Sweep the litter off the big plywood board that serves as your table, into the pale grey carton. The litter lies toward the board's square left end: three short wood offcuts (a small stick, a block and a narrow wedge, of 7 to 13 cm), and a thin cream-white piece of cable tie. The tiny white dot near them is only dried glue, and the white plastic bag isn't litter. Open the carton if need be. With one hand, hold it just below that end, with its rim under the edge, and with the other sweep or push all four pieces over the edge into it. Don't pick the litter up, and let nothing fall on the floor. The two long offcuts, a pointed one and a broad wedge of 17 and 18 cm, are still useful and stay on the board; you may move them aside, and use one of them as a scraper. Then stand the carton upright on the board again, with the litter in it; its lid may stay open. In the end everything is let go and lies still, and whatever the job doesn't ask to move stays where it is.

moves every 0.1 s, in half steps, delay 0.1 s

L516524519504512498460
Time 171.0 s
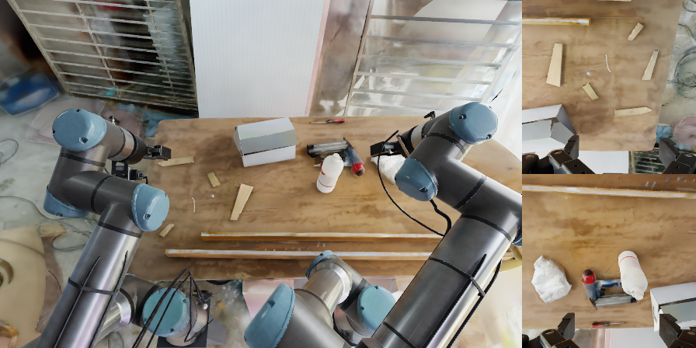C556 R589655369497588548400497499087 L417654368501588548400501501088

L532548537508524495460
L558586565515544491460
L579616587521558486490
L594640604525570484460
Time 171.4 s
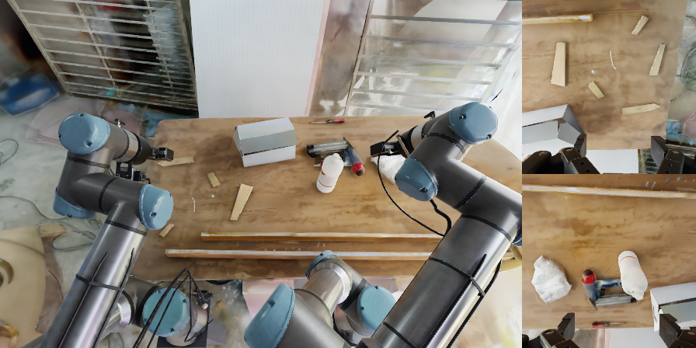C556 R589655369497588548400497499087 L421659372507586550401503510065

L603654611526576481460
L605658615526578481460
L605656615526578481460
L603656613526576481466
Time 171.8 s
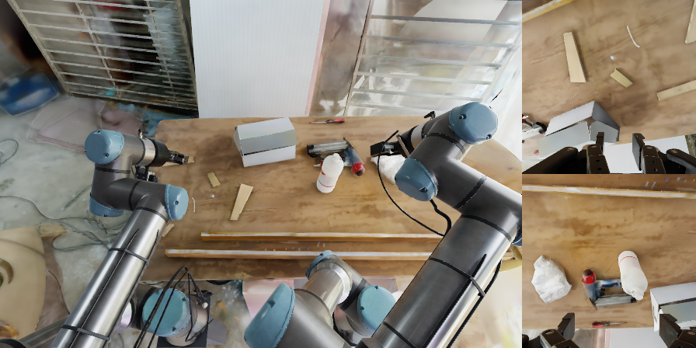C556 R589655369497588548400497499087 L433677386529580553409507540027

L603656613526574481481
L605658615526576481492
L606658616526576481493
L603658613524574482500
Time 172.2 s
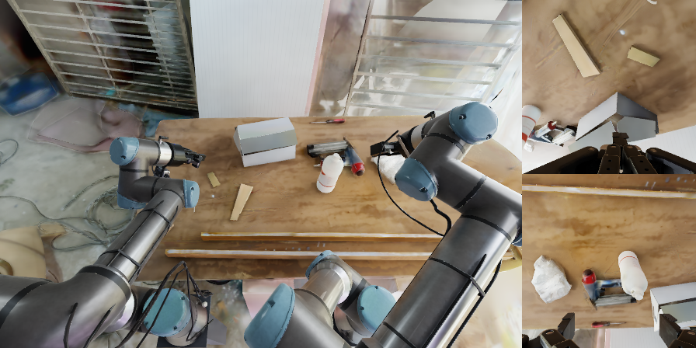C556 R589655369497588548400497499087 L446696400551571547427508567001

L599656611524570482500
L608662620526576479500
L617668631528584477500
L595630607522568482500
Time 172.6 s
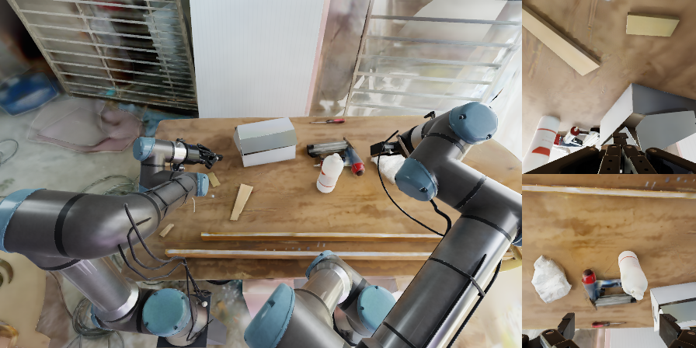C556 R589655369497588548400497499087 L459714414570563535451505587001

L568592580515548489500
L539554547507528493500
L520528524504514498500
L511512511502506500500
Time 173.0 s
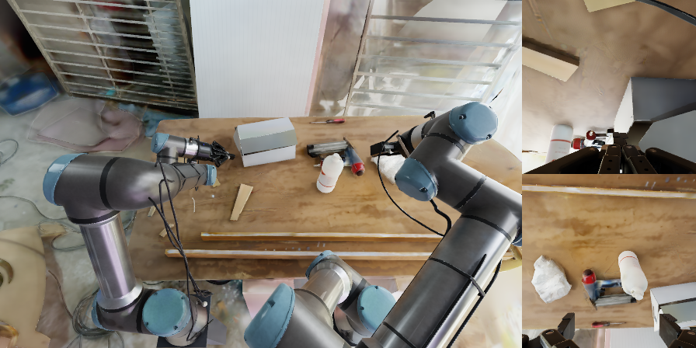C556 R589655369497588548400497499087 L468727425580556522473501596001

L507506505
L504502502
hold
hold
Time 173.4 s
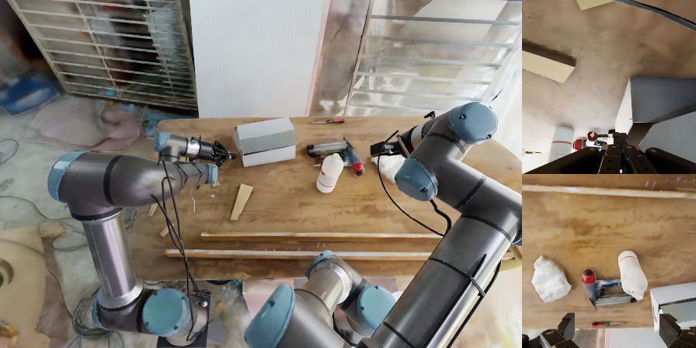C556 R589655369497588548400497499087 L469728426580556521475500597001

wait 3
L515518505
L529538509
L541548512498502500500
L552550515
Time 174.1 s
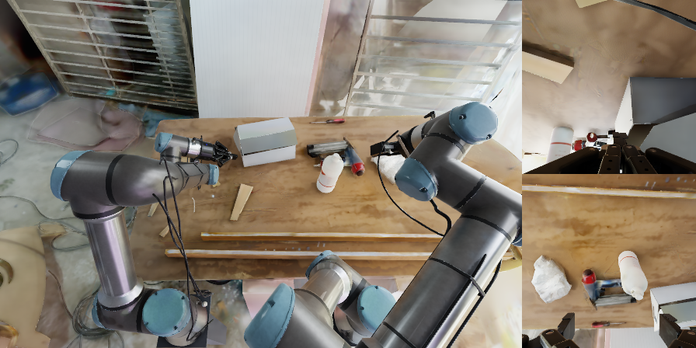C556 R589655369497588548400497499087 L471730427580556521475500597001

L550536515
L546524514
L546514514
L545506512
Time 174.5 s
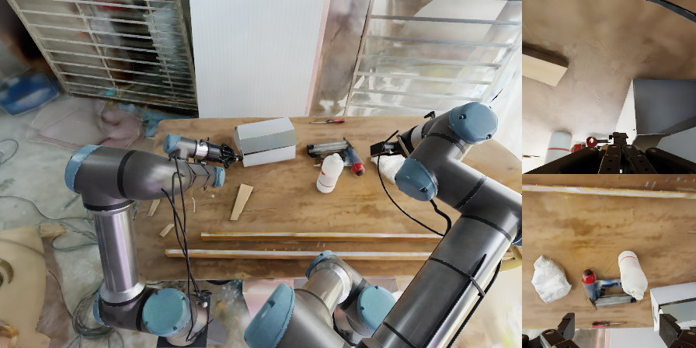C556 R589655369497588548400497499087 L477735428580556520476500597001

L531486509
L518466504
L506438499
L498412498
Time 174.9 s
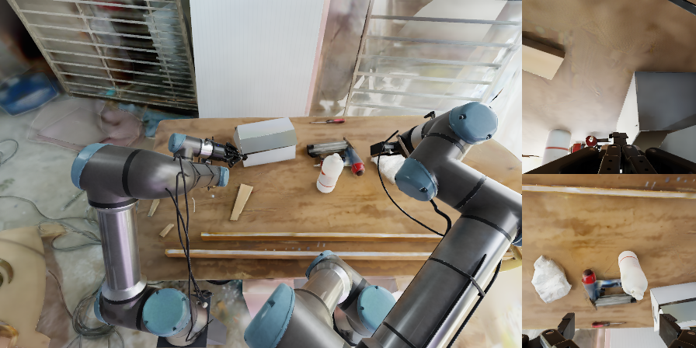C556 R589655369497588548400497499087 L481734429580556520476500597001

L494412503
L493418509
L496412526
L502404542
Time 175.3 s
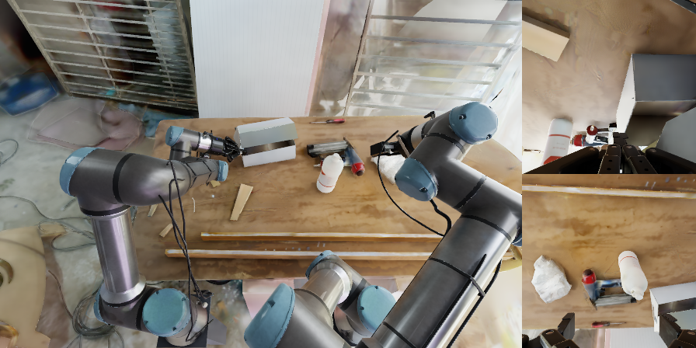C556 R589655369497588548400497499087 L480724430580556520476501597001

L500384566
L496366587
L486362604
L477364617
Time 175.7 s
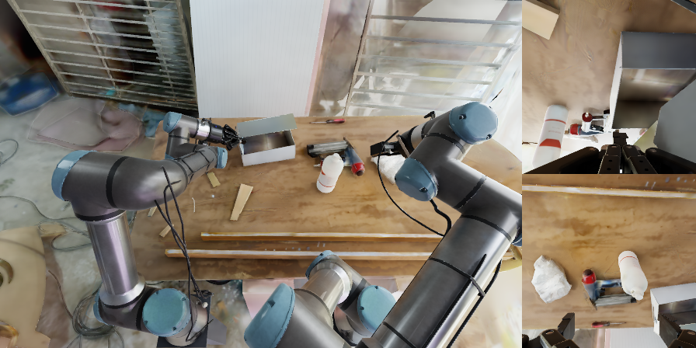C556 R589655369497588548400497499087 L481712437580556520476501597001

L470378627
L465396636
L464416644
L462430650
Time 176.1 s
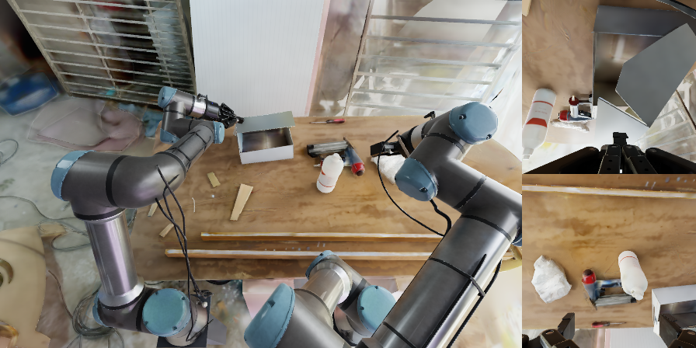C556 R589655369497588548400497499087 L478697452580556520476500597001

L461450658
L459464665
L461482662
L463492658
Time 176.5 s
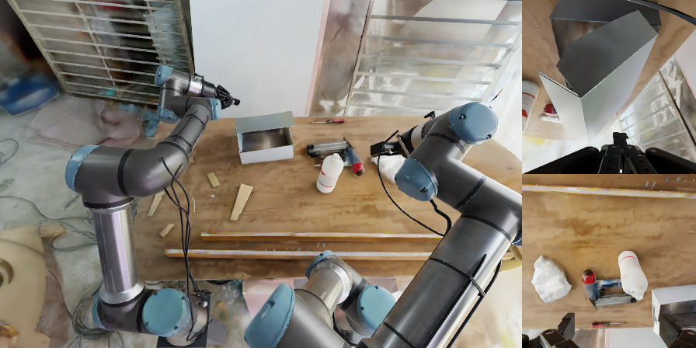C556 R589655369497588548400497499087 L474690471580556520476500597001

L458518667
L455540677
L462542650
L473540617
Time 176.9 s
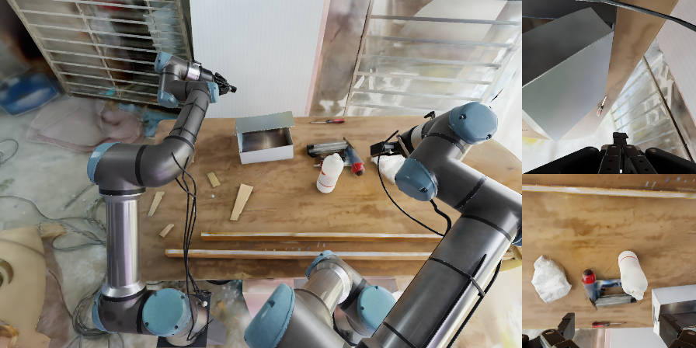C556 R589655369497588548400497499087 L469690491580556520476500597001

L483528572
L490518541
L494510521
L495506509
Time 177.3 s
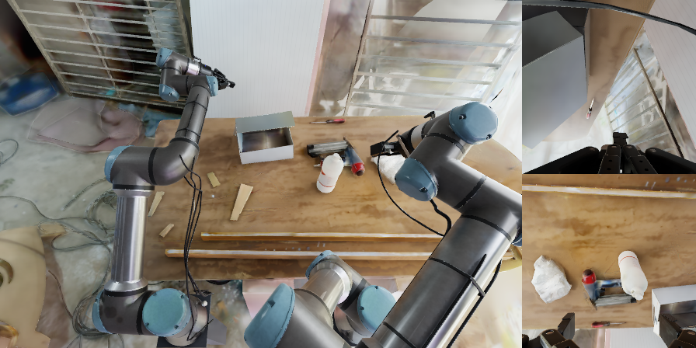C556 R589655369497588548400497499087 L467694502580556520476500597001

L496504504
L496502502
hold
hold
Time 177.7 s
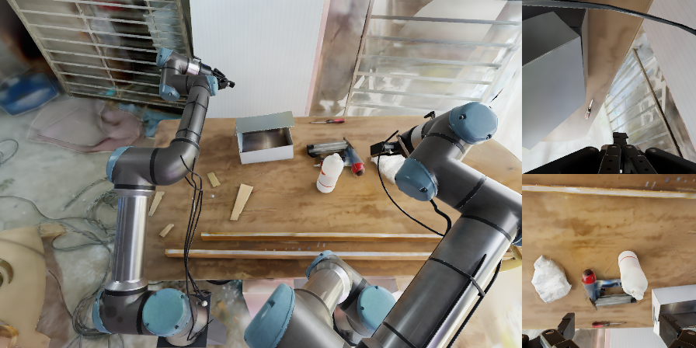C556 R589655369497588548400497499087 L467695503580556520476500597001

hold
hold
hold
L494506460502502498500
L485514423
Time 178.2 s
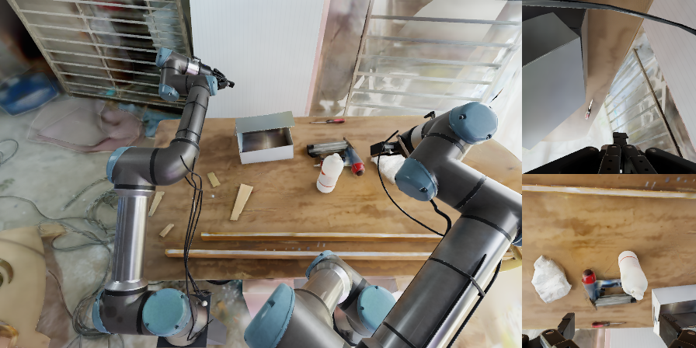C556 R589655369497588548400497499087 L466695503580556520476501597001

L478524376495488507540
L475532340485474515540
L482534357474456527540
L491532384467442535540
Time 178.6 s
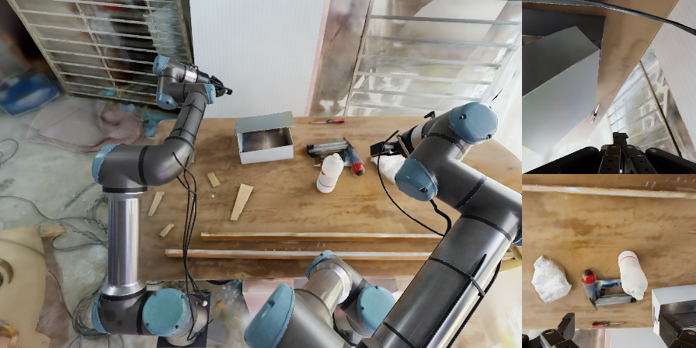C556 R589655369497588548400497499087 L464698491578559521472502596008

L502528413464436540540
L506524435462436540530
L508522437462436540519
L508522433464438540519
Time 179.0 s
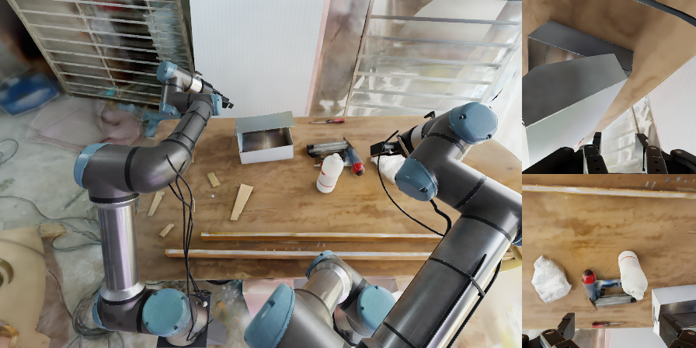C556 R589655369497588548400497499087 L463702479562573529449510585047

L507524429464438540507
L507524427464438540500
L507524427464438540500
L507524427462440540500
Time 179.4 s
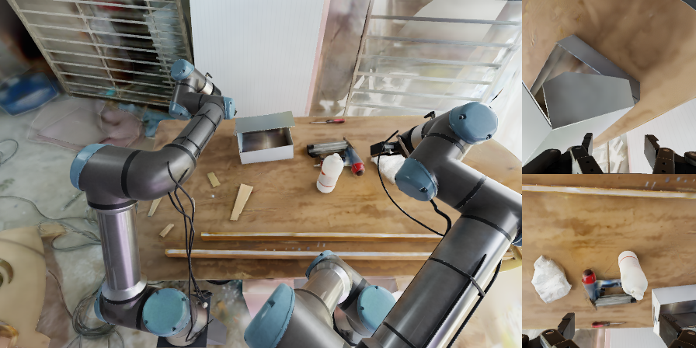C556 R589655369497588548400497499087 L464706471541587529427512567060

L507524425462440540500
L507524425462440540500
L507526431461440538500
L510528439461438536500
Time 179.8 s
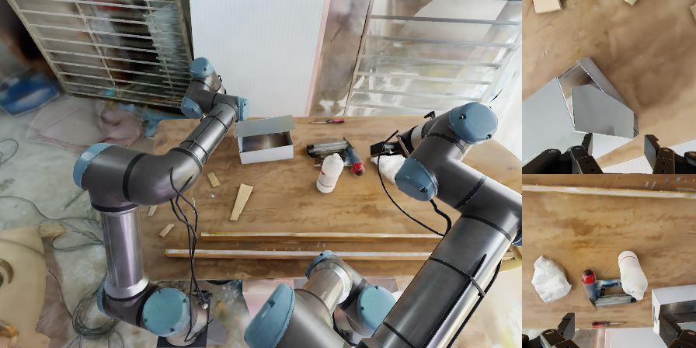C556 R589655369497588548400497499087 L465709463519596521411508545060

L514540456456436528500
L517554472452434523500
L520564494451436515500
L521568510452438507500
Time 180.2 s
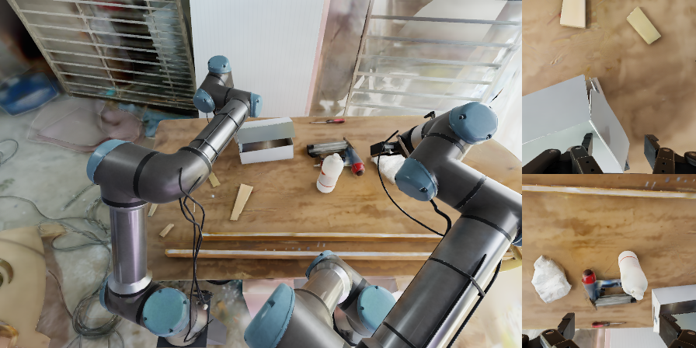C556 R589655369497588548400497499087 L466713457504600508403502522060

L524580524448432503500
L527590534444424499500
L523572532454440498500
L519550526468456499500
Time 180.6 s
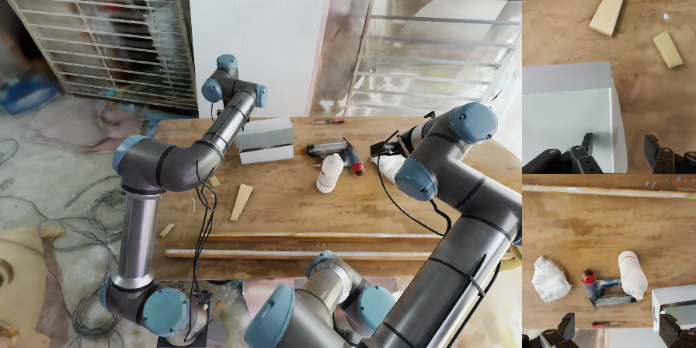C556 R589655369497588548400497499087 L469723459503599485400501491060

L512530517482474500500
L507514509490486499500
L502506504496494498500
hold
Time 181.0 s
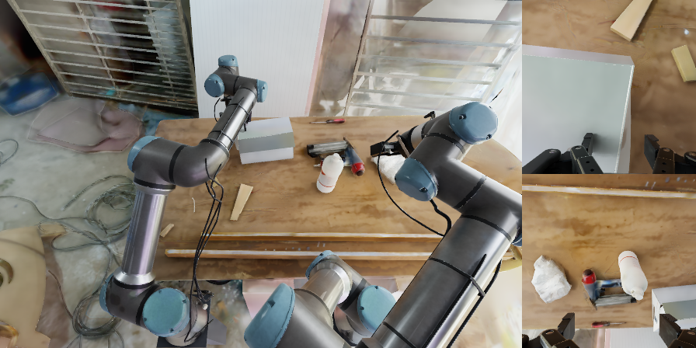C556 R589655369497588548400497499087 L471728462506597475403500476060

hold
hold
hold
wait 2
R473516513504498500460 L492470499
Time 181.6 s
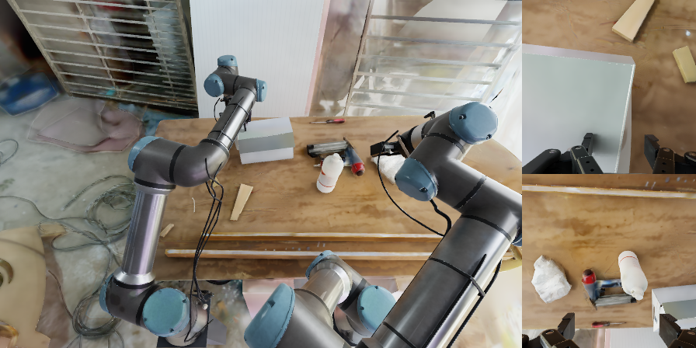C556 R589655369497588548400497499087 L471728462507597475403500476060

R446532527508498499460 L482440496
R402558548516496500460 L442444485
R365580563520494502490 L410456478
R338596576526494502460 L362476467
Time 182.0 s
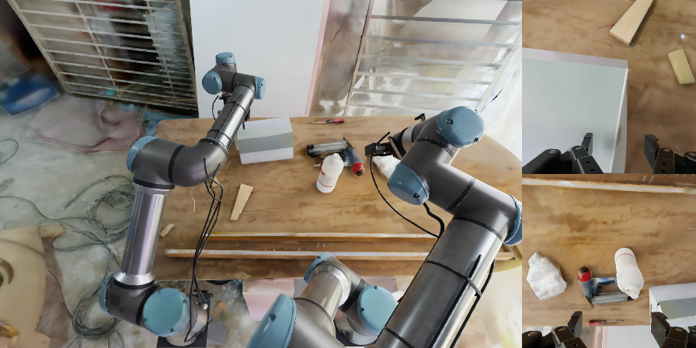C556 R584658372497586550400498498066 L468724461507596475403500476060

R321606583528494501460 L329494456
R319608586528494501460 L352496464
R323606583528494501460 L385496475
R327608583526494502463 L428496485
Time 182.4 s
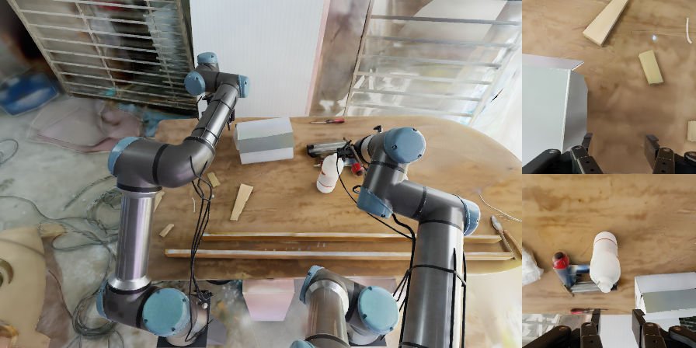C556 R564670382495580559400498495029 L451722457507596474403500476060

R333612584526492502478 L459496492
R341620585526492502490 L480496496
R350628589526492502493 L490496499
R360636588528492501500 L496496498
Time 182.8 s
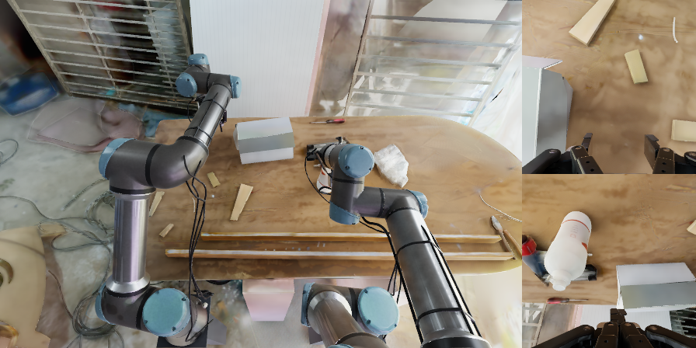C556 R545683393493573568400498491001 L445722456507596474403500476060

R368644589528492501500 L498496500
R376650592528490501500 L498496500
R382656594528490503500
R396664592528490503500
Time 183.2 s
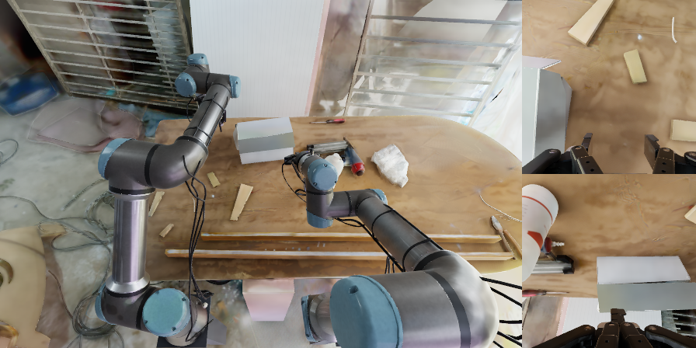C556 R530697403491566575401499488000 L444722456507596475403500476060

R408670589526490504500
R405676597530488503500
R397682604533488505500
R418642588526490504500
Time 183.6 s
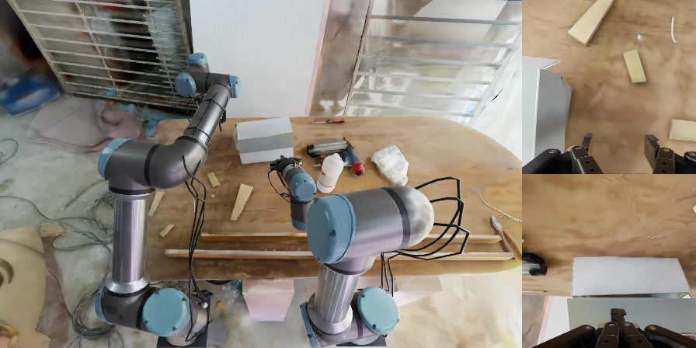C556 R518717415486557581401500484000 L444722456507597475403500476060

R440600570518494502500
R466558543510496501500
R482530526506498501500
R491514513
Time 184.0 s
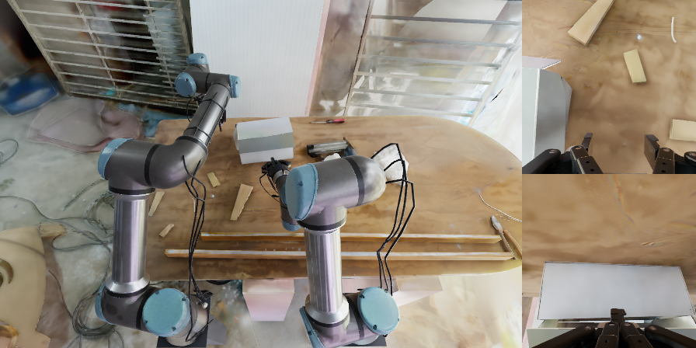C556 R509733426482548586402500480000 L444722456507597475403500476060

R497506506
R498502502
R498502502
hold
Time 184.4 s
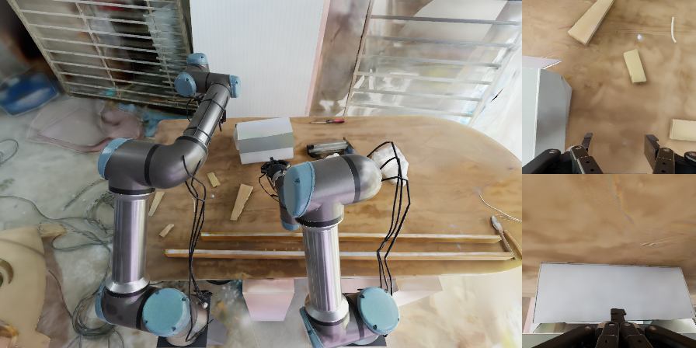C556 R508734427482547586402500480000 L444722456507597475403500476060

hold
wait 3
R492506523
R486514548
R483518558
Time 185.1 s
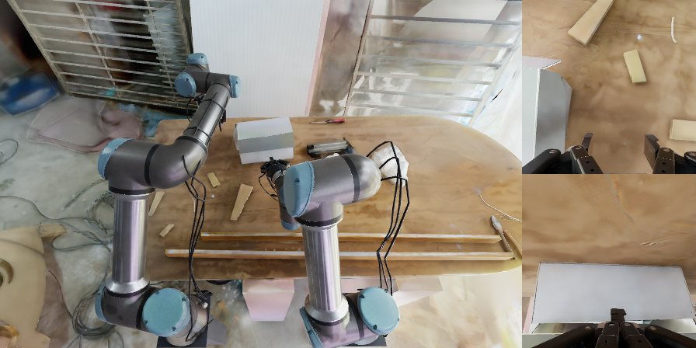C556 R508735428482547587402500479000 L444722456507597475403500476060

R484518560
R486514560
R487510557
R490490543
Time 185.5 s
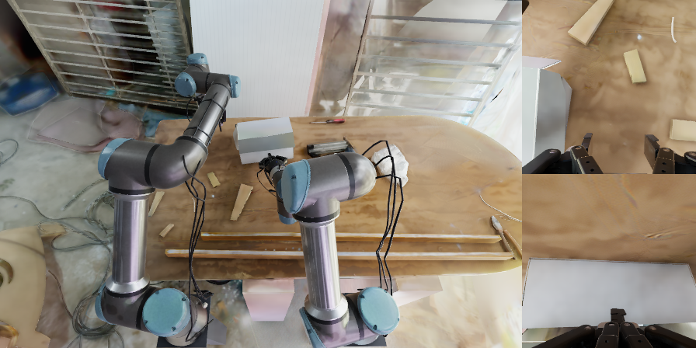C556 R506737435482547587402500479000 L444722456507597475403500476060

R495472531
R496430524
R496392524
R494368543
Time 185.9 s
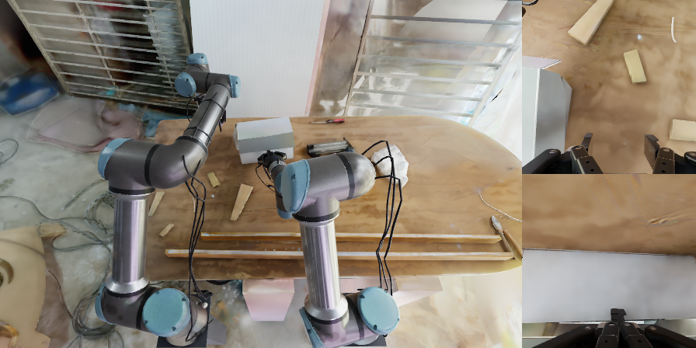C556 R505734439482547586402500479000 L444722456507597475403500476060

R492356559
R489354573
R488356584
R485364596
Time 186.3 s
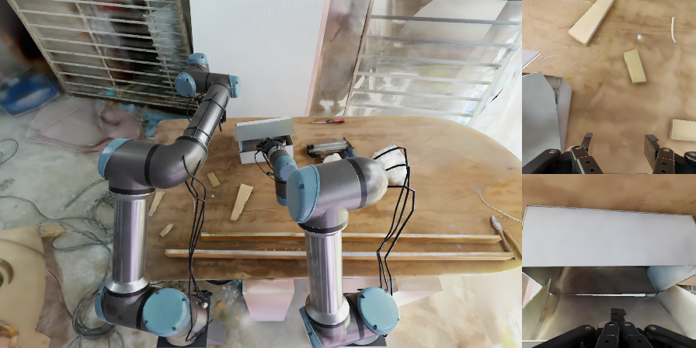C556 R504718446482547586402500480000 L444722456507597475403500476060

R484372606
R482386610
R483398612
R479406633
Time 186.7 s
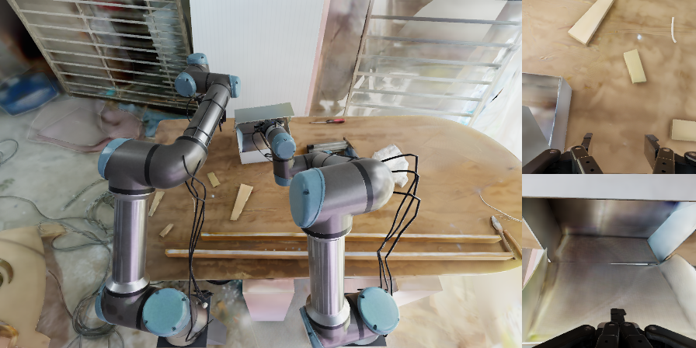C556 R502703458482547586402500480000 L444722456507597475403500476060

R476416653
R479440635
R482464610
R489482571
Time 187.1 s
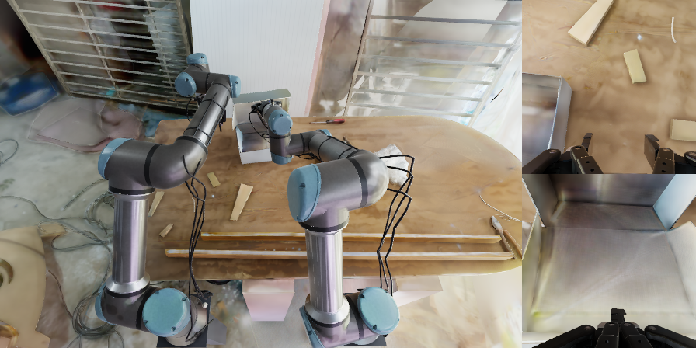C556 R499693475482547587402500480000 L444722456507597475403500476060

R494492543
R498498522
R499500510
R501500506
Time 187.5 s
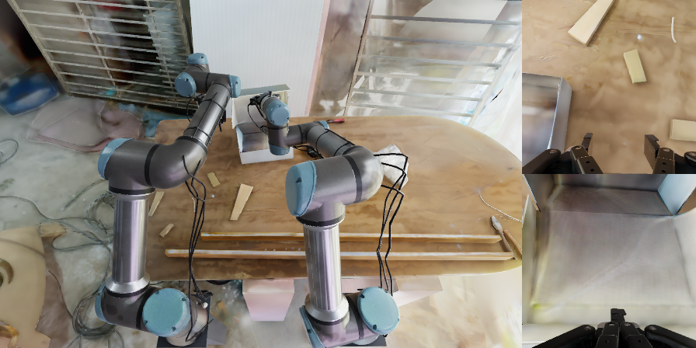C556 R498691481482547587402500480000 L444722456507597475403500476060

hold
hold
hold
hold
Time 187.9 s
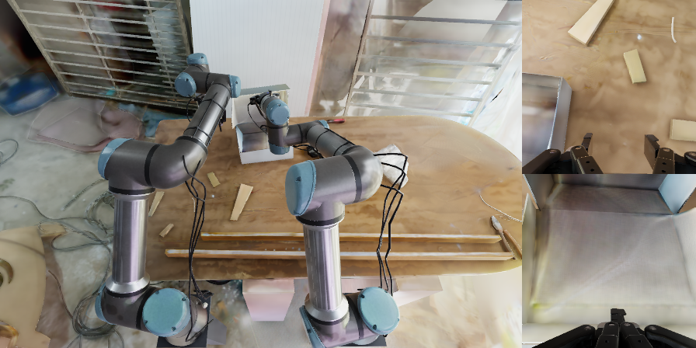C556 R498691482482547586402500480000 L444722456507597475403500476060

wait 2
R495512527
R489522555
R484532584500502500500
R480538602
R479542615
R477546621
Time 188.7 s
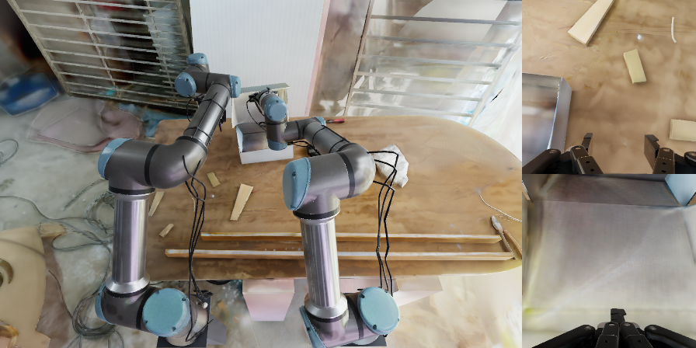C556 R496694491482547587402500480000 L444722456507597475403500476060

R477548619
R479548617
R480558610
R482566606
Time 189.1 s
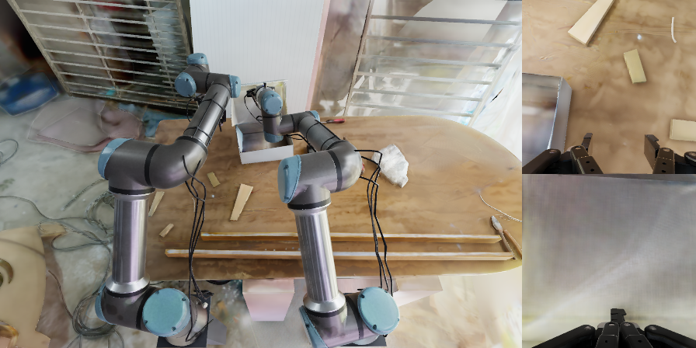C556 R493700505483547587402500480000 L444722456507597475403500476060

R486558582
R490548559
R493532535
R496520520
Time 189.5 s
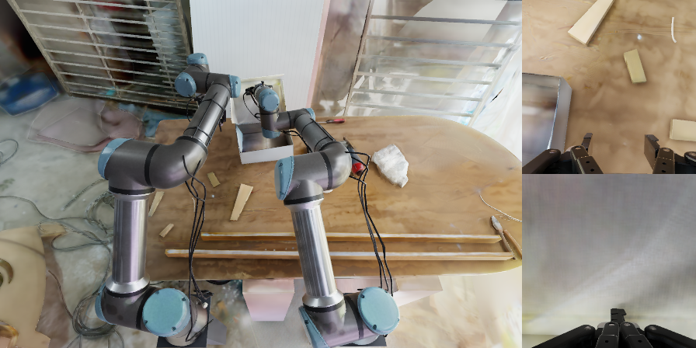C556 R492707515483547587402500480000 L444722456507597475403500476060

R499510510
R498506504
hold
hold
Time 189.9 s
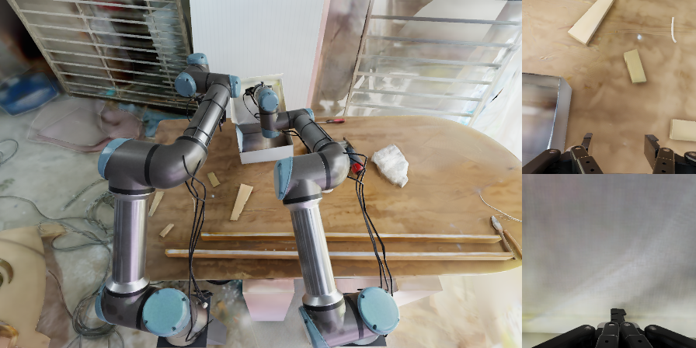C556 R491709517483547587402500480000 L444722456507597475403500476060

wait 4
R509488465
R515478428
R528460371
R538442326
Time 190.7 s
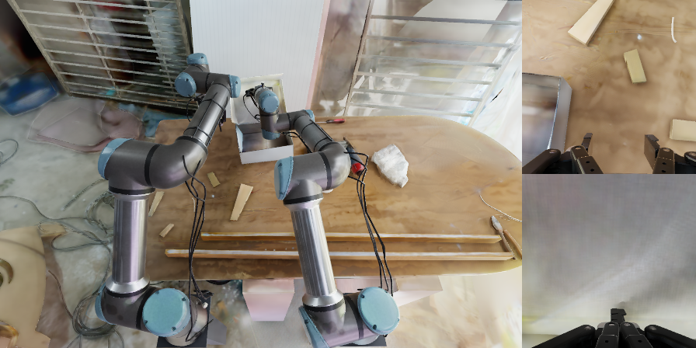C556 R492709514483547586402500480000 L444722456507597475403500476060

R554440292491506507540
R567442273481512514540
R583456275464524528540 L498498498
R594470286451532539540 L494498497
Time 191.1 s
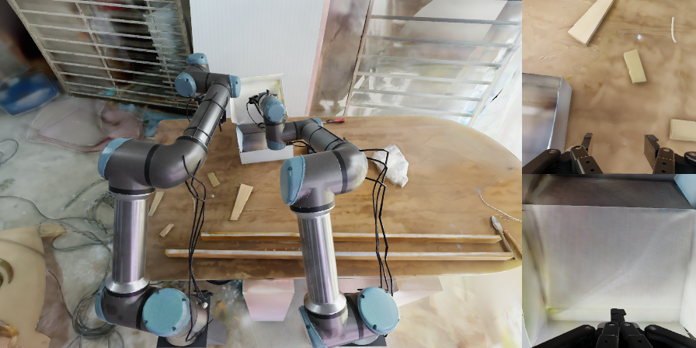C556 R498702492483550585402497482006 L444722456507597475403500476060

R597482300442538546540 L519504506
R599488314438540550528 L542510518500502500500
R599488316436540550515 L577518533500504500500
R597488316436540550515 L607528544500506500500
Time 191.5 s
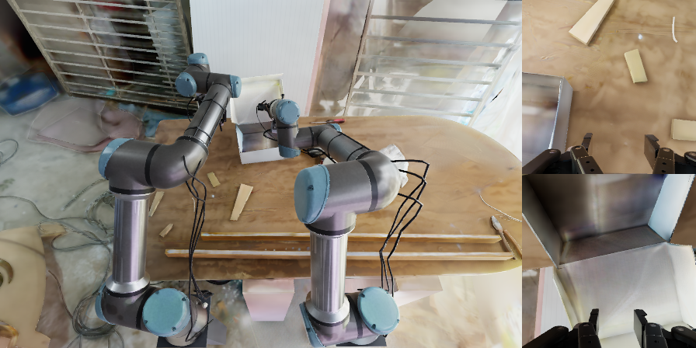C556 R509699468485565575403478499045 L446722456507597475403500476060

R594486322440536548505 L634536554500508500500
R588486329444534546500 L652542560500508500500
R595484312438538550500 L625534550500508500500
R601482293433542557500 L592524537
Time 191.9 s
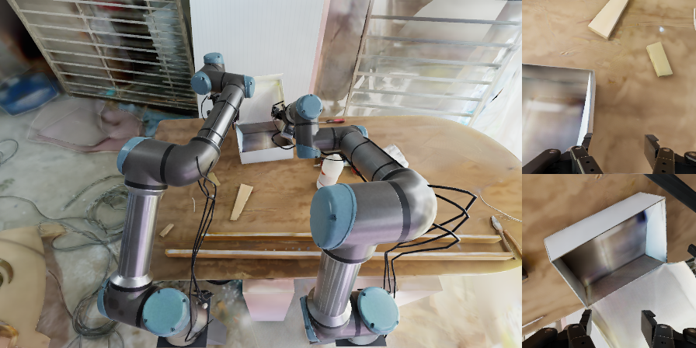C556 R520697447481578559410461522055 L460726463506597475402500479060

R585486337446534545500 L554516523
R565490385461524532500 L529508513
R540494434478514518500 L515506507
R521496466489506509500 L506504503
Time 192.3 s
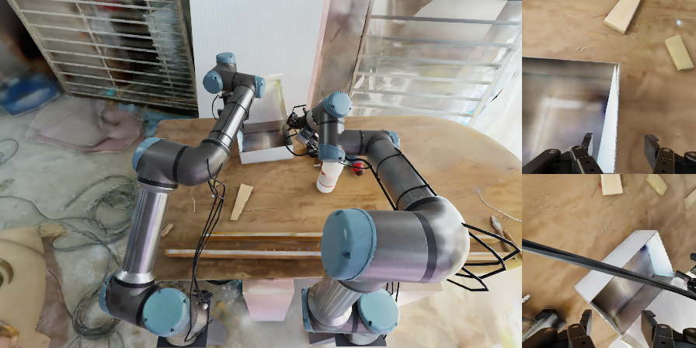C556 R531696427472586544423453544055 L468728466505597475402500481060

R510498483494502505500 L504502502
R505498491 L502502500
R503500494
R502500496
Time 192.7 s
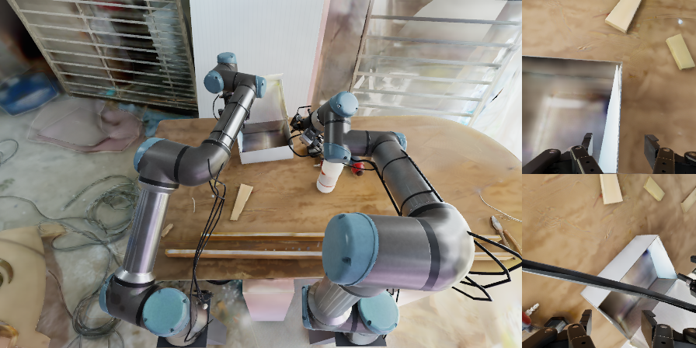C556 R533695425471586541425452547055 L469728467505597475402500481060

hold
hold
hold
hold
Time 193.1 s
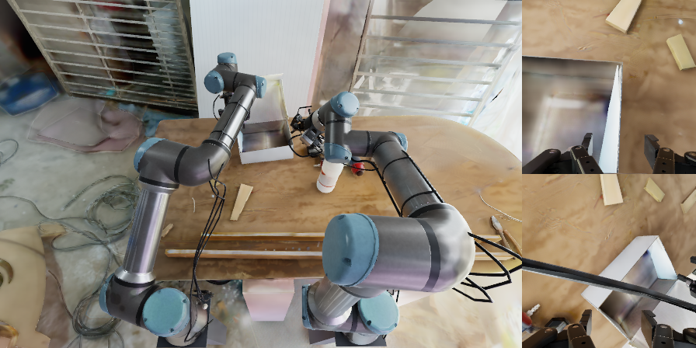C556 R533695424470586541425452547055 L469728466505597475402500481060

hold
L499530490
L500562480
L502596474
L503618472
L505602471
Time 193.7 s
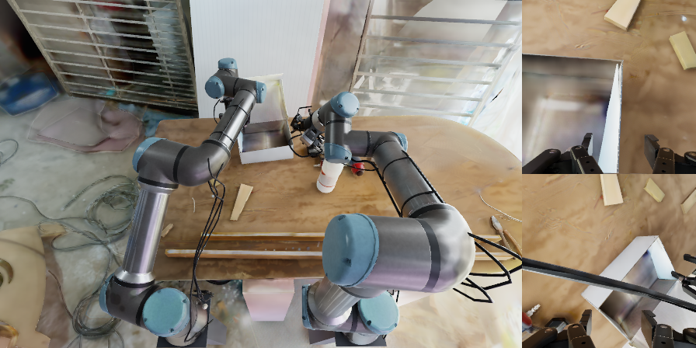C556 R533695424470586541425452547055 L469735465505596474402500481060

L505578471
L504546484500500500460
L503522494500500500460
L502508502500500500460
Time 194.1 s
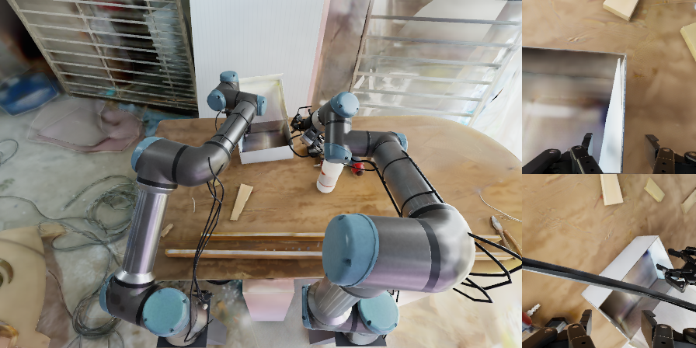C556 R533695424470586541425452547055 L470746461505596474402500481060

hold
L500500504500500500460
L500500502500500500470
L500500502500500500480
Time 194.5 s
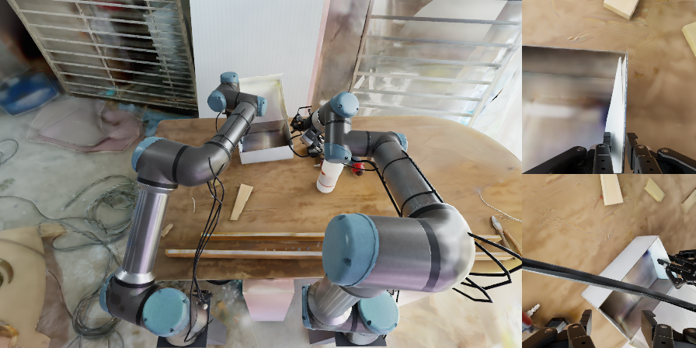C556 R533695424470586541425452547055 L470746461505596474402500481021

L500500500500500500480
L500500500500500500493
L500500500500500500495
L500500500500500500495
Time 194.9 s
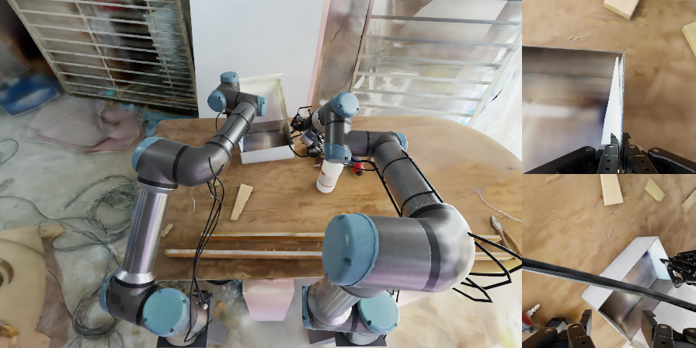C556 R533695424470586541425452547055 L470746462505596474402500481005

L498462498500500500495
L498426498
L463398469500490500495
L430378442502480500495
L380412399502464500495
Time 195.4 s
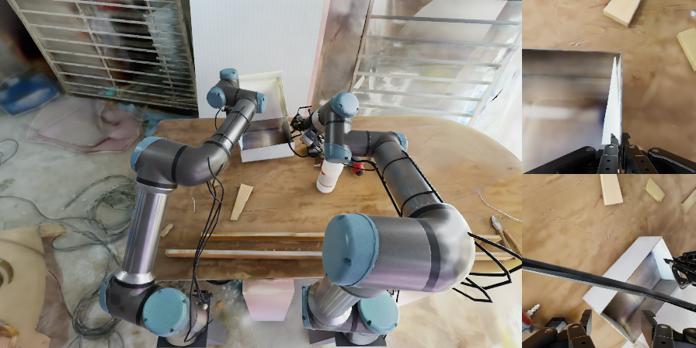C556 R533695424470586541425452547055 L469740461505596474402500480005

L342454364500452500495
L325484352502446500495
L319504347500444500495
L321508348500446500495
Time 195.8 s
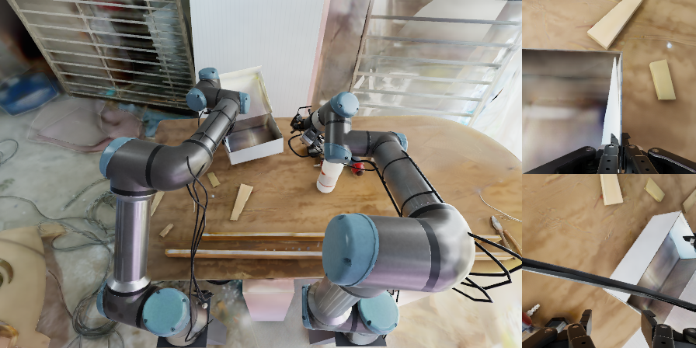C556 R533695424470586541425452547055 L452733447509596475407500463005

L323506352500446500496
R504500502 L326504356502446500496
R506500503502500498500 L326500358502446500496
R477498492496504502500 L326500358502446500496
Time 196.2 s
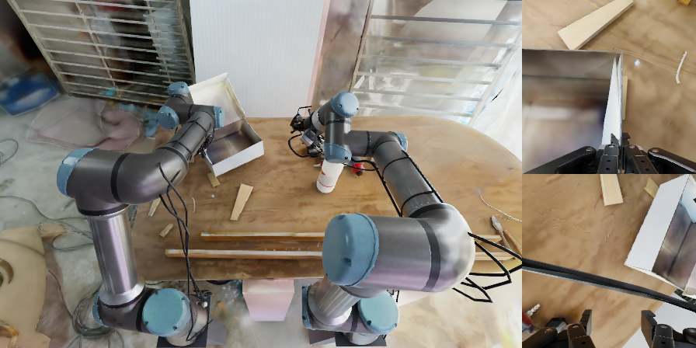C556 R533695424470586541425452547055 L431734429515596478418500443005

R446494481491506507500 L328500358502448500496
R383488457479514516500 L328500358500448500496
R331482436470520523500 L328500358500448500496
R298484425464522528500 L326500360500448500496
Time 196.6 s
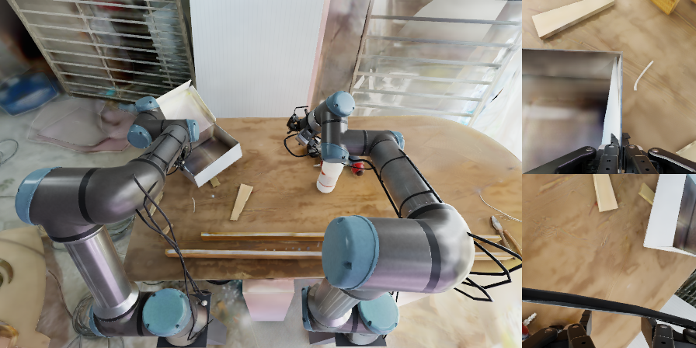C556 R527695422469587538428452550055 L410734413519596482432500427005

R281488420461524530500 L326500360500446500496
R282502422461524530500 L326500358502446500496
R284514426461524530500 L326500358502446500496
R288532430461526532500 L326500358502446500496
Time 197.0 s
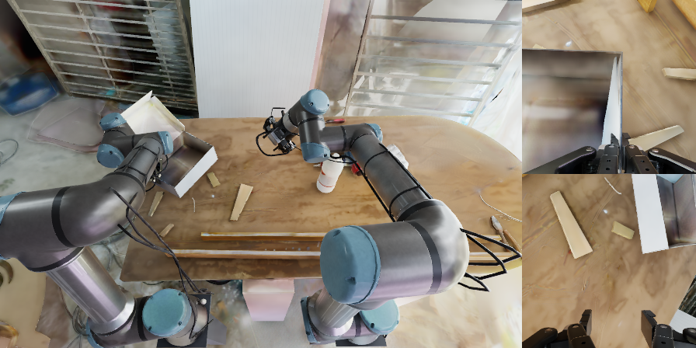C556 R502693413462588528439453564055 L389734396523596486450499414005

R291546434459526532500 L326500358500448500496
R295562437461526532500 L326500358500448500496
R297576441461524532500 L326500356500448500496
R304590446461524532500 L326500358500448500496
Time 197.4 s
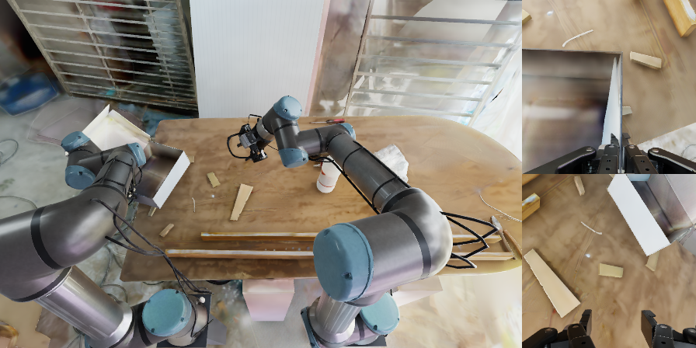C556 R477698405452586519453457577055 L368735379525596492470500405005

R308602450461524530500 L328502358500448502496
R315614453463524530500 L323504354500446502496
R321624455463522530500 L319508351500444502496
R325628456463522530500 L354564379500454500496
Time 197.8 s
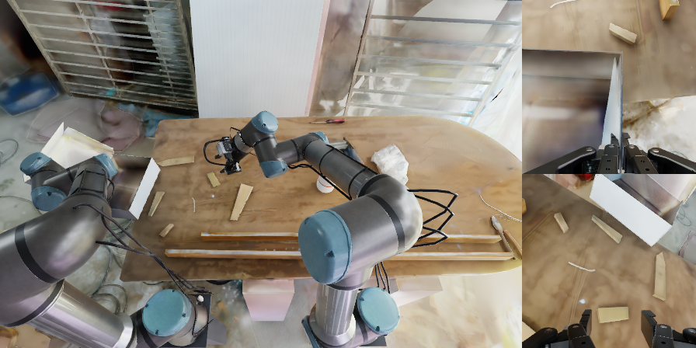C556 R454710400443582510466465588055 L347735362526596497491499400005

R327630458463522530500 L391616412502466500496
R325630456463522530500 L451674452502482500496
R321630457463524530500 L500716484502496500496
R327628458465522529500 L510720499
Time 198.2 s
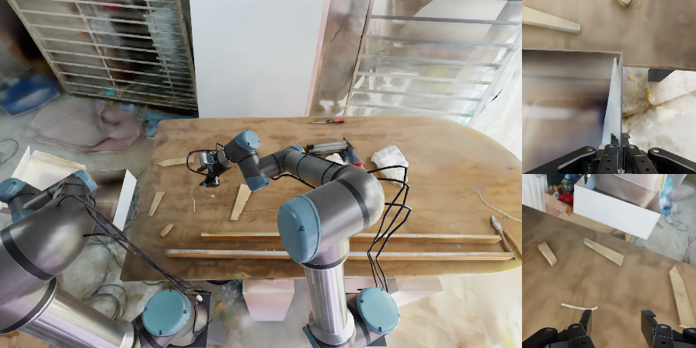C556 R433725395434575504479476595055 L332747351526597501507500400005

R333624460464522528500 L507712505
R321632453463524530500 L541656506
R304640448457524534500 L579602505
R344610463466520527500 L589556506
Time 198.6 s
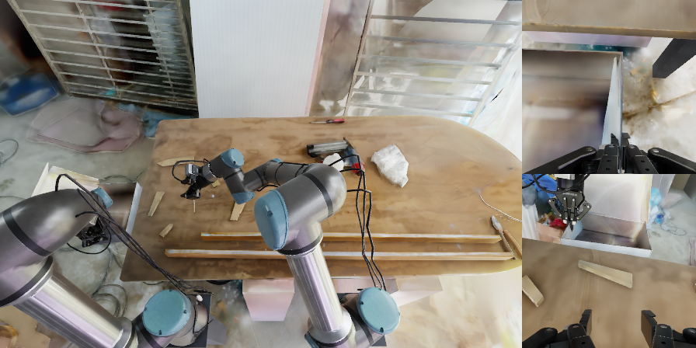C556 R412740390426567500491489599055 L334771351526597502506500400005

R387578479478514520500 L587526506
R435546490487508511500 L561510504
R466524497494504505500 L537502505
R484512500 L520498502
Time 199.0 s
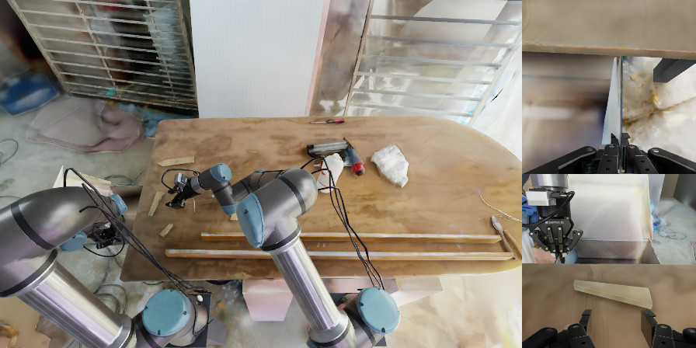C556 R396751387420559499498499600055 L344776352526596501505500400005

R492506499 L510498501
R496504498 L504498502
hold
hold
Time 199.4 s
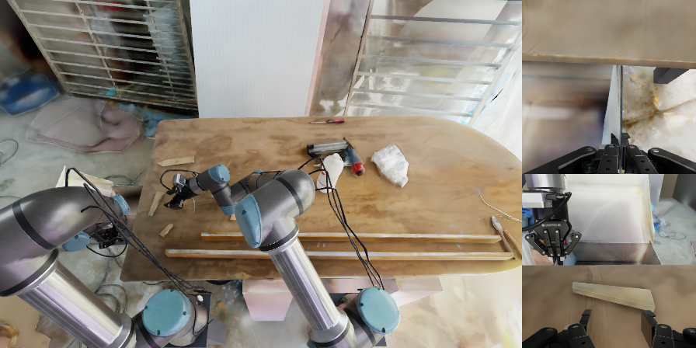C556 R395752387419559499498500600055 L346777352526596501505500400005

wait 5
R496518504
R493536507
R478534506
R464526503
R450516501
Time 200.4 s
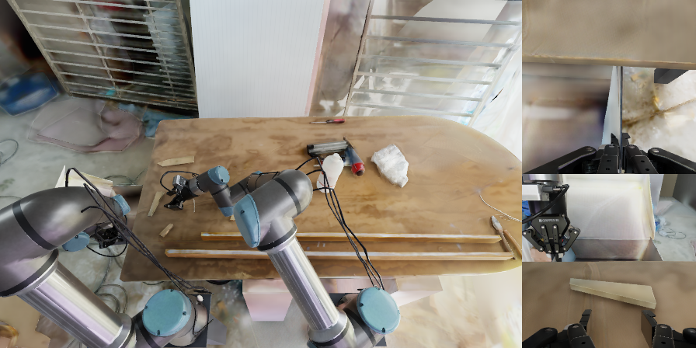C556 R394755387419559499498500600055 L346776352526597502506500400005

R440508500
R423504497
R407502495
R385500493
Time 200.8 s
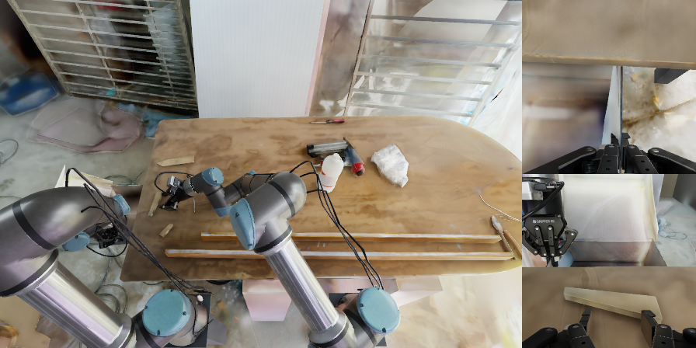C556 R387756387419559499498500600055 L346776352526597502505500400005

R365498493
R367500495
R375502496
R383502497
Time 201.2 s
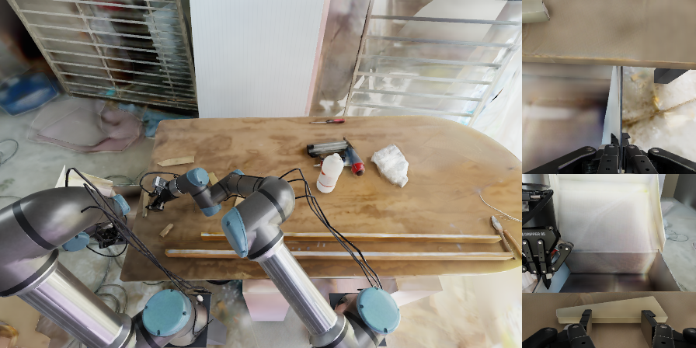C556 R372756387419559499498500600055 L346776352526597502505500400005

R389502497
R440480500
R488456501
R512458501
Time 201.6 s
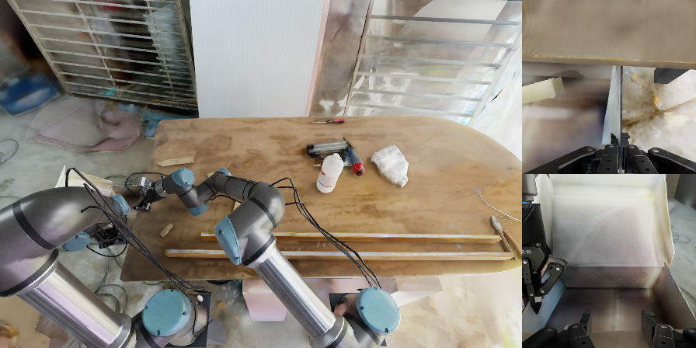C556 R360756387419559499498500600055 L346776352526597502505500400005

R518464502
R514474503
R508484501
R506490499
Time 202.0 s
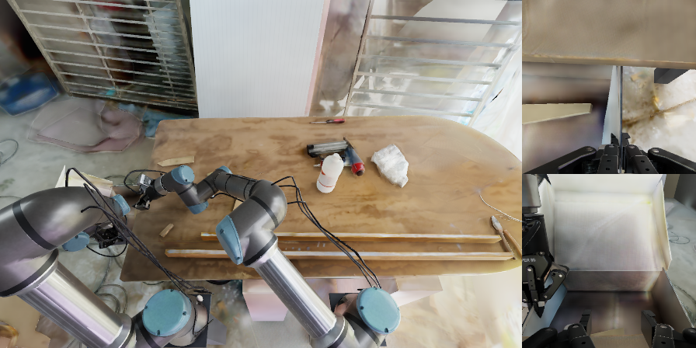C556 R361752387419559499498500600055 L346776352526597502505500400005

R504492500
R502494500
hold
hold
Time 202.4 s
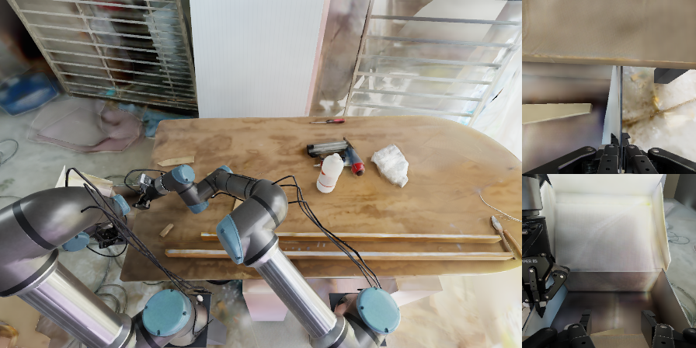C556 R362751387419559499498500600055 L346776352526597502505500400005

hold
hold
hold
R534502499500500502472
R570502495500500502472
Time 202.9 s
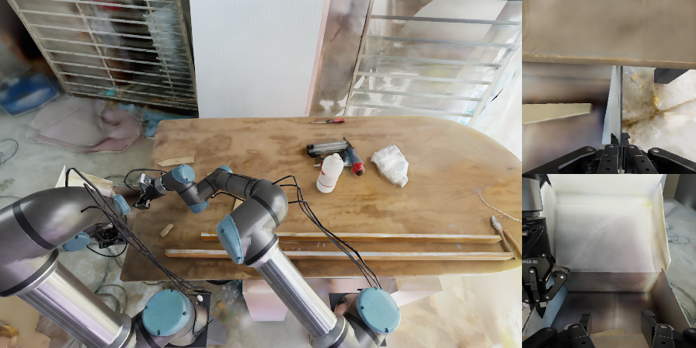C556 R362751387419559499498500600055 L346776352526597502505500400005

R628500492500500504472
R676498487501500506490
R707498484501500506486
R727498482501500508500
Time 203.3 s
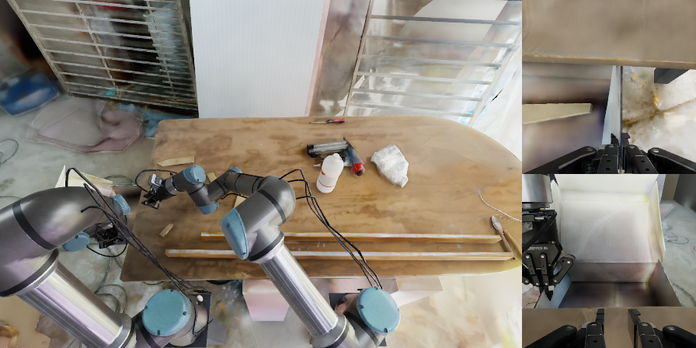C556 R375751386419558499498500600027 L346776352526597502505500400005

R732498484501500508500
R728500486501500508500
R724498487501500508500
R722498487501500508500
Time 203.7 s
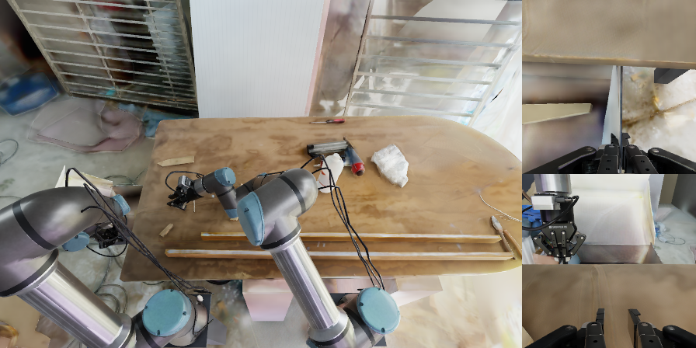C556 R402751385417555499498500600028 L346776352526597502505500400005

R714500490499500506500
R706502490499500506500
R628518496
R554532501500500502500
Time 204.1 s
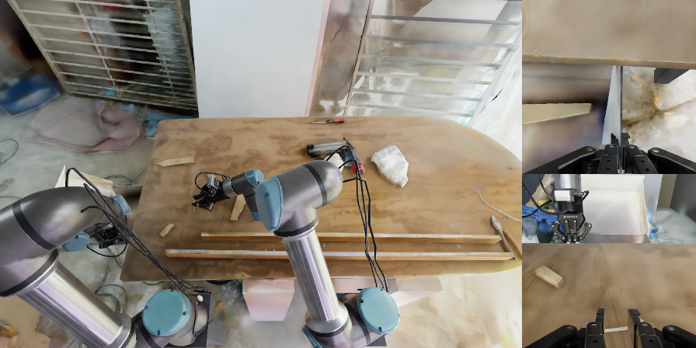C556 R428751384415553498498500600028 L346776352526597502505500400005

R510530501
R490524503
R488516501
R492510501
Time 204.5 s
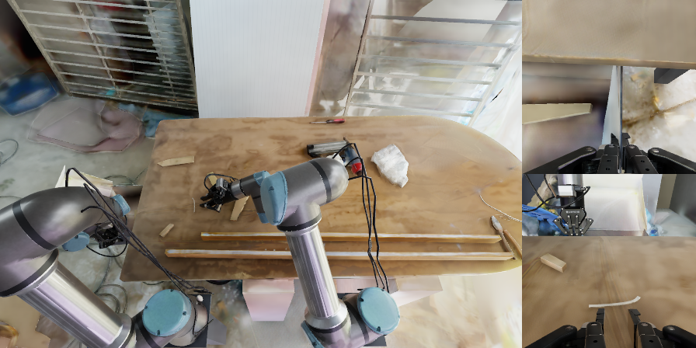C556 R432754384415553498498500600028 L346776352526597502505500400005

R496506500
R498504500
hold
hold
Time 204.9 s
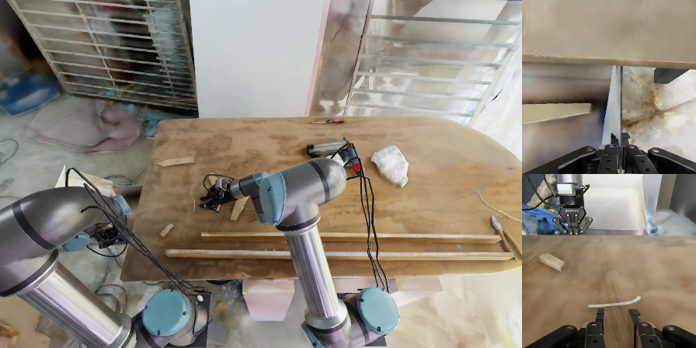C556 R432755384415553499498500600028 L346776352526597502505500400005

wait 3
R500502500
R500504500
R500506500
R500508500
R500508500
R500508500
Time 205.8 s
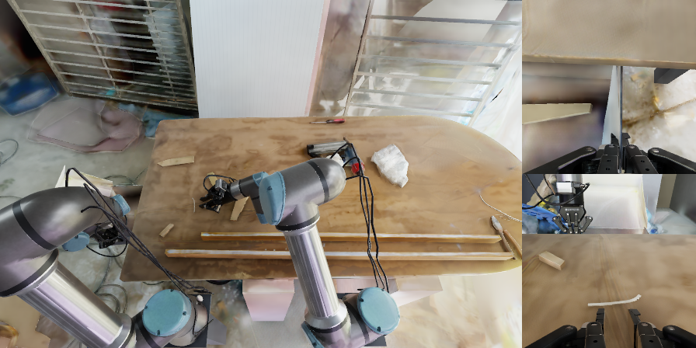C556 R432756384415553499498500600028 L346776352526597502505500400005

R500508500
R500508500
R500508500
R500506500
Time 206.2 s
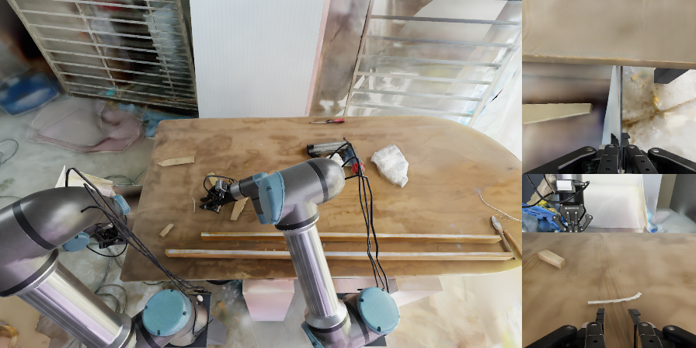C556 R432757384415553499498500600028 L346776352526597502505500400005

R500506500
R500506500
R500504500
R502504500
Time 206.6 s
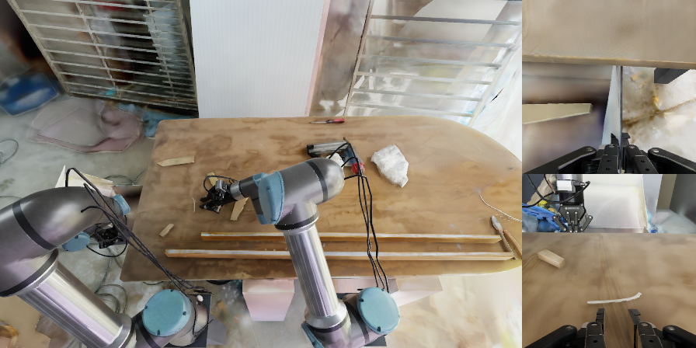C556 R432757384415552499498500600028 L346776352526597502505500400005

R502504500
R502504500
R502504500
R502504500
R504500500
R506496499
R488496499
R470498499
R454500498
R444500499
R431502497
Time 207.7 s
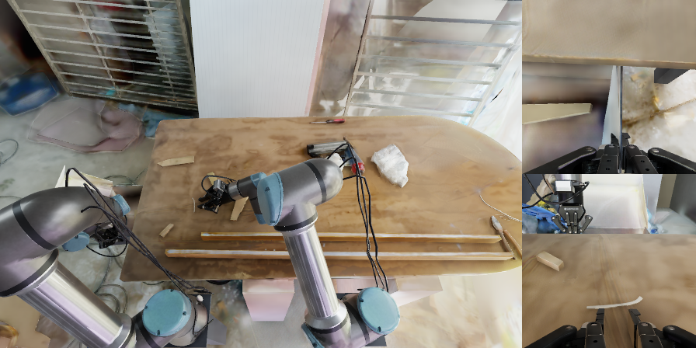C556 R429757384415553499498500600028 L346776352526597502505500400005

R423500495
R405500495
R389500495
R379500495
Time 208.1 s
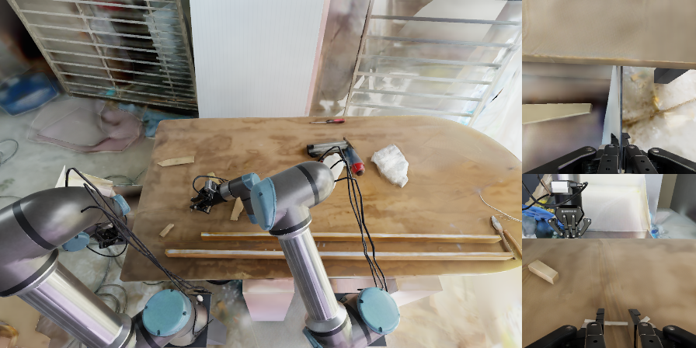C556 R420757384415553499498500600028 L346776352526597502505500400005

R375500496
R375500496
R377500496
R379500495
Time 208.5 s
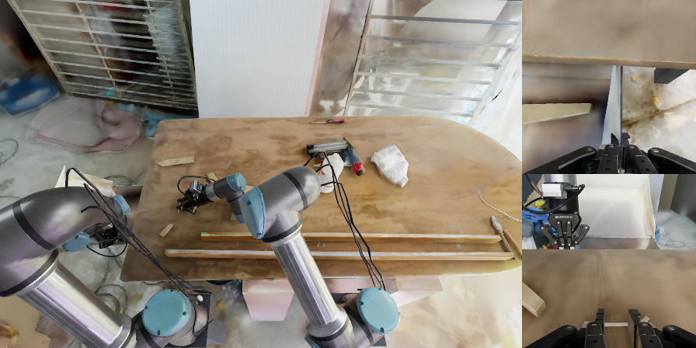C556 R405757383415553499498500600028 L346776352526597502505500400005

R381500495
R381500495
R381500497
R381502497
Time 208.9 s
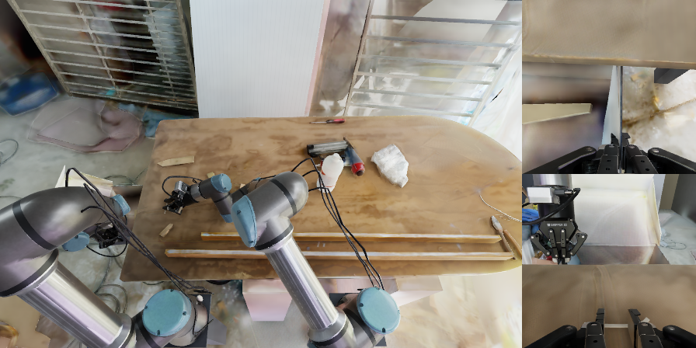C556 R391756383415553499498500600028 L346776352526597502505500400005

R381502497
R379502495
R379502495
R383502495
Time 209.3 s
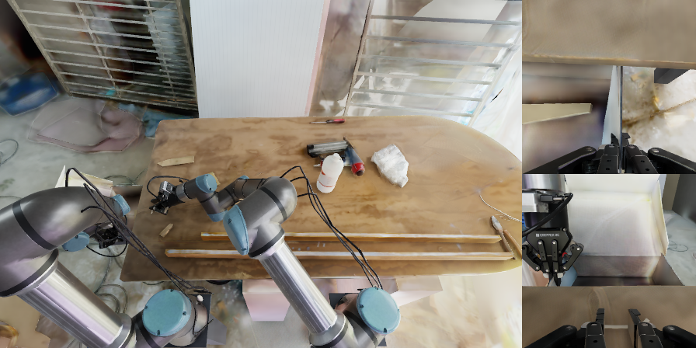C556 R376756383415553499498500600028 L346776352526597502505500400005

R389504497
R389504497
R389504497
R438482498
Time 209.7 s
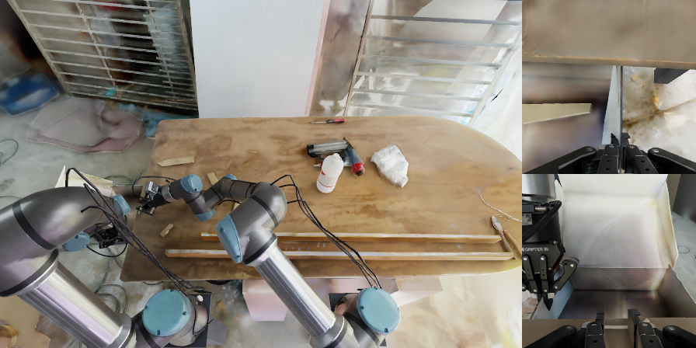C556 R363756383415553499498500600028 L346776352526597502505500400005

R486458499
R510458501
R518464502
R514474503
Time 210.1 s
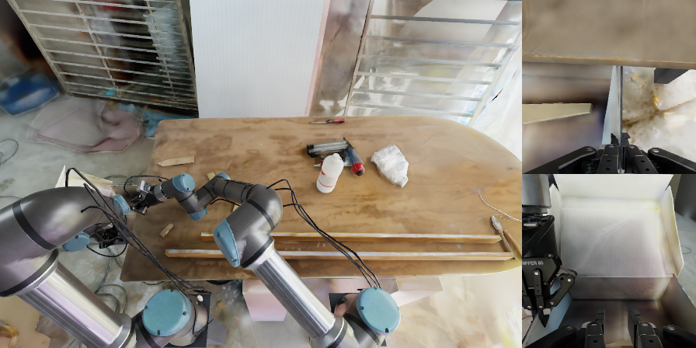C556 R358754382415553499498500600028 L346776352526597502505500400005

R508484501
R504492500
hold
hold
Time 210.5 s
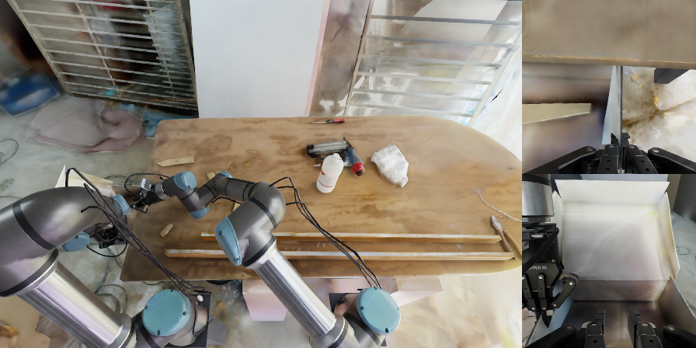C556 R360751383415553499498500600028 L346776352526597502505500400005

R498504500
R498504500
R498504500
R498504500
R498504500
R498504500
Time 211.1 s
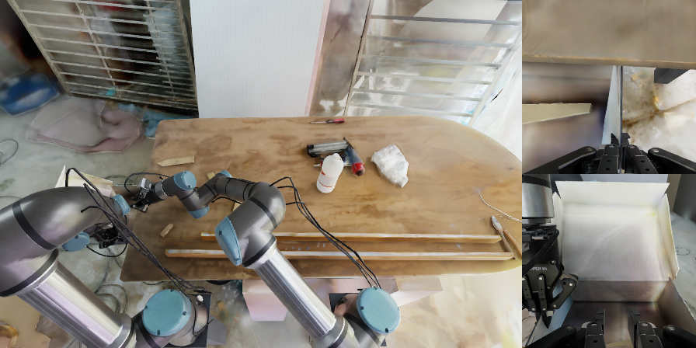C556 R359751383415553499498500600028 L346776352526597502505500400005

hold
hold
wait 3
R531500511500498498510
R562498520500496498510
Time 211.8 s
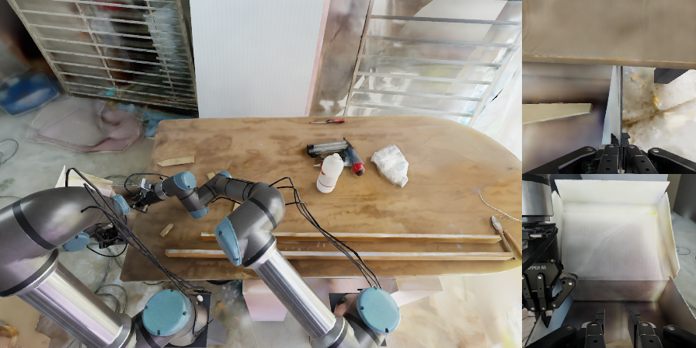C556 R359751383415553498498500600028 L346776352526597502505500400005

R612498538500492498510
R652492554500488498510
R683494565500486498500
R702494571500484498500
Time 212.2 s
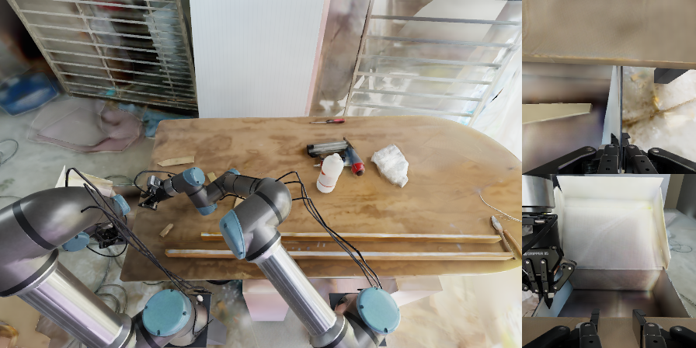C556 R370752387416554496495500600038 L346776352526597502505500400005

R706494573502484498500
R704494573502484498500
R700494573502486498500
R698494572502486498500
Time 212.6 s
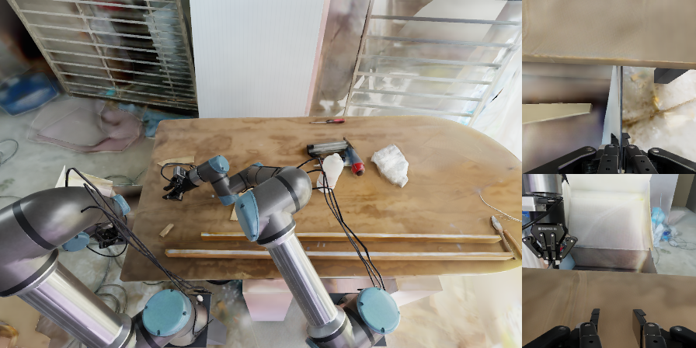C556 R394752396417555490489500599038 L346776352526597502505500400005

R700494573502486498500
R702494573500486498500
R696494572500486498500
R687494569500486498500
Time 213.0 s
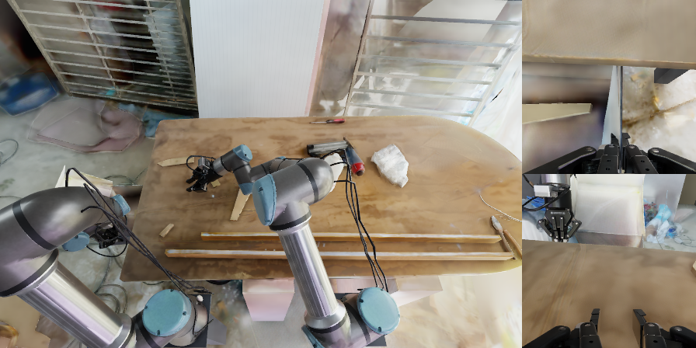C556 R418752405419556486483500599038 L346776352526597502505500400005

R704494573502484498500
R722494577502482496500
R677496563502486496500
R625498548502490496500
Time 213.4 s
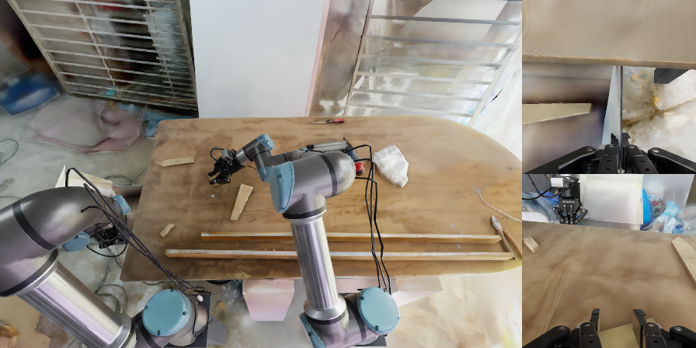C556 R442752414421558481477500597038 L346776352526597502505500400005

R571496531502494498500
R536496519
R517496510
R509496507
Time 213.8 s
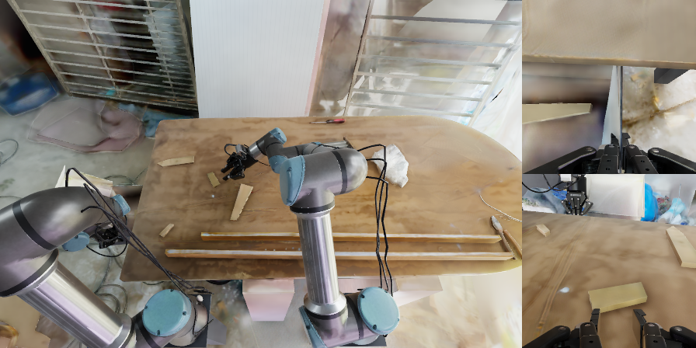C556 R454752418422559478473501596038 L346776352526597502505500400005

R504496504
R502496504
R500496502
R500496502
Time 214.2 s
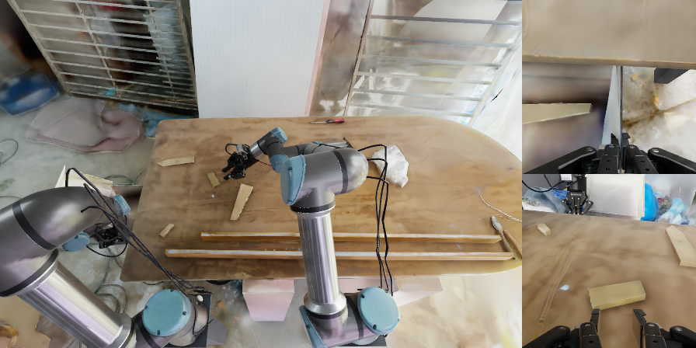C556 R454752418422559478473500596038 L346776352526597502505500400005

hold
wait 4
R496520498
R494538499
R477538494
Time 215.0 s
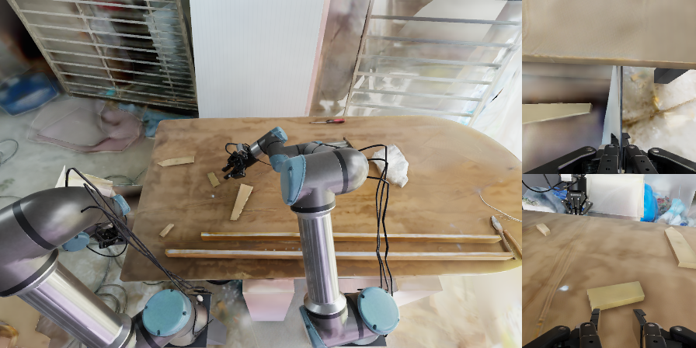C556 R454752419422559479473500596038 L346776352526597502505500400005

R463534487
R446522481
R436514478
R413508470
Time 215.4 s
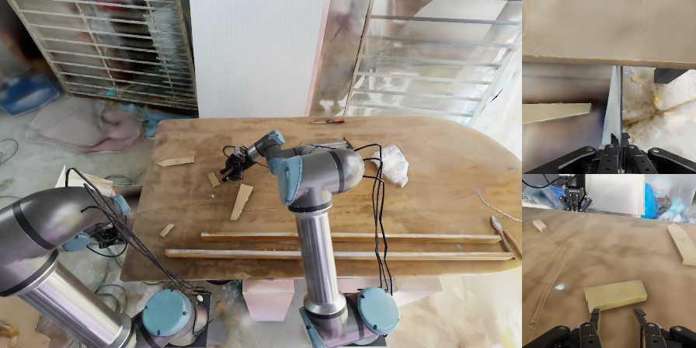C556 R452755418422559479473500596038 L346776352526597502505500400005

R390506464
R369504458
R355502456
R353504454
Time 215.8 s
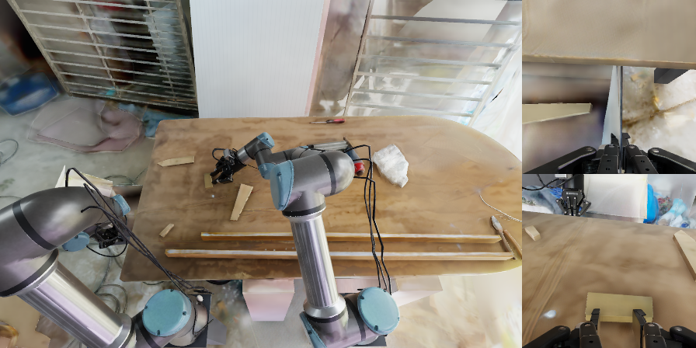C556 R439755414422559479473499596038 L346776352526597502505500400005

R353504456
R355506456
R357506457
R357506457
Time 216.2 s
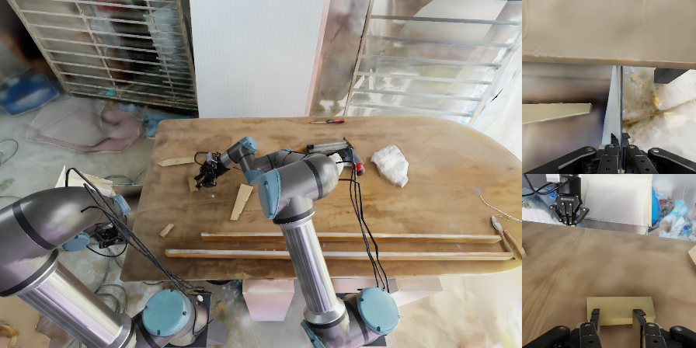C556 R421755409422559479473500596038 L346776352526597502505500400005

R357506457
R357506457
R357506457
R357506457
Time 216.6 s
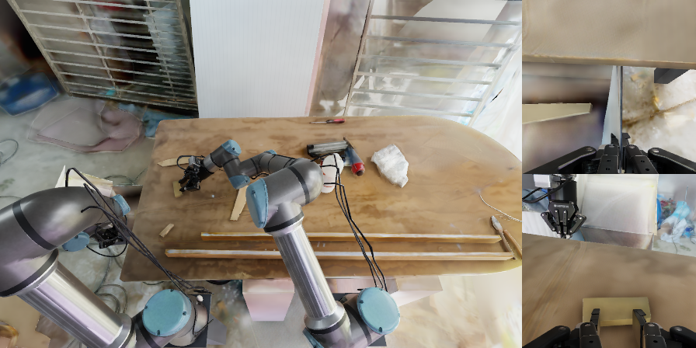C556 R404755405422559479473500596038 L346776352526597502505500400005

R357506457
R359506457
R361506457
R357506455
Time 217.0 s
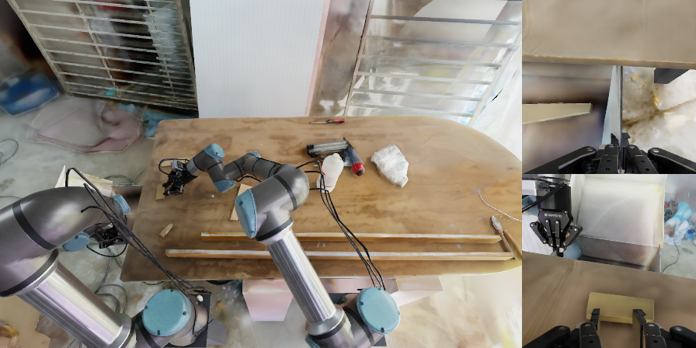C556 R387755400422559479473500596038 L346776352526597502505500400005

R353506454
R365508459
R380510463
R388510464
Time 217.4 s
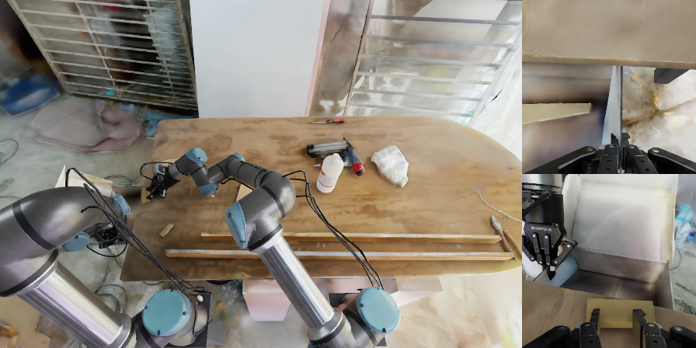C556 R370755395422559479473499596038 L346776352526597502505500400005

R392510466
R440486482
R487464495
R510464501
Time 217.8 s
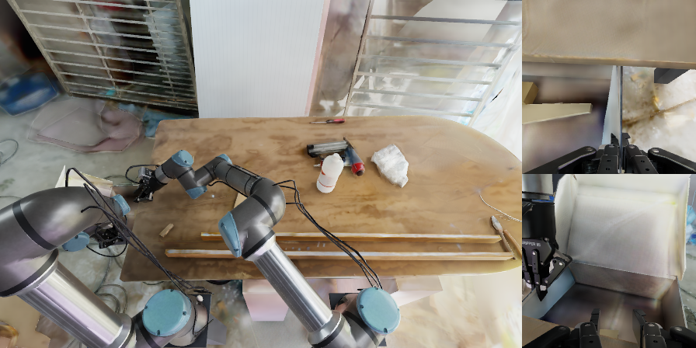C556 R358755392422559479473499596038 L346776352526597502505500400005

R518472504
R515480505
R510492501
R506498499
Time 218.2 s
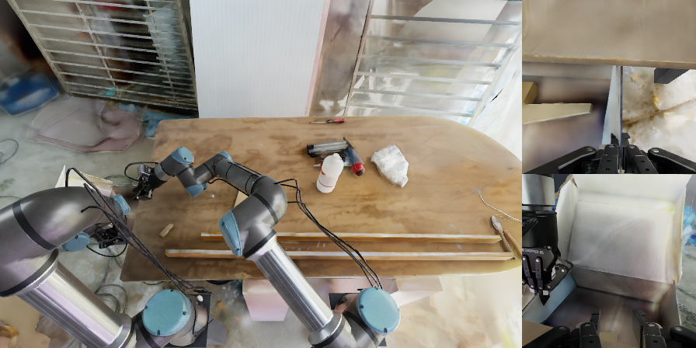C556 R359751392422559479473500596038 L346776352526597502505500400005

hold
hold
hold
hold
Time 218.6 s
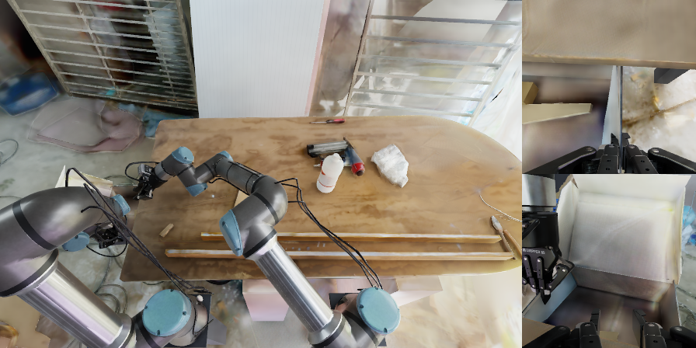C556 R360751392422559478473500596038 L346776352526597502505500400005

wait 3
R522502482499506490493 L501500472
R547502463500512480493 L503498443
R586504434500520462493 L502498417
R618504408503528449490 L502498399
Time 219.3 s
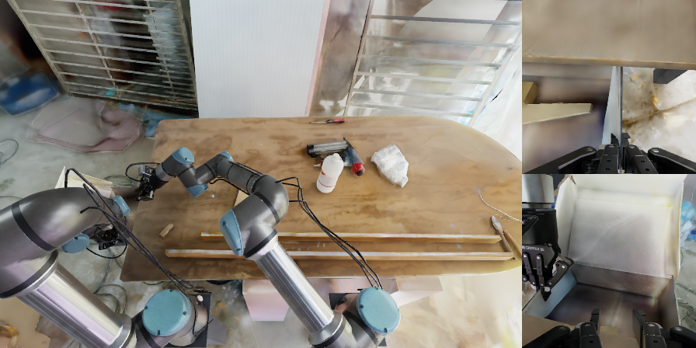C556 R362751391424562480475501597035 L346776349526596502505500400005

R641504394504532439500 L502500397
R654504385504536433500 L500500398
R658504382503536431500 L501500389
R657506381503538431500 L503500379
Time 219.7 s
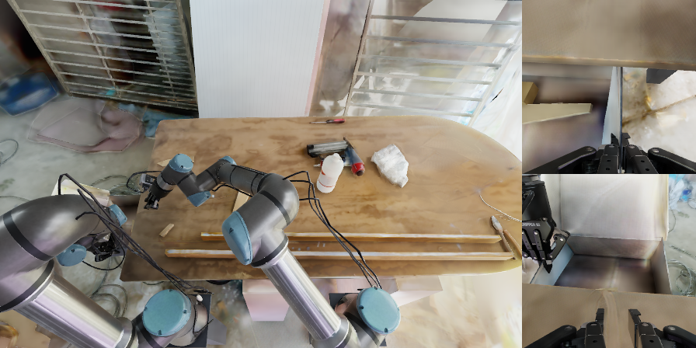C556 R377752379438578489488505599028 L346776338526596502506500400005

R648504387504536433500 L502500395
R640504392504534437500 L500500414
R652502385503536431500 L500500442
R665500374505540425500 L499500466
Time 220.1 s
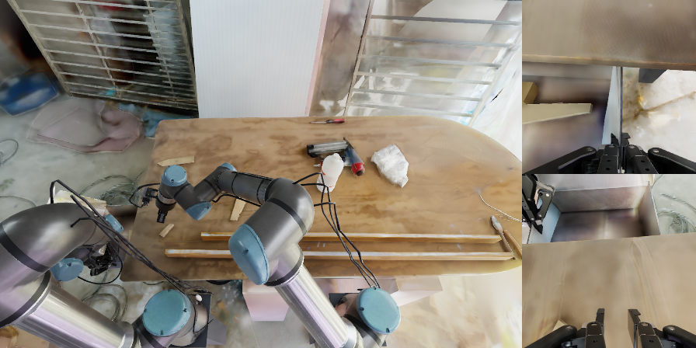C556 R393752367459591497503505600028 L346776326526596502506500400005

R629502399502532440500 L500500482
R589504427500522458500 L499500490
R550504457500512476500 L499500494
R524504478499506488500
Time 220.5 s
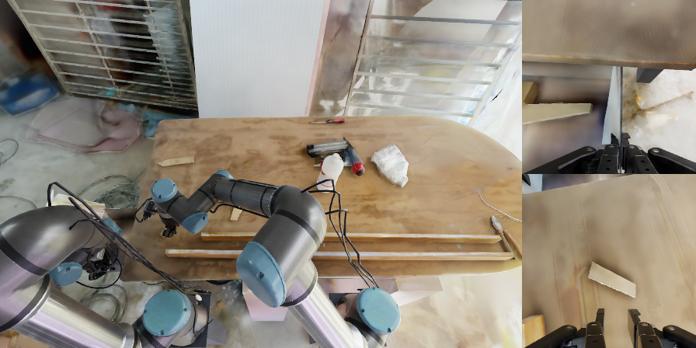C556 R410753354485599502518501598028 L346776322526596502506500400005

R511502489499504494500
R506500495
R502500498
hold
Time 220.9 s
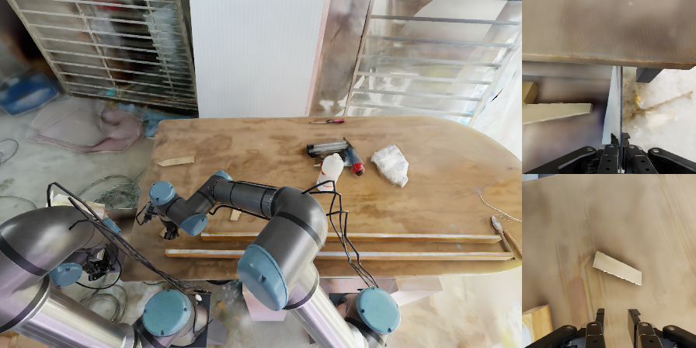C556 R413753351490599502521500598028 L346776322526597502505500400005

hold
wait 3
R496518502
R492538503
R476538504
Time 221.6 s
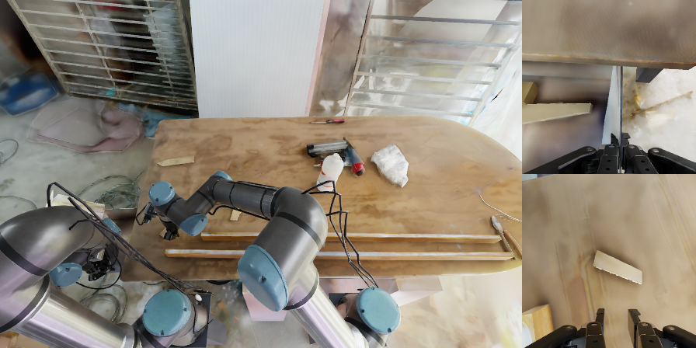C556 R413753351490600502521500598028 L346776322526597502505500400005

R465534507
R451522511
R443514513
R425508517
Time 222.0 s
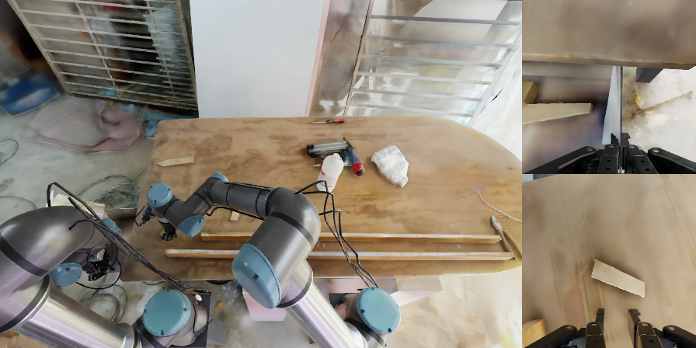C556 R409757352490599502521500598028 L346776322526597502506500400005

R412506520
R390506523
R372506524
R368506525
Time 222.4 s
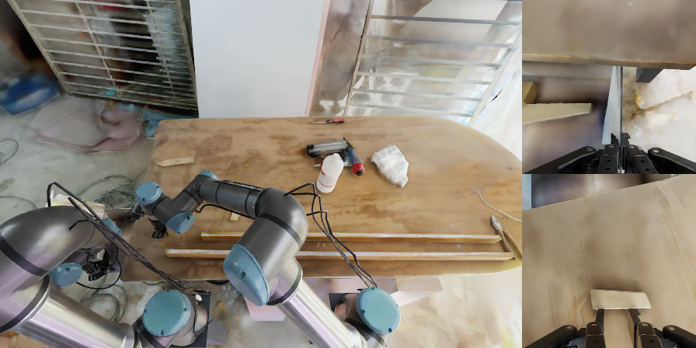C556 R399757355490599502521500598028 L346776322526597502506500400005

R368506525500498498500
R362506525500500504500
R356506528501504510500
R380506526501492512500
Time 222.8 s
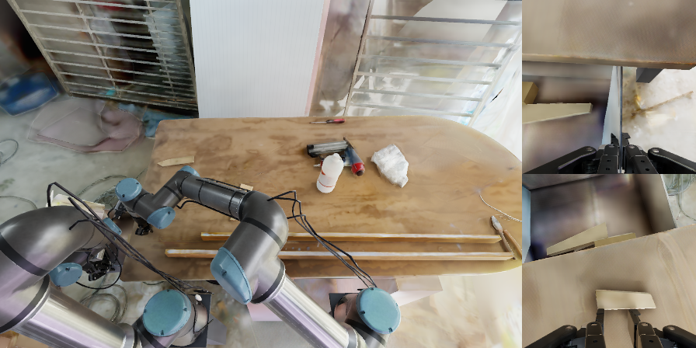C556 R384757358490599502521500598028 L346776322526597502506500400005

R406508521501478514500
R413508516503478514500
R411508515504484516500
R450484507501492510500
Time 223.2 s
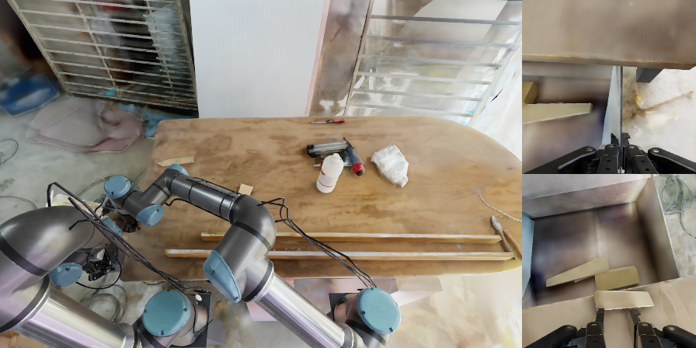C556 R369757361484599503516500599028 L346776322526597502506500400005

R490462501500498504500
R510464497
R518470496
R514480499
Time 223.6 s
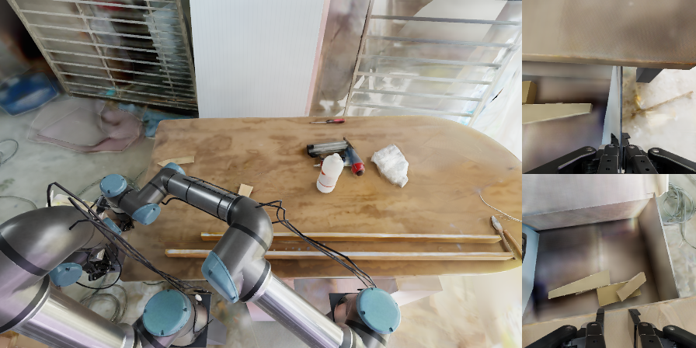C556 R365754361481598503514500599028 L346776322526597502506500400005

R510490501
R506496501
R504500502
hold
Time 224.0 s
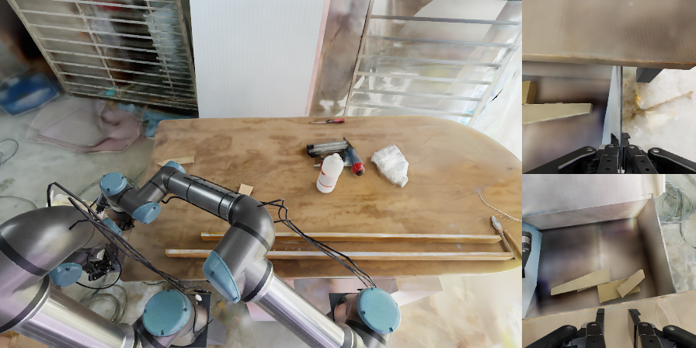C556 R366752361481598503514500599028 L346776322526597502506500400005

hold
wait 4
R512478501 L476500500
R528456501 L452500499
R565430504 L423486497
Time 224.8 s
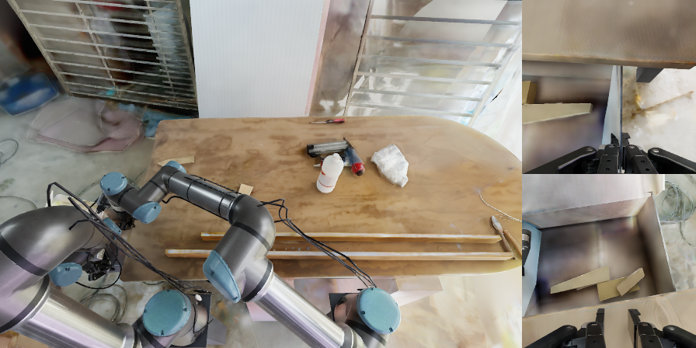C556 R367752361481598503514500599028 L346776322526597502505500400005

R597412507 L405474495
R643410508 L419414496
R680414511 L441360496
R698430513 L469306493
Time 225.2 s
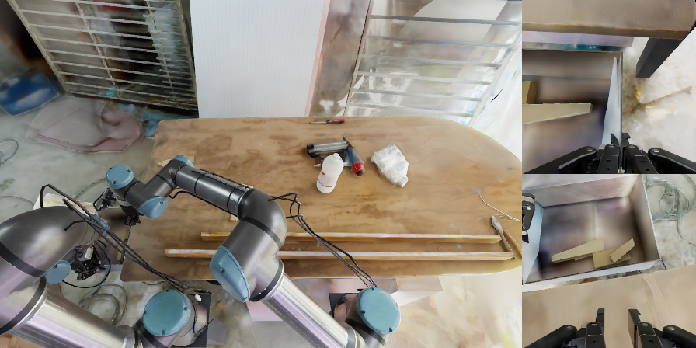C556 R377743362481598503514500599028 L336772322526596502505500400005

R708446516 L489268489
R706448516 L512274499
R705448517 L527288511
R705446517 L592356539
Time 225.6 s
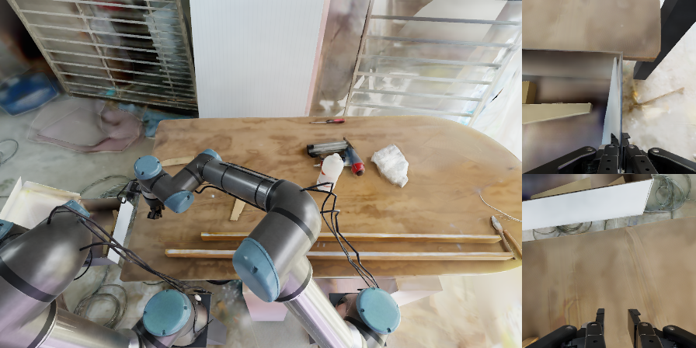C556 R402735364481598503514500599028 L334748321526596502505500400005

R707444518 L651420568
R701446519 L689472584
R695446518 L710506590
R707444518 L712514592
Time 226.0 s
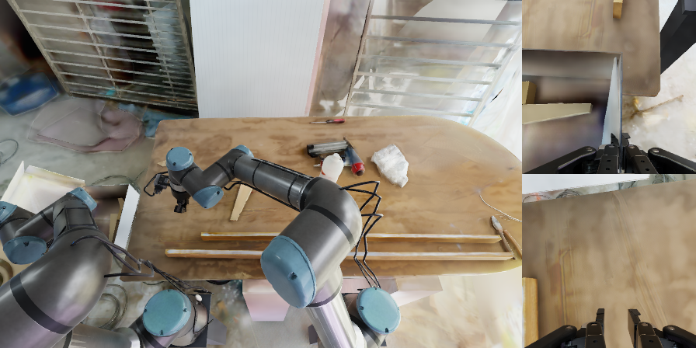C556 R426728367481598503514500599028 L348735328526597501505500400005

R721442517 L710512590
R691448518 L705508589
R658456517 L701506587
R604470512 L703500589
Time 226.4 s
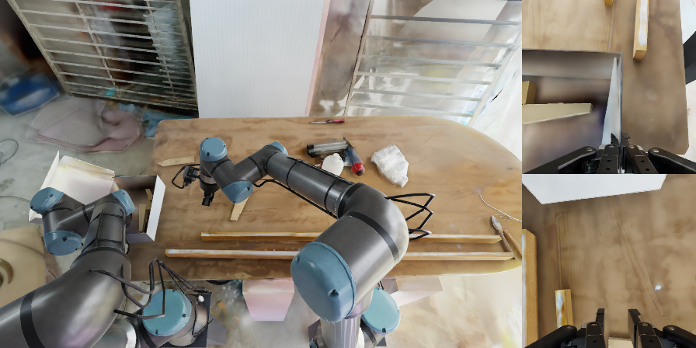C556 R451721370481598503514500599028 L373736340526597501506500400005

R561482508 L708496591
R533490505 L662524573
R516496502 L614552555
R508498501 L553560527
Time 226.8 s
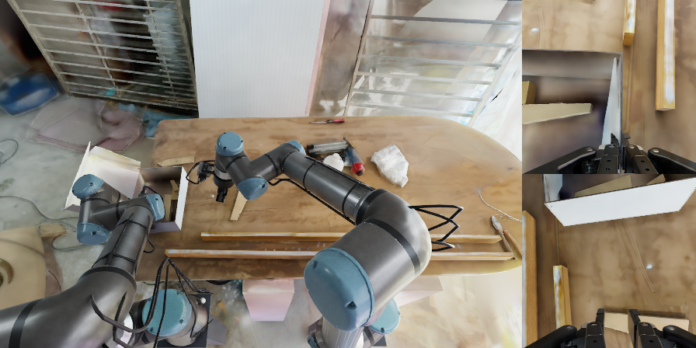C556 R460718371481598503514500599028 L396737350526597502505500400005

R502498500 L507560507
L490544497
L485528495
L489516495
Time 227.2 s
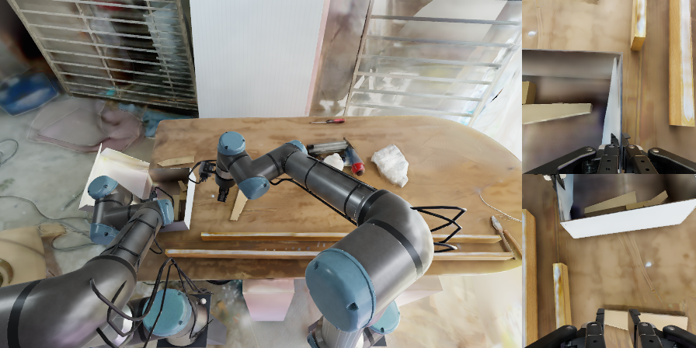C556 R461718371481598503514500599028 L400744353526597502505500400005

L494508497
L498504498
hold
hold
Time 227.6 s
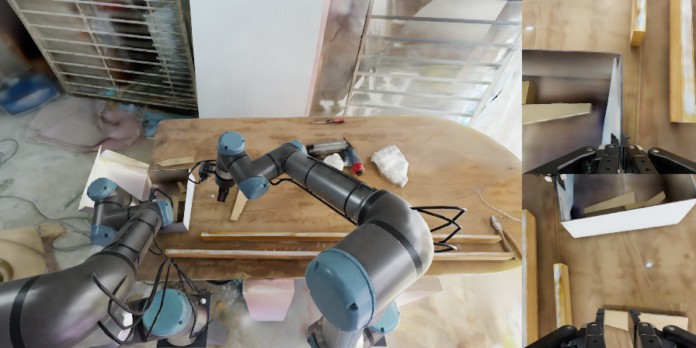C556 R461718371481598503514500599028 L399745352526597502505500400005

hold
hold
hold
L500500500500500500540
L500500500500500500540
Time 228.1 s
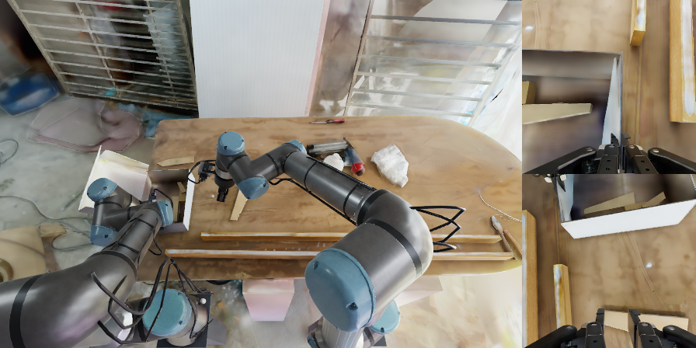C556 R461718371481598503514500599028 L399745352526597502505500400005

L494476499500500500540
L488450497500500500540
L473396495500500500532
L461352494500500500516
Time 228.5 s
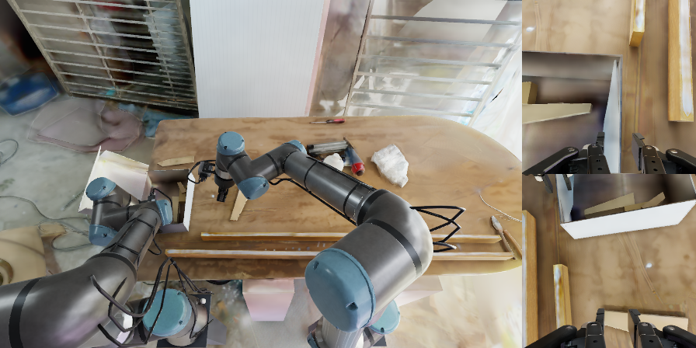C556 R461718371481598503514500599028 L398743352526597502505500400039

L474306476500500500506
L492274461500500500506
L503318468
L510374477
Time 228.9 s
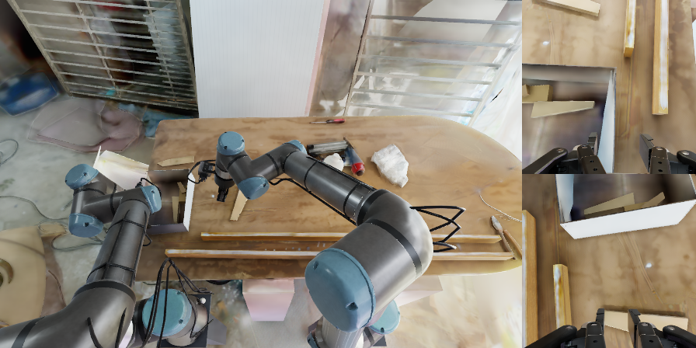C556 R461718371481598503514500599028 L395723350526597502506500400050

L509428487
L506466495
L504484500
L502492500
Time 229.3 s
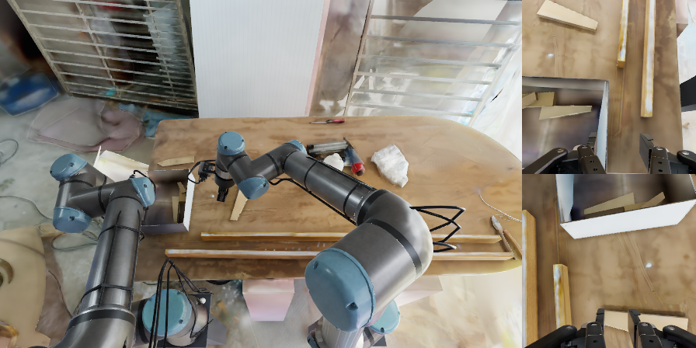C556 R461718371481598503514500599028 L396711348526597502506500400051

L500496500
L500496500
hold
hold
hold
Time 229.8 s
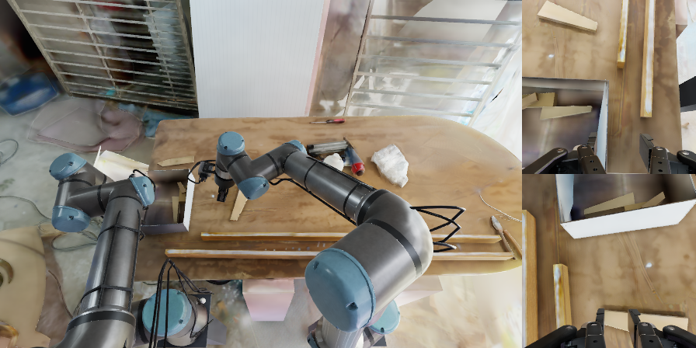C556 R461718371481598503514500599028 L396710348526597502506500400051

hold
hold
hold
hold
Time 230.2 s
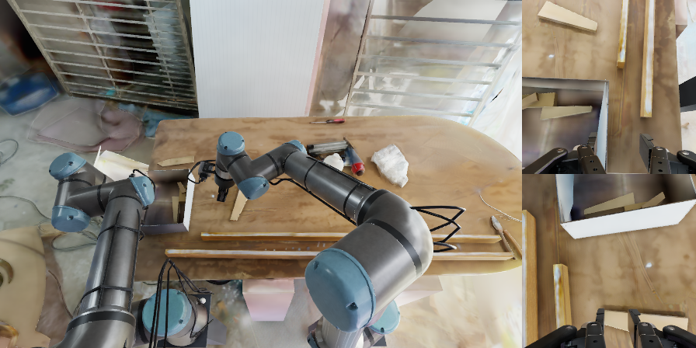C556 R461718371481598503514500599028 L396710348526597502506500400051

hold
hold
hold
hold
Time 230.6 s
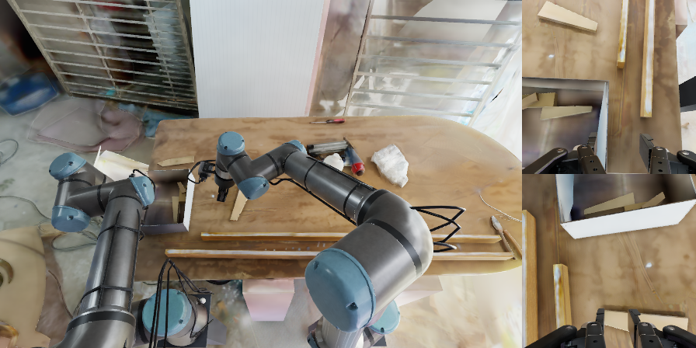C556 R461718371481598503514500599028 L396710348526597502506500400051

hold
hold
hold
hold
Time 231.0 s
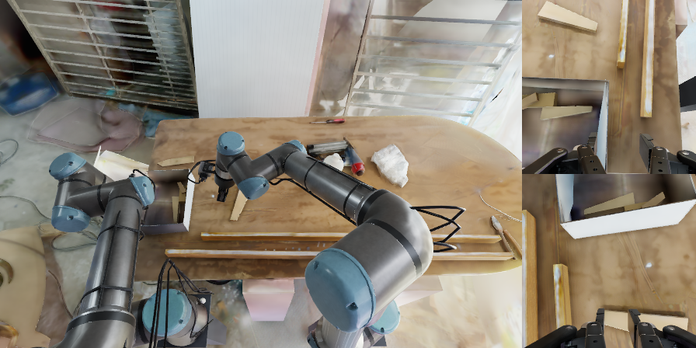C556 R461718371481598503514500599028 L396710348526597502506500400051

done
